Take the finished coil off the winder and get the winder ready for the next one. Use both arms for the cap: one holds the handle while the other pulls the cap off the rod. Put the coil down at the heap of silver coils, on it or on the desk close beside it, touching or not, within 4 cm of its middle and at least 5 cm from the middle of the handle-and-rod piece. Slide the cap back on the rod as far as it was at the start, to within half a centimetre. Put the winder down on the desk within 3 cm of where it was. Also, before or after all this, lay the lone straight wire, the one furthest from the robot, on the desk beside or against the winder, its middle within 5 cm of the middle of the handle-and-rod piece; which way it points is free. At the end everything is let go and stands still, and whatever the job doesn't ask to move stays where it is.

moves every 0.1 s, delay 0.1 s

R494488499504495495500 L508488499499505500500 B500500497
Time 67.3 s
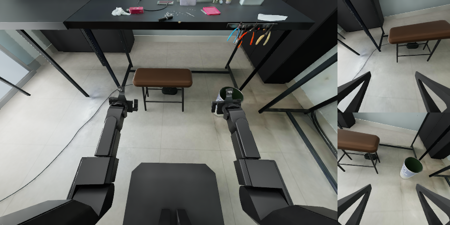C560 R580635347512556582599484496099e581608229 L437631351492554584599516498099e430608233

R488477497507490491500 L515476498497510500500
R485470495509488488493 L516464499500512500500
R486470493509488487493 L513460501501512501500
R483472492509488488492 L514461501500511501500
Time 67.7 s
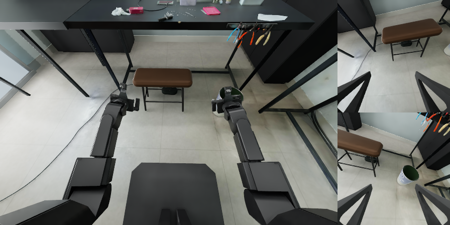C560 R576626347509546588595470505094e584607228 L443626349504559580598514485099e427607234

R484471493509488488500 L516459503501512500500
R483472492508487489494 L517458503501513500494
R484472493509487488500 L514460503500512501494
R484472492509488488494 L515460503501512501500
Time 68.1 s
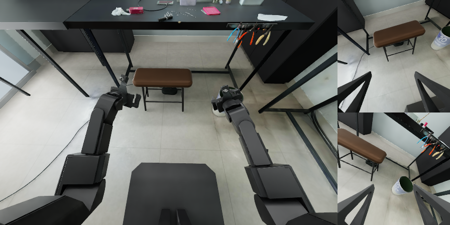C560 R571614347501533594587453516085e591604226 L451614348518563576594511468095e422604238

R482473492508488488495 L516461502501512501500
R482472492509487488493 L516462500500512501500
R483471492509487489500 L516462501500512501500
R484471493509488488494 L516462501501512501500
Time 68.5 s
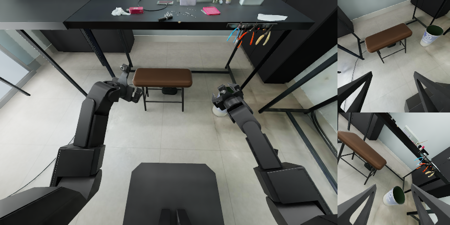C560 R565603345490523597573436523076e598600227 L458602347531565569587509452093e419602245

R482469494510488488500 L515463501501512501500
R481467496510487489494 L515464500500512501494
R483464497511487488500 L515464500500511501494
R484463497511488488494 L516464500500511501500e478476529
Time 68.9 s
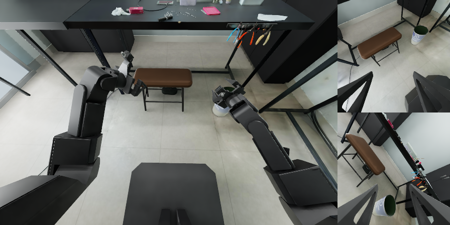C560 R559593343476514596556421525068e606596229 L465590346543567561578506438089e416597255

R483465496510488488500 L516465499500512501500e473470530
R482465496510488488493 L512467499500512504500
R483465495510487488495 L514466499499512501500
R482465495511487488494 L518467498499513500495e483468530
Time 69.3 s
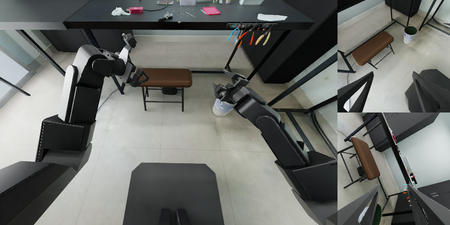C560 R553581342463508592537410523060e613589234 L473577344553569550567504425087e410588266

R483467495511488488500 L516468500499511501495e479463530
R483467494510488489494 L509472499499510504500
R483467494510487488495 L512472500498510501500
R485468495510489489493 L511480501498508500500e489469520
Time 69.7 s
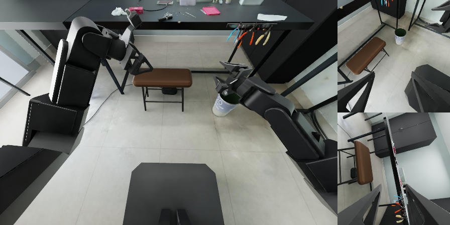C560 R547570341448504585517403515052e619582241 L480564342561569539553502415082e406577277

R487473496508491491500 L508486503499505500500e484469515
R488480494506492493500 L498493501499503504500
R493487496504495496500 L496496502
R494489496503496496500 L498498501e485479502
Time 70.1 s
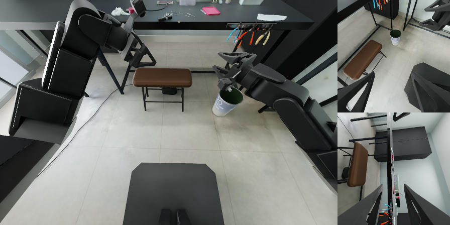C560 R543561341439503579505400508046e623576247 L484559342564569534546501411082e403569283

R493490496503495495500 L498500501e481474501
R493487496505495496500 L492500501500500504500
R494489497504497496500 L496497500
R493492496502497497500 L498499500e487479501
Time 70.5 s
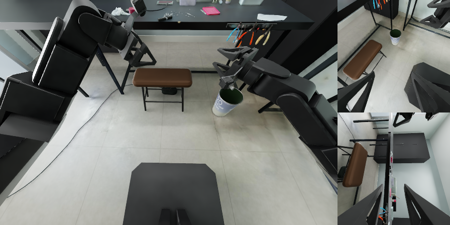C560 R541558340436504577499400504046e624573250 L484559342563570533546501411082e399563283

R494489496503496497500 L499498500e484474501
R495490496503496496500 L492500501500499503500
R496492497503497497500
R497494497 L502499499e493486501
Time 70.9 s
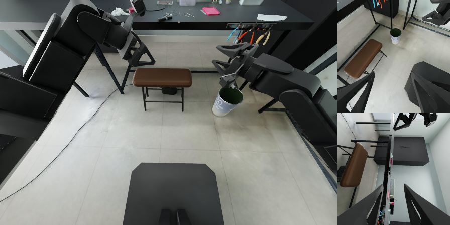C560 R540555340433505574495400502046e625572252 L483559342563571533546501411082e396558284

R498498497 L502499500e493486501
R498498497 L497501501
R498498497
R498498497
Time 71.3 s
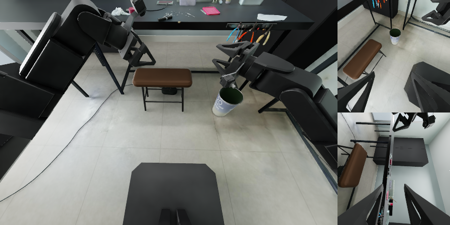C560 R539555340432504574494400501046e625571252 L484559342563570532545500411082e395556284

R499498498
R499498499
hold
hold
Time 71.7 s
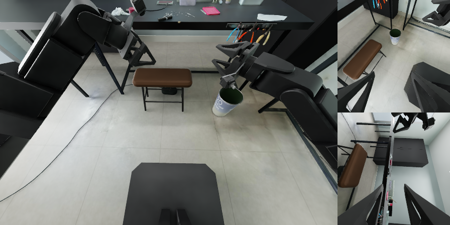C560 R539554339432504573494400500046e625571252 L484559342563570532545500411082e394556284

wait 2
B505500500
B510500500
B515500500
B519500500
B520500500
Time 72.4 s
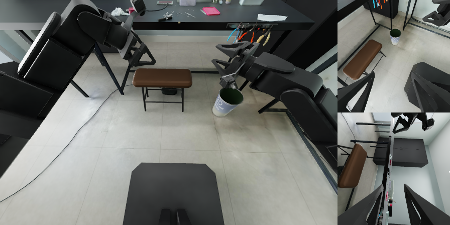C560 R539554340432504573494400500046e625571253 L484559343563570532545500411082e394555284

B521501500
B521501500
B521501500
B521501500
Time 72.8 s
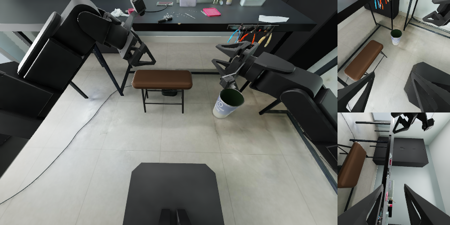C559 R538550339431504572494400500046e626566253 L483554342563570533547500412082e394551282

B520501500
B520501500
B520501500
B520502500
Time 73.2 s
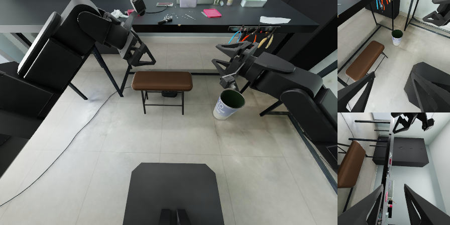C559 R537552339431504572494400500046e624568253 L481556342563570533547500412082e393553282

B521502500
B521502500
B521502500
B521502500
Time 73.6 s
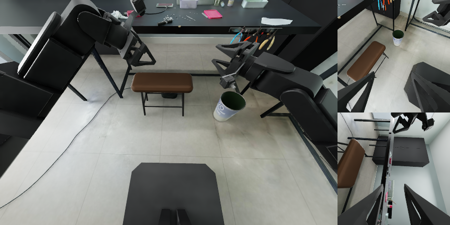C559 R540551339431504573494400500046e627568252 L485556342563570533546500411082e396553282

B521502500
B521502500
B521502500
B521502500
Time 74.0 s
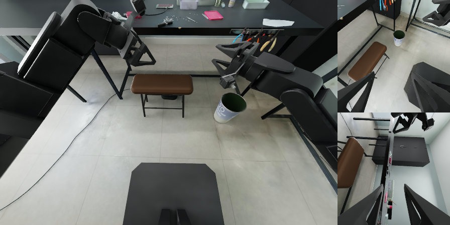C559 R537546341431504572494400500046e625563254 L482551343563570533546500411082e394548284

B520502500
B520502500
B520502500
B521502500
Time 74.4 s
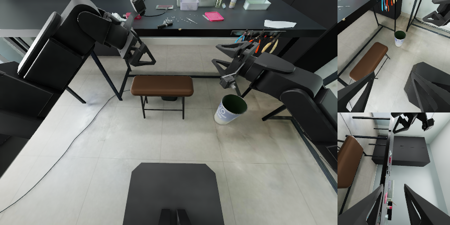C558 R536548344431504572494400500046e623565258 L481553347563570533546500411082e392550288

B521502500
B521502500
B521502500
B521502500
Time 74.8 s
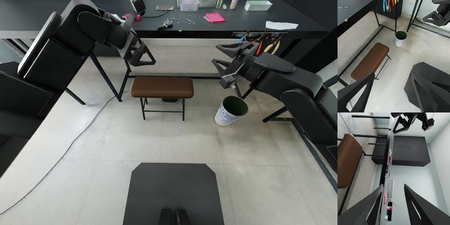C559 R543550339431504572494400500046e631567254 L488555342563570533547500412082e399551281

B521502500
B521502500
B521502500
B521502500
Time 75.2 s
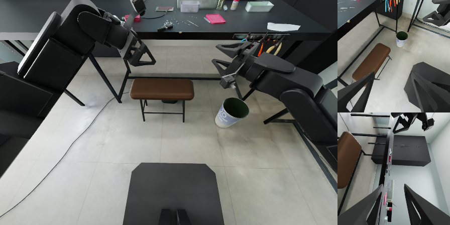C559 R536552342431504572494400500046e623569256 L481557345563570533546500411082e392553285

B520502500
B520502500
B520502500
B520502500
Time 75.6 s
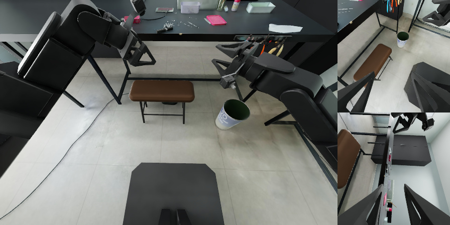C559 R537553338431504572494400500046e625570252 L482557341563570533547500412082e393554281

B521502500
B521501500
B521501500
B521502500
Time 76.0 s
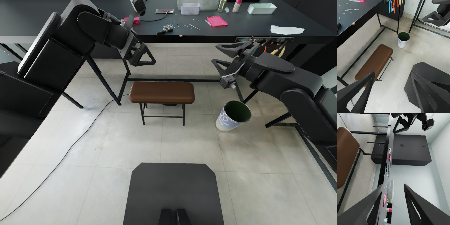C559 R537552339431504572494400500046e624568253 L482556341563570533546500411082e393553282

B521502500
B521502500
B521502500
B521502500
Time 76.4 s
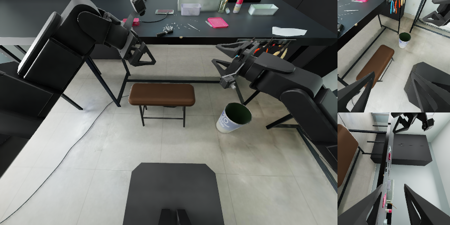C559 R540550340431504572494400500046e627567254 L485555343563570533547500412082e396551283

B521502500
B520502500
B520502500
B520502500
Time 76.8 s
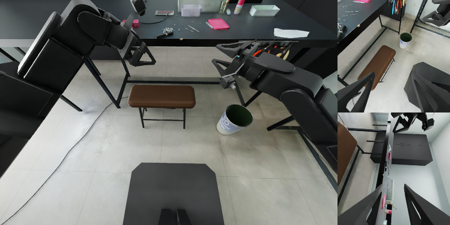C560 R538552336431504572494400500046e625568250 L483556339563570533546500411082e394553279

B521502500
B521502500
B521502500
B521502500
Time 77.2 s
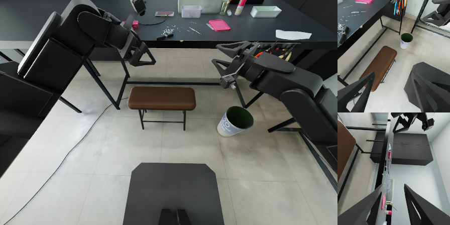C559 R540551342431504572494400500046e627568256 L485556345563570533546500411082e396553285

B521502500
B521502500
B521502500
B520502500
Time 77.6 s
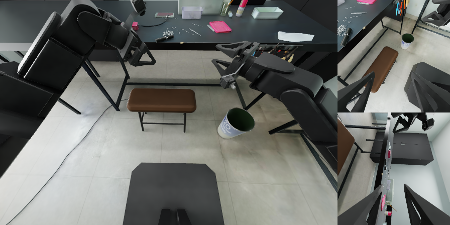C559 R537553345431504572494400500046e625570259 L482558348563570533546500411082e393555288

B520502500
B520502500
B521502500
B521502500
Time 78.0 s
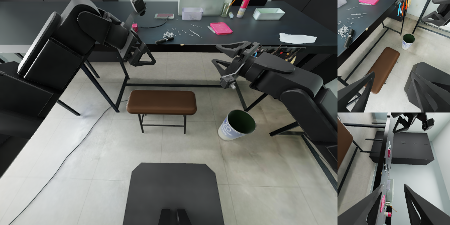C559 R539551336431504572494400500046e627568250 L484556338563570533547500412082e396552278

B521501500
B521501500
B521502500
B521502500
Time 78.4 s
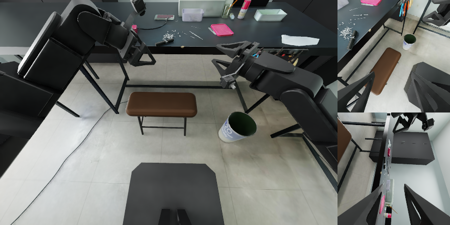C559 R539552340432504573494400500046e626569253 L484557343563570533546500411082e395553284

B521502500
B520502500
B520502500
B520502500
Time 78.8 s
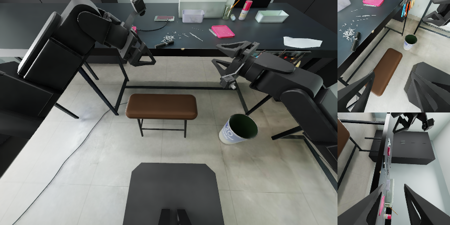C559 R538552339431504573494400500046e625568252 L483556342563570533546500411082e394553283

B520502500
B521502500
B521502500
B521502500
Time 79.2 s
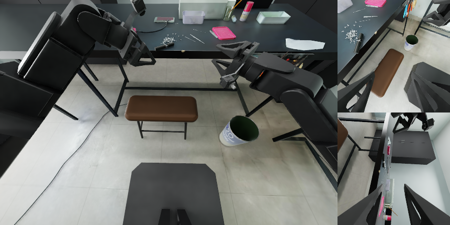C559 R538552340431504572494400500046e626569254 L483557343563570533546500411082e394554284

B521502500
B521502500
B521502500
B521502500
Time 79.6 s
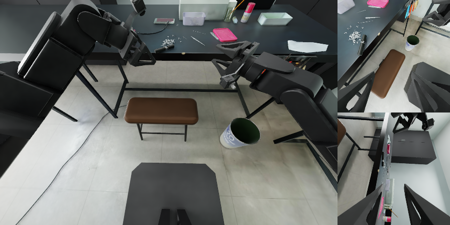C559 R538552338431504573494400500046e625569252 L483557341563570533546500411082e394554282

B520502500
B520502500
B520502500
B521502500
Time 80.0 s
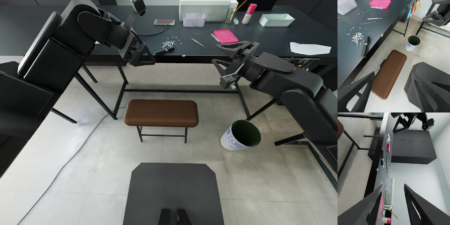C558 R538552340431504572494400500046e626568255 L483556343563570533547500412082e395553283

B521502500
B521502500
B521502500
B521501500
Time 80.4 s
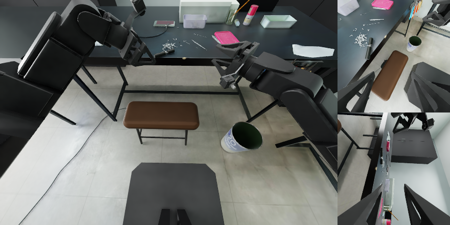C559 R538553339431504572494400500046e625569253 L483557342563570533546500411082e394554282

B520501500
B520502500
B520502500
B521502500
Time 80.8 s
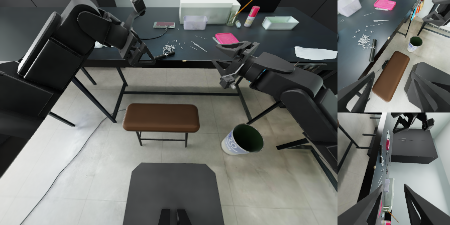C559 R535551336431504572494400500046e623568250 L480556339563570533546500411082e392552280

B521502500
B521502500
B521502500
B521502500
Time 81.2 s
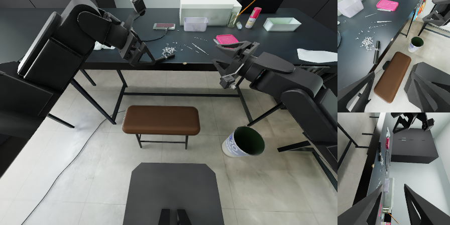C559 R533555341431504573494400500046e620572254 L478560344563570533546500411082e389557285

B521502500
B521502500
B521502500
B521502500
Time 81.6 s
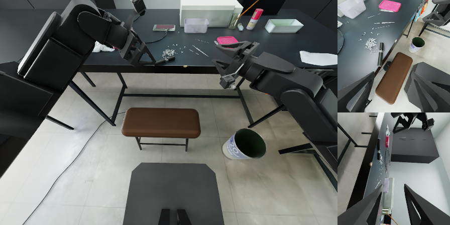C559 R537552340432504573494400500046e623569253 L482557344564570532545500411082e392553285

B520502500
B520502500
B520502500
B520502500
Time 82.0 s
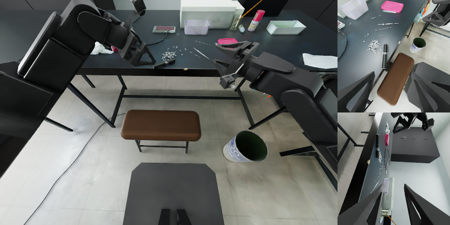C559 R536551340431504572494400500046e624568254 L481556343563570533547500412082e393552283

B521502500
B521502500
B521502500
B521501500
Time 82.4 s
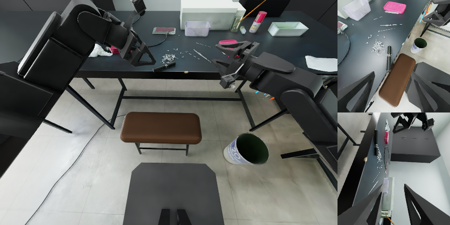C559 R537549339431504572494400500046e624566252 L482554342563570533546500411082e393550282

B521501500
B521502500
B516502500
B511502500
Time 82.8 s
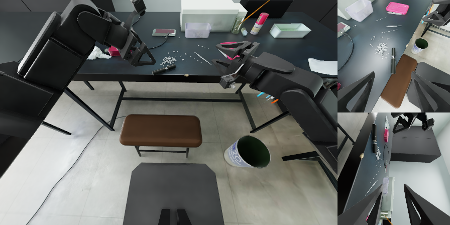C559 R537548343431504572494400500046e625564256 L482552346563570533546500411082e393549286

B506501500
hold
hold
hold
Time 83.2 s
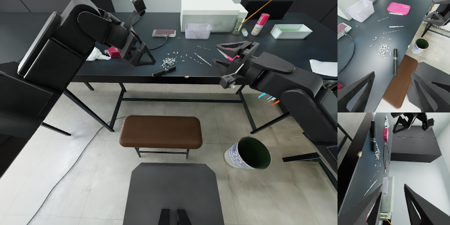C559 R539554339431504573494400500046e626570253 L484558342563570533546500411082e395555283

L504514499500500501466
L509526499500501501466
L510532497499501501481
L510533496497501500490
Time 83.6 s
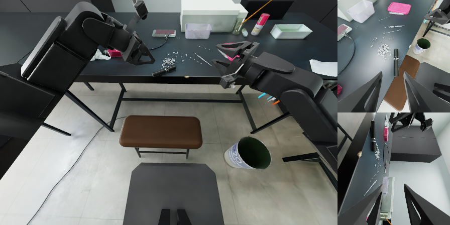C559 R539554339431504573494400500046e626570253 L485561343563570535546503411047e395556283

L509527498497501500492e504508499
L506522501e503505499
L504519500
L503514500
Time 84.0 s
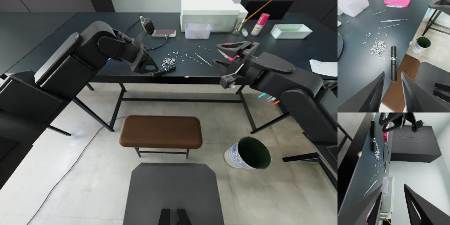C559 R539554339431504573494400500046e626570253 L488569343563570533545502411038e396558282

L504515498
L505515499
L505516499
L505516499
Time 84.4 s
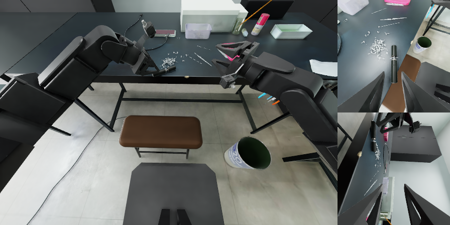C559 R539554339431504573494400500046e626570253 L489571343563570533545502411038e397559282

L504516499
L504514499
L503511498
L503509498
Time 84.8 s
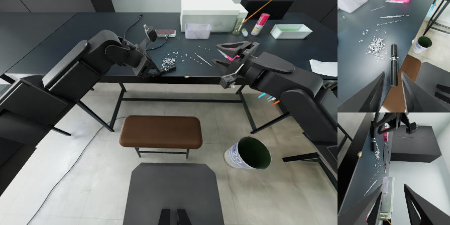C559 R539554339431504573494400500046e626570253 L489574343563570533545502411038e398560282

L502508498
L502508498
L502508498
L502506498
L501502499
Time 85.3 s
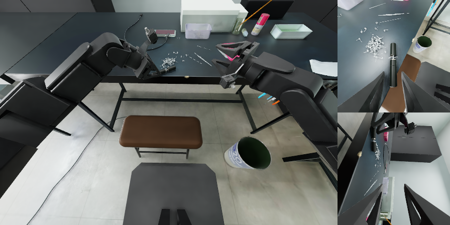C559 R539554339431504573494400500046e626570253 L490576343563570532545501411038e398561282

hold
hold
L500502500500500500490
L500504500500500500490
L500503500500500500468
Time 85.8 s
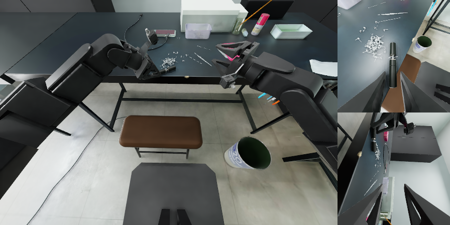C559 R539554339431504573494400500046e626570253 L490576343563570532545501411030e398561282

L500501500500500500473
L501499500500500500485
L501499500500500500485
L501499500500500500485
R487500504 L500490501501501498490
R475500507 L500481502503502495490
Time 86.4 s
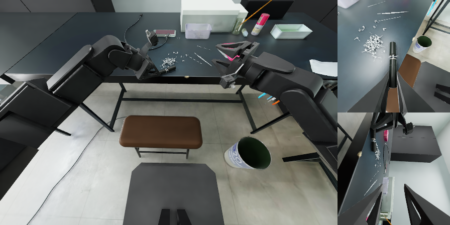C559 R539554340432505573493400500046e625571254 L490577343563570532545501411016e398562282

R464498506 L498474506503506495490
R465501507 L493471510502509496490
R467503509 L488468520503511498490
R468502509 L488468523503512499490
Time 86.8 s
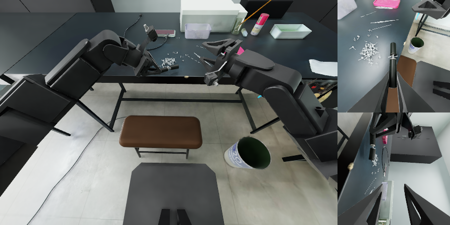C559 R527553342431504573493400499046e618574262 L492571341572566522531499405016e398559284

R479502505 L489478521501505500490
R483502505 L494483517501505500490
R483503506 L498483509500510500490
R480502506 L497479514501508500490
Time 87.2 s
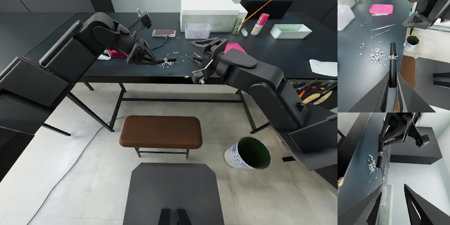C559 R519553345431504573493400499046e611577268 L489566346574566512516499401016e399552288

R484501503 L496479514502504499490
R489502504 L497484510501504499490
R491503504 L498486507501506499490
R489501503 L499483510501505499490
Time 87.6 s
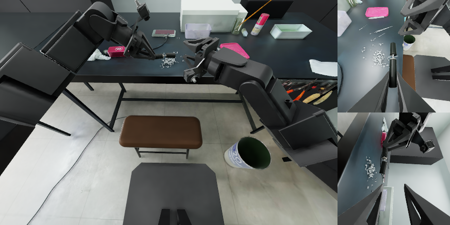C559 R514554346431504573494400499046e607578272 L488563349575566505507500400016e402548293

R490501503 L499482510501504499490
R491501504 L499483509501503499490
R491502503 L498484508502504500490
R492502502 L499484507502504499490e501478508
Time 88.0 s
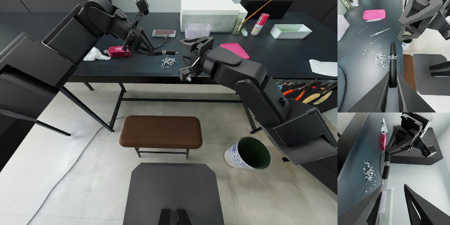C559 R510553347431504572494400499046e604578274 L487560350575566499499499400016e404544296

R495502502 L500486506e499481505
R497501502 L497489504
R498501501 L496490503
R498501501 L496490503
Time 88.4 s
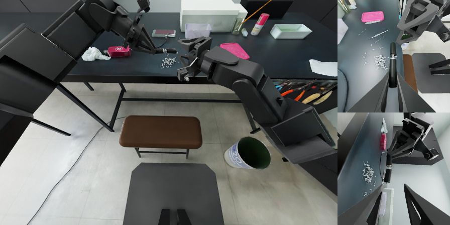C559 R509554347431504572494400500046e603579275 L488559351575566497496500400016e405541298

R498501501 L496490503
R498501501 L497491503
L497494502
L497497501
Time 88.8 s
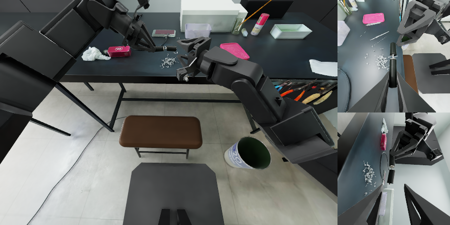C559 R509554348431504572494400500046e603579275 L488557352575566497496501400016e405540298

L497498501
L497498500
hold
hold
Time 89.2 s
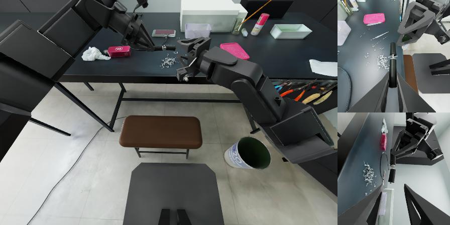C559 R509554348431504572494400500046e603579275 L487557352575566498497501400016e405539298

hold
hold
R493501506
R485502513
R482502515499500500494
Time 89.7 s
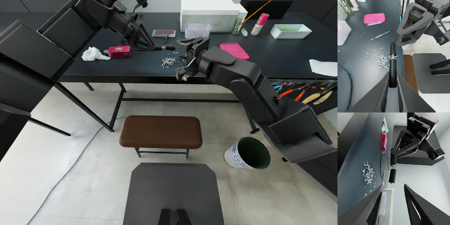C559 R507554349432504573493400499046e601579276 L487557352575566498497501400016e404539298

R485502513499500500494
R492502509499500500495
R495503507
R498501503500500500461
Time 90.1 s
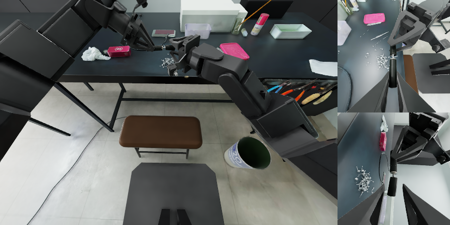C559 R502555354432505573493400500039e596578280 L487557352575566498497501400016e404539298

R499500501500500500462
R500500499500500500478
R500499499500500500484
R500499499500500500484
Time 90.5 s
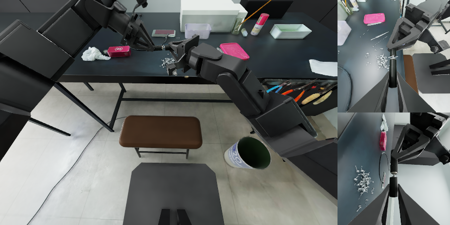C559 R502555355432505573493400500017e596578281 L487557352575566498497501400016e404539298

R499499499500500500484
R503499499
R507499499
R512499500
R513499500
R513500500
R513499500
R513499500
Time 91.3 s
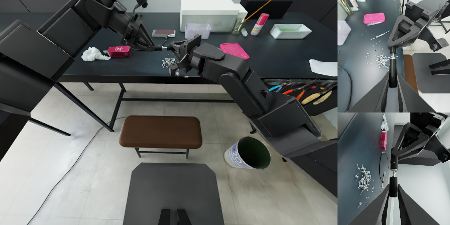C559 R504555354432505573492400500017e597578280 L487557352575566498497501400016e404539298

R515498500
R513498499
R510499499
R507500499
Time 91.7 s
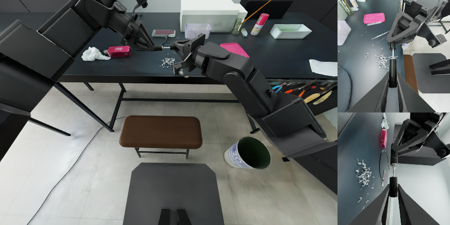C559 R506555355432506573492400500017e600577279 L487557352575566498497501400016e404539298

R506500499
R506500499
R506500499
R506500499
R504502499
R502502499
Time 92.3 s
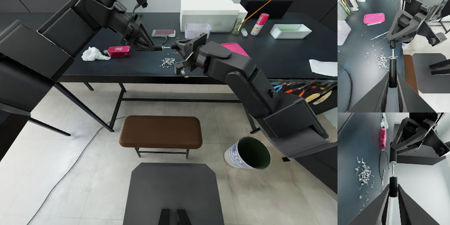C559 R508554355432505573492400500017e600577279 L487557352575566498497501400016e404539298

hold
hold
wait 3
R510499493 L500503510500498501490
R519500487 L499506519499497502490
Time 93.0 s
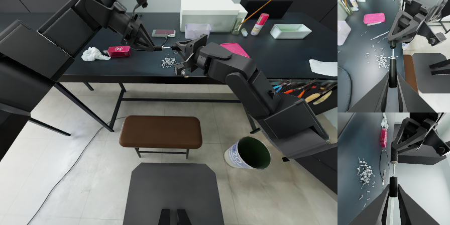C559 R508555354432505573493400501017e601577278 L487557352575566498497501400016e404539298

R525500484 L499511519499492504490
R523499483 L504515513499489506490
R518497485 L507518499498489507490
R514498488 L506523492498488508490
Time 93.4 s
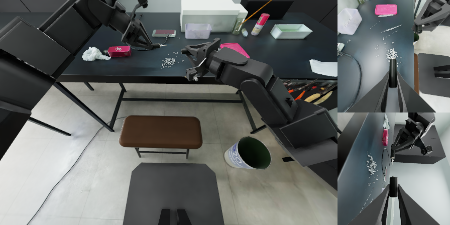C559 R517555348432506573493400501017e609577271 L485560361570571510513500401016e405539298

R507498494 L504526488497490510490
R503499497 L501523489496490511490
L504512492497495513490
L507509491495499516490e508479512
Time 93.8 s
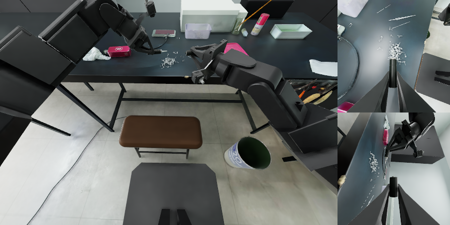C559 R520555346432505573493400500017e612576268 L484566360556581518531500405016e404540297

L509502497494500517490e515467518
L511489499495503518490
L514490501495503516490
L514498501494502515490
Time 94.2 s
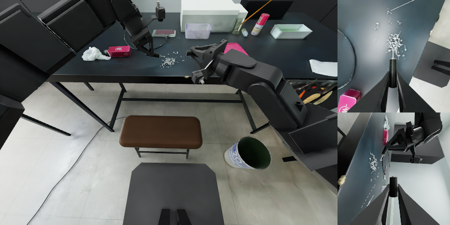C559 R520555345432505573493400500017e612576268 L484566358533594512533501405016e408530302

L509500501495501510490e519470513
L508497501497501505490e512468509
L496496502502500502490
L496498499503500493490
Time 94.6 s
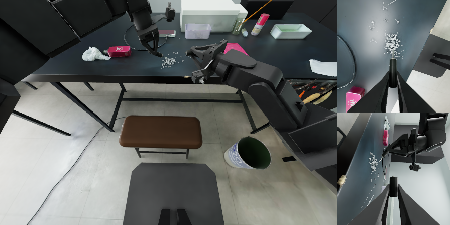C559 R520555345432505573493400500017e612576268 L487564359522597508531501405016e413521306

R497500502 L490500495503501488490e476496486
R494499504 L488499492504502484490e471498481
R486499509 L486502492503505488490
R480499514 L493497493503509486490
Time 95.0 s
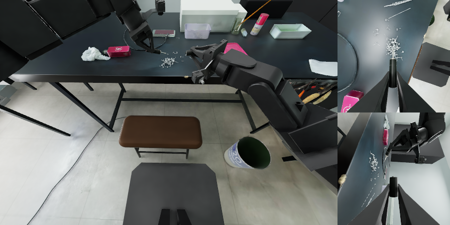C559 R520555346432505573493400501017e611576268 L484562358541591512529500404016e406519301

R474498518 L498499495502510485490
R476498518 L495506496499508487490
R482499514 L493508500498503493490
R486499512 L494505500499505491490
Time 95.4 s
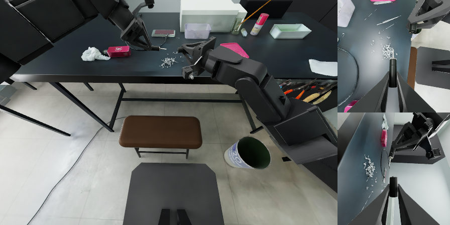C559 R513555350432505573494400501017e605578274 L483558355558581508514501401016e401522298

R486499512 L497502497501510487490
R488498509 L494508502498503492490
R492497505 L495509502498502494490
R495497504 L499504498500506491490
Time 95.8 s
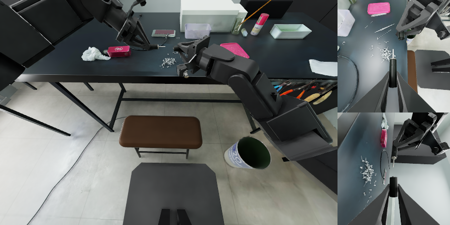C559 R510555353432505573494400501017e602578277 L483557354569572502502501400016e401524298

R495497504 L502505499499504493490
R496497503 L505509499498501497490
R497499501 L507508498
L509508497
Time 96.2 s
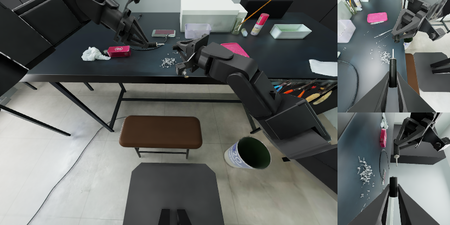C559 R509555354432505573493400500017e601577278 L482555354575566500498502400016e400526297

L512507496
L513507495
L515507493
L514507493499503500490
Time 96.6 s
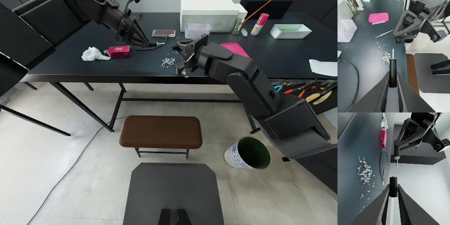C559 R508555354432505573493400500017e601577278 L483555355575566501500501400016e401526297

L512508494499503500490
L510508495
L509508495
L509508495
L509508495
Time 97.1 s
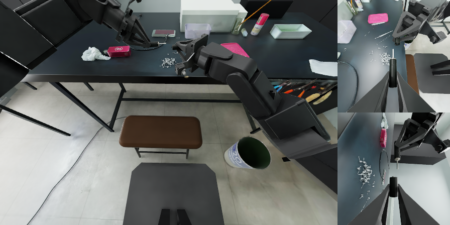C559 R508555354432505573493400500017e601577278 L484555354575566500499501400016e401526298

L507507496
L503503498
hold
hold
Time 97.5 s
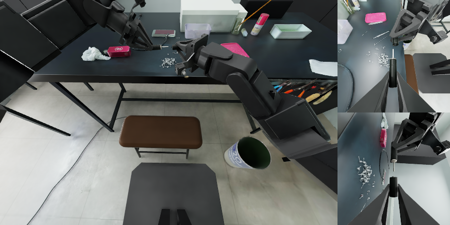C559 R508555354432505573493400500017e601577278 L486557353575566499498500400016e402528298

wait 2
L502500499
L504500498
L505500497
L505501497
L504501497
L504500497
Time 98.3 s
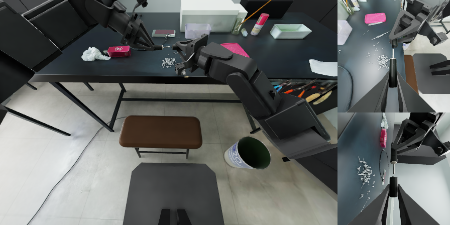C559 R508555354432505573493400500017e601577278 L487557353575566499498501400016e402528298

L504500497
L504500497
L503500498
L502500499
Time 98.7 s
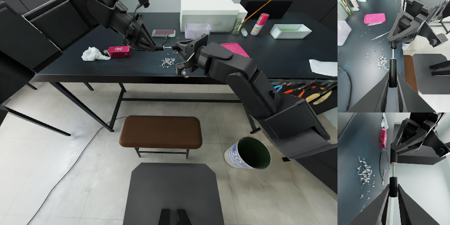C559 R508555354432505573493400500017e601577278 L488557352575566499498501400016e402528298

hold
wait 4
L502500500
L503500499
L503499499
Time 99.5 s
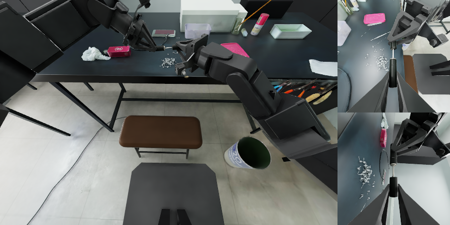C559 R508555354432505573493400500017e601577278 L489557352575566499498501400016e402528298

L503499499
L503499500
L502499499
hold
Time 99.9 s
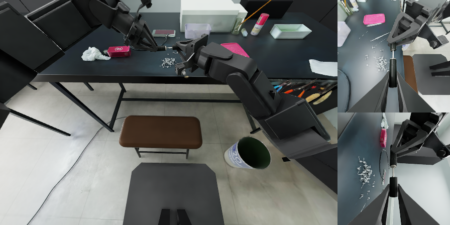C559 R508555354432505573493400500017e601577278 L490557352575566498498500400016e403528299

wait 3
L501499500
L503499500
L505499500
L507499500
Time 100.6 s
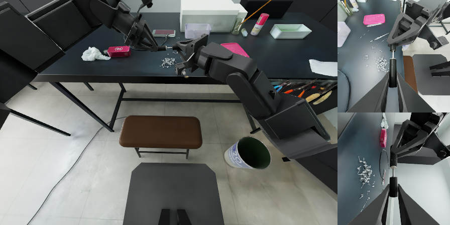C559 R508555354432505573493400500017e601577278 L491557351575566499498500400016e403528299

L507499500
L506498500
L504499500
L502498500
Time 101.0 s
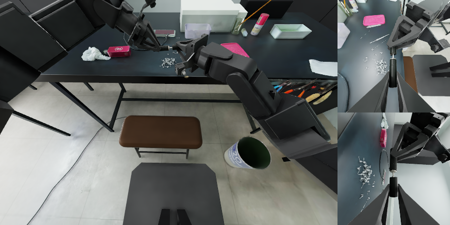C559 R508555354432505573493400500017e601577278 L493557351575566498498500400016e404529300

hold
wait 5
R500500500500500500523
R500500500500500500523
R500500500500500500520
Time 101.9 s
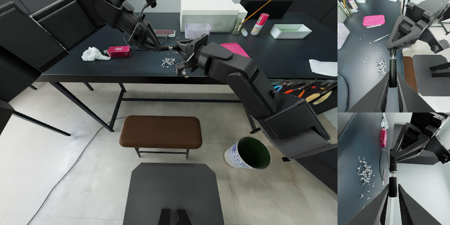C559 R508555354432505573493400500028e601577278 L493557351575566498498500400016e405529300

hold
hold
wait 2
R509499492
R518499483
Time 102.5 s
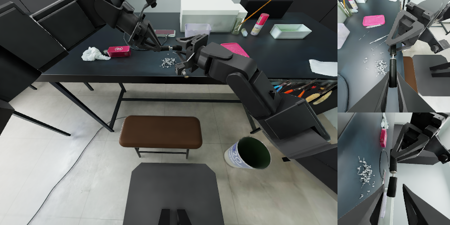C559 R508555354432505573493400500039e602577278 L493557351575566498498500400016e405529300

R522498481496500502500 L498503498
R525501485492502503500 L495507496500498501490
R520497494490503505500 L489515493500495502490
R518497499487504507500 L483523489499494501490
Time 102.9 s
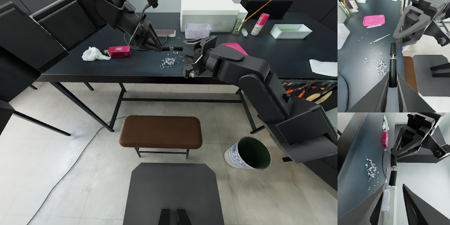C559 R514555349432509573496400509039e606577274 L494557351575566500499501400016e404529299

R518498505485505507500 L476529487498493502490
R516499506484505508500 L476529487499492503490
R514498508484505509500 L481524489500494502490
R514497509484505508500 L485522490499496502490
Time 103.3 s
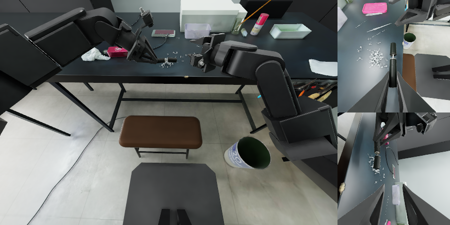C559 R520555350435520573506405531039e605578273 L488568347573568506508501400016e398534294

R512498508491504505500 L489514496499497502490
R511494509491503506500 L491512498
R513495508486504507500 L491514500500498502490
R511492510492504505500 L491513499499498502490
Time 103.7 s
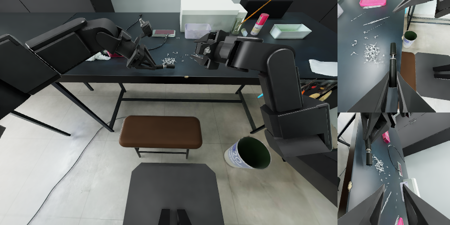C559 R523556351436529571515414549039e603580274 L487572345571570508509501400016e396536292

R510494508493503504500 L492511499
R511498505490503505500 L492509500
R511495508491504505500 L492511500
R508495506495502503500 L492509501
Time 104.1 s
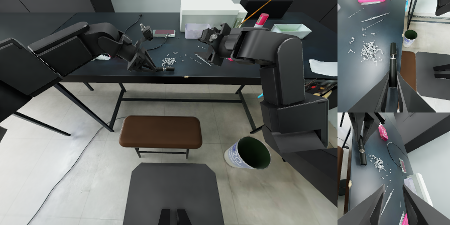C559 R527556353437535570523423559039e601579275 L487575345571570508510501400016e396538291

R506494505495501504500 L492507501
R508496504492502505500 L493506501
R510496507492503505500 L493506501
R509495506493503504500 L493506501
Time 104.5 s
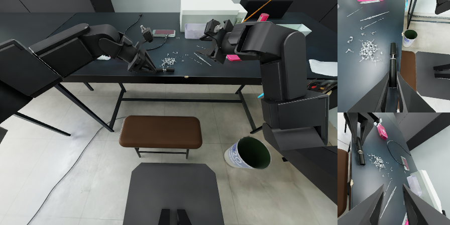C559 R528556354437539567527430566039e601578277 L487575345571570508509501400016e396538291

R507495504496502503500 L493506501
R504495503 L493504501
R504496501 L494502501
R504496501 L495501502
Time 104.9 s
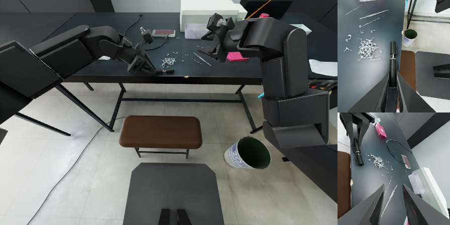C559 R530555356437541566530435569039e601578277 L486577345571570507510501400016e396538291

R503495501 L497501501
R503496501
R503497500
R502498500
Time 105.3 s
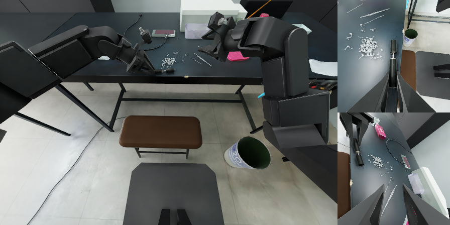C559 R530555356437541566531435569039e601578277 L485577345570571508510501401016e395538291

hold
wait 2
L502500500
L504500501
L506500500
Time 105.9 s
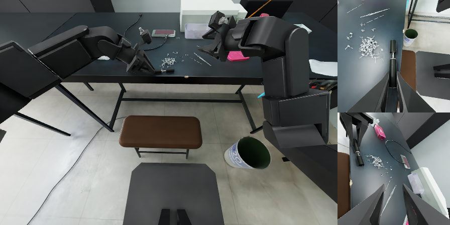C559 R530554356437540566531435569039e601578277 L485577345570571508511501401016e395538290

L509500500
L508500499
L507500498
L507499498
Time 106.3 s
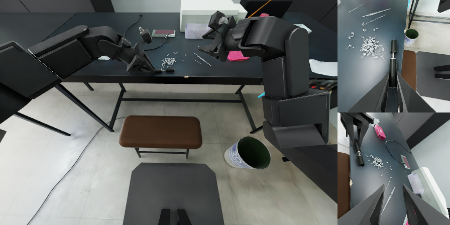C559 R530554356437540566531435569039e601578277 L485577346570571509512501401016e395538291

L507499498
L507500498
L507500498
L506499498
L503499499
L502499499
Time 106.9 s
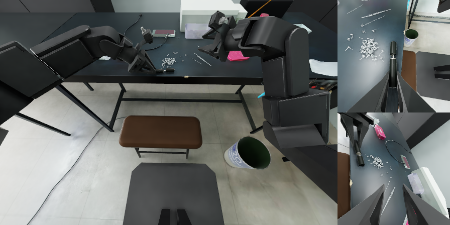C559 R530554356437540566531435569039e601578277 L487577346570571509511501401016e396539291

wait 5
R505500503493502502500 L500499500500500500514
R509500506486504505500
R513499512484505506500 L499497500500500500517
R515500512483505506500 L498494500500500500507
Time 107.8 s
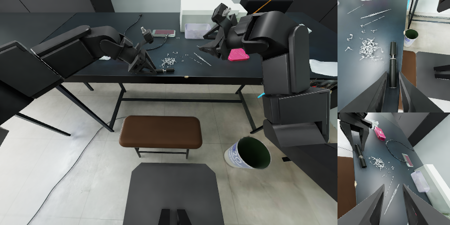C559 R531554356435544562537447576039e601577278 L487577345570571508511501401029e396539291

R517502512483505505500 L493486500
R516503511483505505500 L488478499
R515503511484505504500 L477472500502500500505
R512503510485504504500 L465468501503499501505
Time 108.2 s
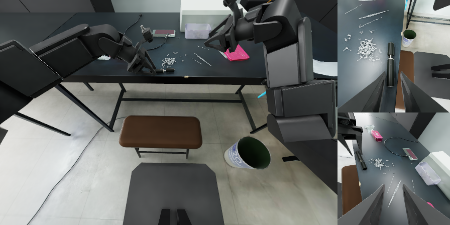C559 R537553359433551554546472584039e603573281 L486574344571570505509498400035e395538291

R509503507490503502500 L470476503502497501500
R508505508491502501500e514482504 L471479500502498500507
R508505508489502502500e516478505 L468478497502500500507
R514506511490503499500 L464476500502498501500
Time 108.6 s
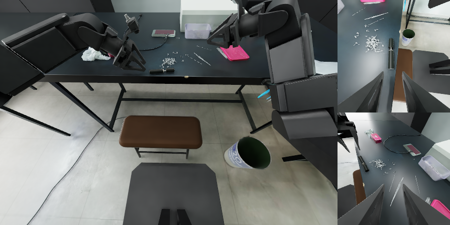C559 R540553361431554548551489586039e605569282 L476568342570571505509498400043e390533286

R510509517491502499500 L462475503502497500506
R508514523491501497500 L462476500502498500506
R508512523492502498500e504476513 L461479503502496500500
R506514527494501497494e501474515 L474484505502496500500e491494488
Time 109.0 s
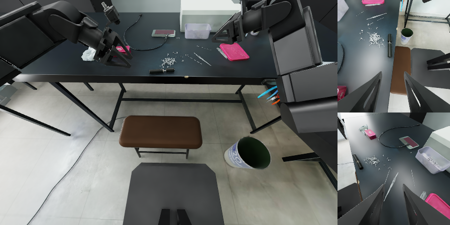C559 R544555368432559543553499585039e607562286 L465562341570571505508499400049e385528281

R511520530496500492494 L487490505502497500500
R515519534495503494500 L495491503
R507515522495502496500 L495498501
R500514516496500496500 L495498501
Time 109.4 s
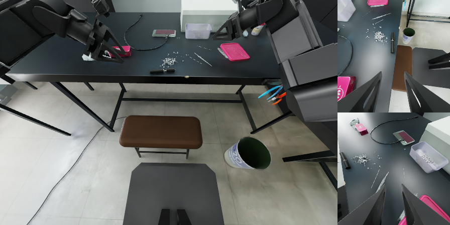C559 R549559378436565541554500584033e606553292 L461559342570571507510501400050e383527279

R501513516498499496500 L495498501
R503510517498500497500 L495498501
R504510514497501497500 L495499501
R502510511497501497500 L496500501
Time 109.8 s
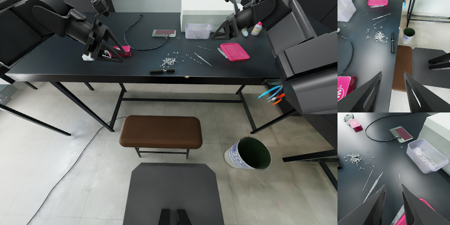C559 R550562384437567539553500585033e603549296 L460558342570571508510501400050e383527279

R500508509498500497500 L498500500
R499507507499499497500
R500506507499500497500
R501507507498500497500
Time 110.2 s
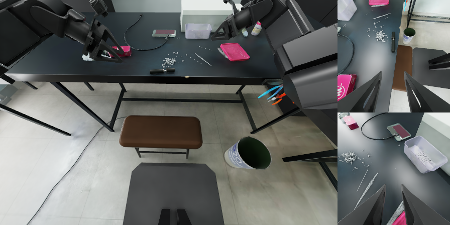C559 R551564387439569539554500584033e601546298 L460559342570571508511501401050e382527278

R500506506498499497500
R499505505
R498504502
R498504500
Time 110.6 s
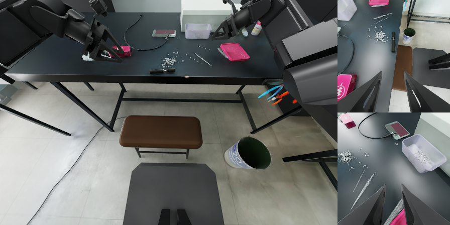C559 R552565389439570538554501584033e600543300 L460559342570571508511501401050e382527278

R498504500
R498504500
R498504500
R497501500
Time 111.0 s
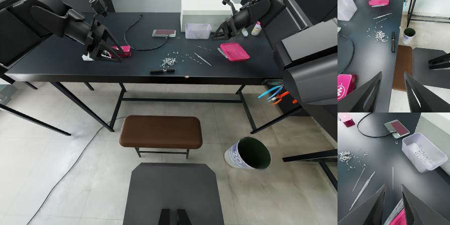C559 R552566389440571537554501584033e600543300 L460559342570571508511501401050e382527278

hold
hold
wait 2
R495507503498500496489
R491514505496500493489
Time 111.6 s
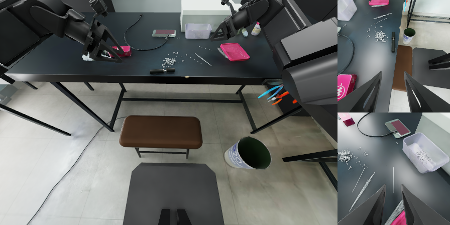C559 R552566390441572537553500585031e599543301 L460559342570571508511501401050e382527278

R487514505495500493495
R490511504496500495500
R496509503497500497500
R499509502498501497500
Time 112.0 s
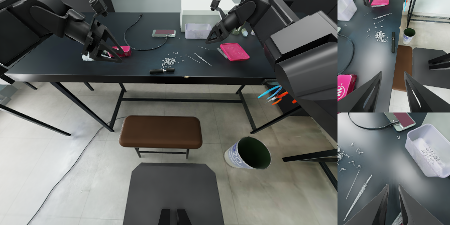C559 R547571391448579533553500585022e593540304 L460559342570571508511501401050e382527278

R499508502
R496507501499500499500
R496508501498500498500
R496507502
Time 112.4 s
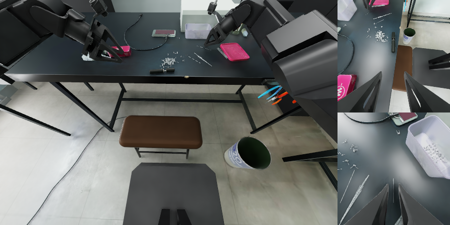C559 R547574392451581531553500585022e591539305 L460559342570571508511501401050e382527278

R497504502499500499500
R500502500
hold
hold
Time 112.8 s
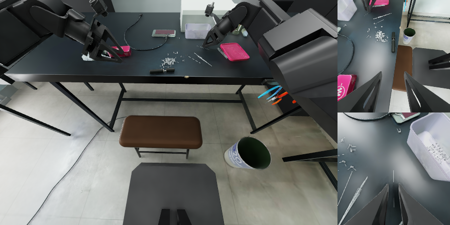C559 R545576393451582530553500585022e589538306 L460559342570571508511501401050e382527278

hold
R501503500
R501505500
R501509500
R501510499
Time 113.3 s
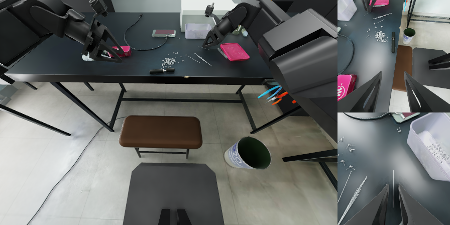C559 R546576393452582531553500585022e589538306 L460559342570571508511501401050e382527278

R500511498
R500512498
R500512498
R500511498
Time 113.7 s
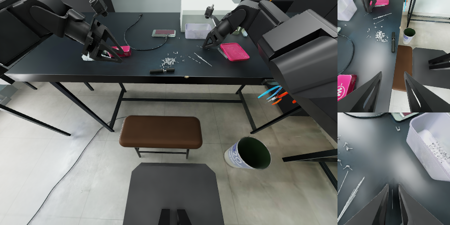C559 R546577393451582532553499585022e589538306 L460559342570571508511501401050e382527278

R500510497
R500510497
R500509497
R500509497
R500509497
R500509497
R500509497
R500508497
R500509497
R500509497
R501508497
R501508497
R501508497498500499490
R501508497498500500490
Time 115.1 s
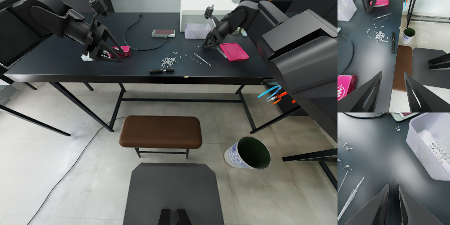C559 R545578393451581532553499585020e589538306 L460559342570571508511501401050e382527278

R501508498498501500494
R503508499
R503508499
R503508499
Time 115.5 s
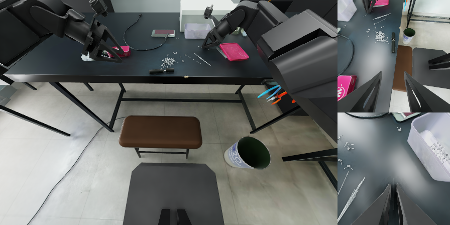C559 R545578393451581531552499585013e589538306 L460559342570571508511501401050e382527278

R503508499498501500495
R503508499498501500495
R504508499
R504506498
R500500500500500500500 B500500500
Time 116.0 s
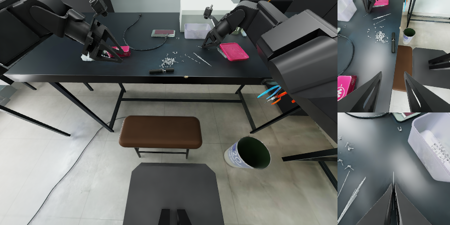C559 R545578393451582531553499585006e589538307 L460559342570571508511501401050e382527278

R500500500500500500500 B500500500
R503501500
R503500500
R503500500
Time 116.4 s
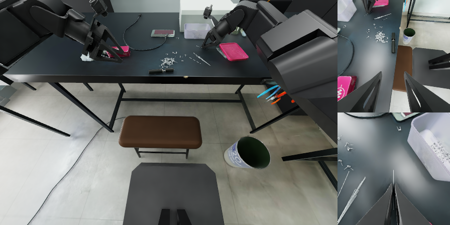C559 R544578393451582531553499585006e589538307 L460559342570571508511501401050e382527278

R503500500
R503505500500500499507
R503511500500500499507
R503511499
R503511497498500499496
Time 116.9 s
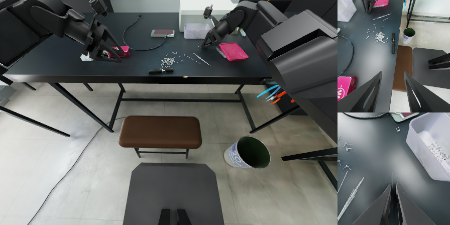C559 R544578394451581533553498585012e589538307 L460559342570571508511501401050e382527278

R503511497
R503511498497501499500
R504509497
R504510497498501499500
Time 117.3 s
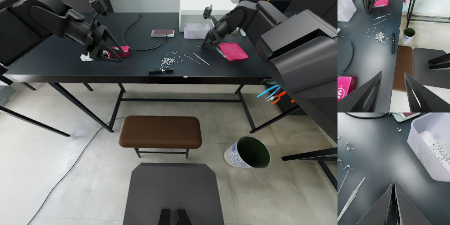C559 R544578393451581532552498585006e589538307 L460559342570571508511501401050e382527278

R504509497
R504509497498501499494
R505509497498501499494
R500500500500500500500 B500500500
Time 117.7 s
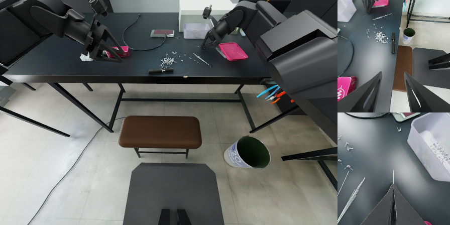C559 R544578393451581532552498585000e588538307 L459559342570571508511501401050e382527278

R500500500
hold
hold
hold
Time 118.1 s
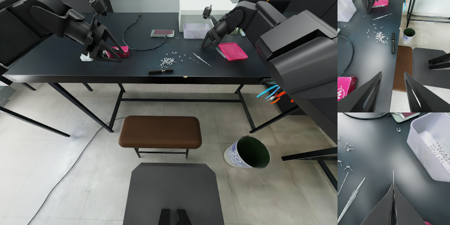C559 R543578394450581532553498585000e588538307 L460559342570571508511501401050e382527278

hold
R502499500
R502497500
R501487499498500499500
R500477499
R489466492
R477455485503500501500
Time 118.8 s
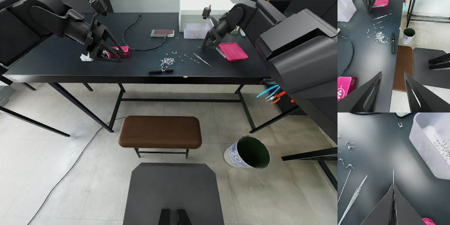C559 R544577392454585528554502584000e588538307 L460559342570571508511501401050e382527278

R477461488506496503500
R490472498507496503500
R503480504504500503500
R504482503503500502500
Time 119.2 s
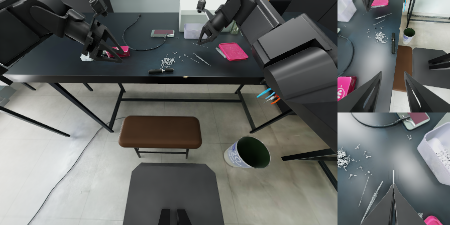C559 R537571388454585527552501585000e589543305 L460559342570571508511501401050e382527278

R504482503503500502500
R503482504504500503500
R503485503503500502500
R502488502
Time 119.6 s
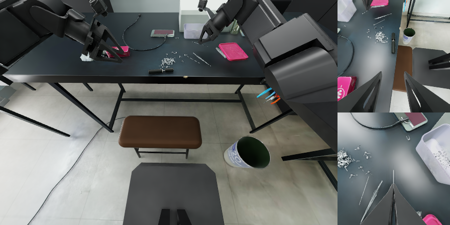C559 R538570388453584528553501585000e589543305 L460559342570571508511501401050e382527278

R499490502
R499492502
R500496501
hold
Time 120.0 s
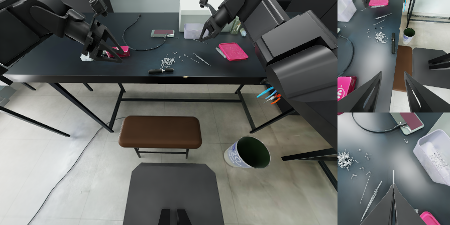C559 R538568388452583529553500585000e590542305 L460559342570571508511501401050e382527278

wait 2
R487499492500495500500
R475499483500490500500
R466502478501488500500
R474507485500492500500
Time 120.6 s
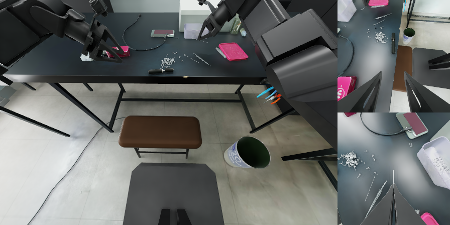C559 R534564385450582527547499588000e589542305 L460559342570571508511501401050e382527278

R471512482498491499500e495499502
R469512478498489499500e496496503
R469512477500488496500
R479503486500492499500
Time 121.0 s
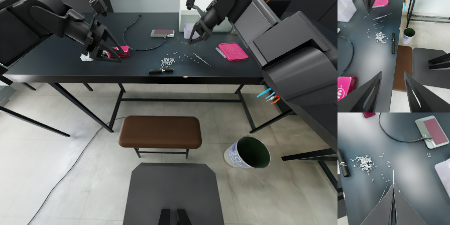C559 R523566379446582520535500594000e587542306 L460559342570571508511501401050e382527278

R476505484499492499500
R468507479499489498500e490492505
R459507474500486499500e488489507
R476507484501491496500
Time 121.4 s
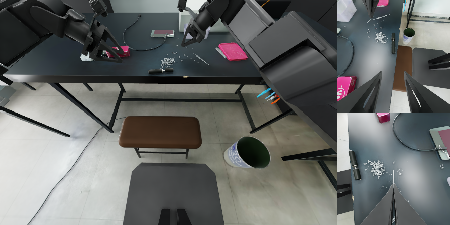C559 R514566373444581513523501597000e586541307 L460559342570571508511501401050e382527278

R476502485500492498500
R471504481500490499500
R461504476500487499500e481490507
R471504482500490499500e487486506
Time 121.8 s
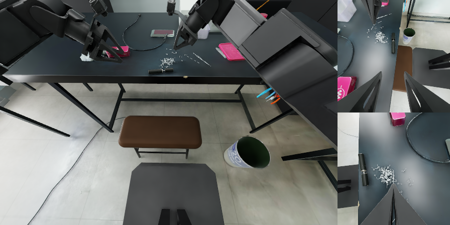C559 R505566367442582506511500599000e582539309 L460559342570571508511501401050e382527278

R478504485501491496500
R473504481500490498500
R467506478499489499500
R473505483499491499500
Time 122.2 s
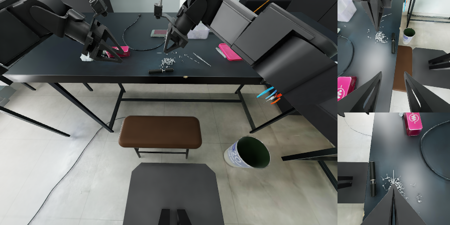C559 R495566361443582500498499600000e577536311 L460559342570571508511501401050e382527278

R481507488500494498500e487490504
R485509490499495498500e489490503
R487510491500495497500
R485509491499496499500
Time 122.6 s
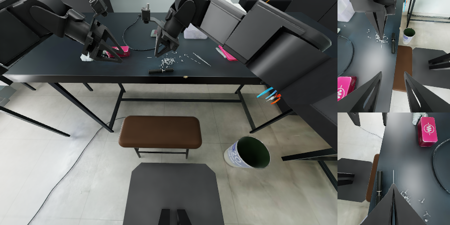C559 R487567356443582494488499599000e572533312 L460559342570571508511501401050e382527278

R487509492499497498500
R492512495
R495514497
R495516496499499498500
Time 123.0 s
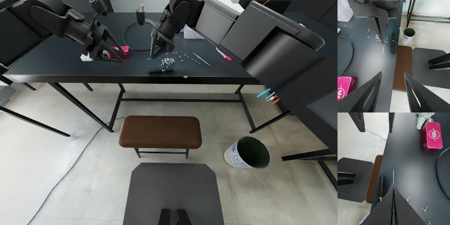C559 R484567354443582493485499599000e569533312 L460559342570571508511501401050e382527278

R494517495e494502500
R494519494e494503500
R496519496499499497500
R496514496
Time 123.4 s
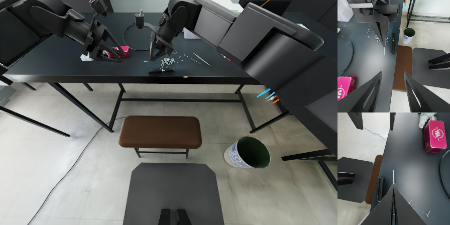C559 R483569353443582492484499599000e569533313 L460559342570571508511501401050e382527278

R497513496
R497512496
R497512496
R497512496
R498512496
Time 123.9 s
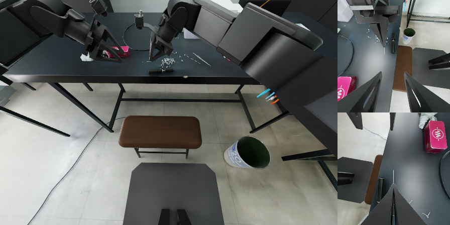C559 R482570353443582492484498599000e568534313 L460559342570571508511501401050e382527278

R498510497
R500507499
R500503500
hold
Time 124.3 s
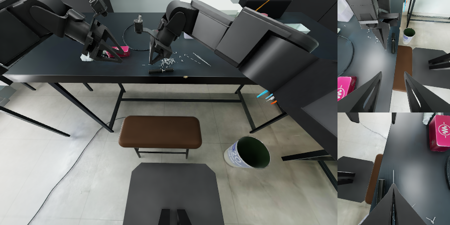C559 R482572352444583491483500599000e567535313 L460559342570571508511501401050e382527278

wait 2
R498503499
R497506499
R497508498
R497508498
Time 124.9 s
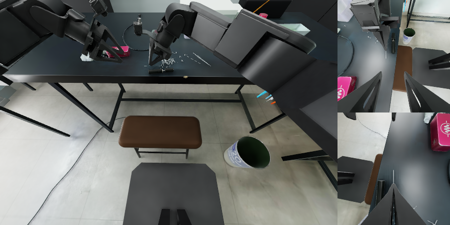C559 R481574352445583491483500599000e567535312 L460559342570571508511501401050e382527278

R499507499
R499505500
R500504500
R500503500
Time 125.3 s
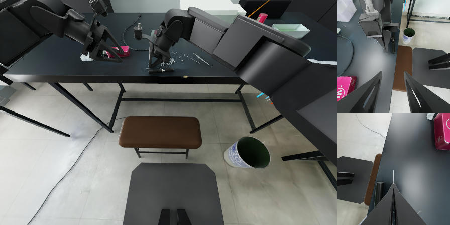C559 R480577352445583491484500599000e566537312 L460559342570571508511501401050e382527278

R500502500500500500514
R501501500500500500510
R500500500500500500506
hold
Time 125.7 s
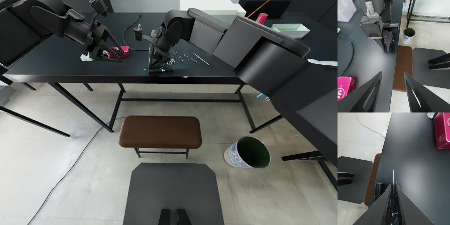C559 R480578352445583491484500599010e566537312 L460559342570571508511501401050e382527278

hold
hold
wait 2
R503490500
R506479500
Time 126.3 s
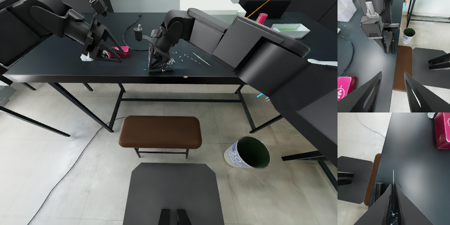C559 R480578352445583491484500599009e567537312 L460559342570571508511501401050e382527278

R513472500501500501506
R521468501503500501506
R532470501503500501515
R536473498502500501513
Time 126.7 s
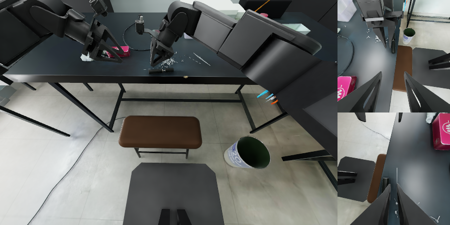C559 R485571350445583489483502599017e571535312 L460559342570571508511501401050e382527278

R523480499502500501507
R521480499503500500513e523480497
R522479496502499501513e524478496
R527479497503499500507
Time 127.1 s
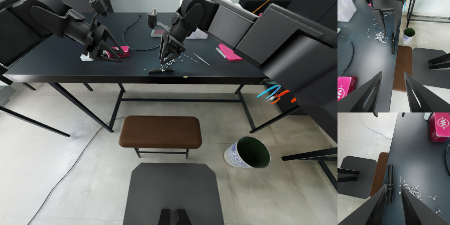C559 R494567348444582489484502599034e580532310 L460559342570571508511501401050e382527278

R519486501
R513488498502500500512
R512486497502499500512
R513485497502499500507e513481497
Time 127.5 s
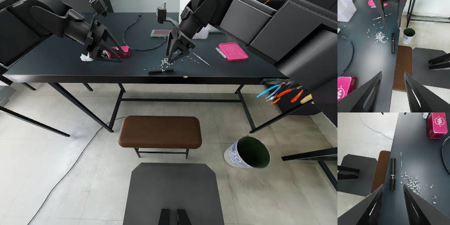C559 R500564347444582490484501599046e587529309 L460559342570571508511501401050e382527278

R514487501e513480497
R513487500
R509488498
R509489498
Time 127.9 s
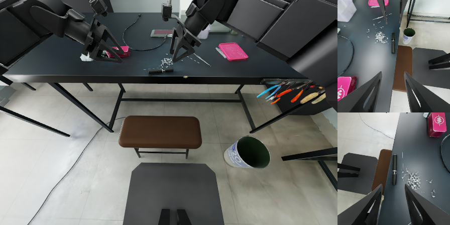C559 R504562347445583491484500599049e590526308 L460559342570571508511501401050e382527278

R510488500
R509488500
R506488500
R504489500e504488499
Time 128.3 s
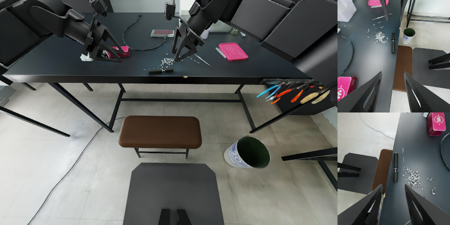C559 R506562346444583491484501599049e592525307 L460559342570571508511501401050e382527278

R503490500e503488499
R504490501
R504491501
R503491501
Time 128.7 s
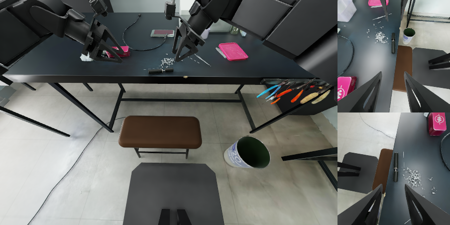C559 R506561346445583491484500599049e592524307 L460559342570571508511501401050e382527278

R503493501
R501496499
R500498499
hold
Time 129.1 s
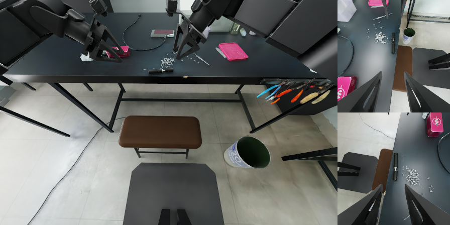C559 R507560346445583492484499599049e593522307 L460559342570571508511501401050e382527278

hold
hold
hold
hold
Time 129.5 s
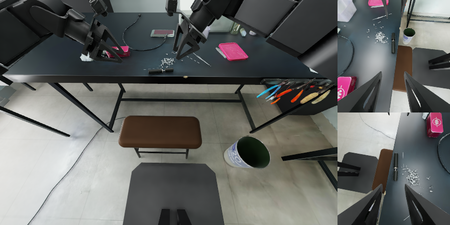C559 R507559346445583492484499599049e593522307 L460559342570571508511501401050e382527278

hold
hold
hold
hold
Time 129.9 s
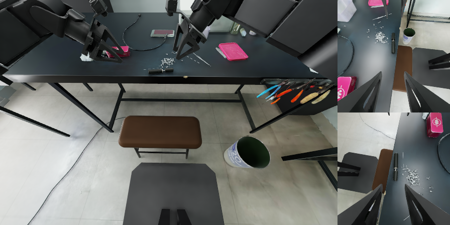C559 R507559346445583492484499599049e593522307 L460559342570571508511501401050e382527278

hold
hold
hold
hold
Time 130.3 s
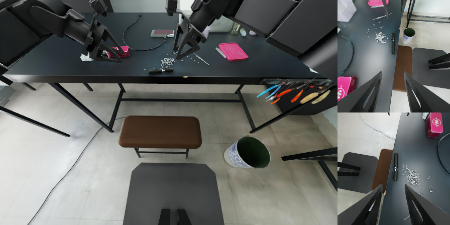C559 R507559346445583492484499599049e593522306 L460559342570571508511501401050e382527278

done
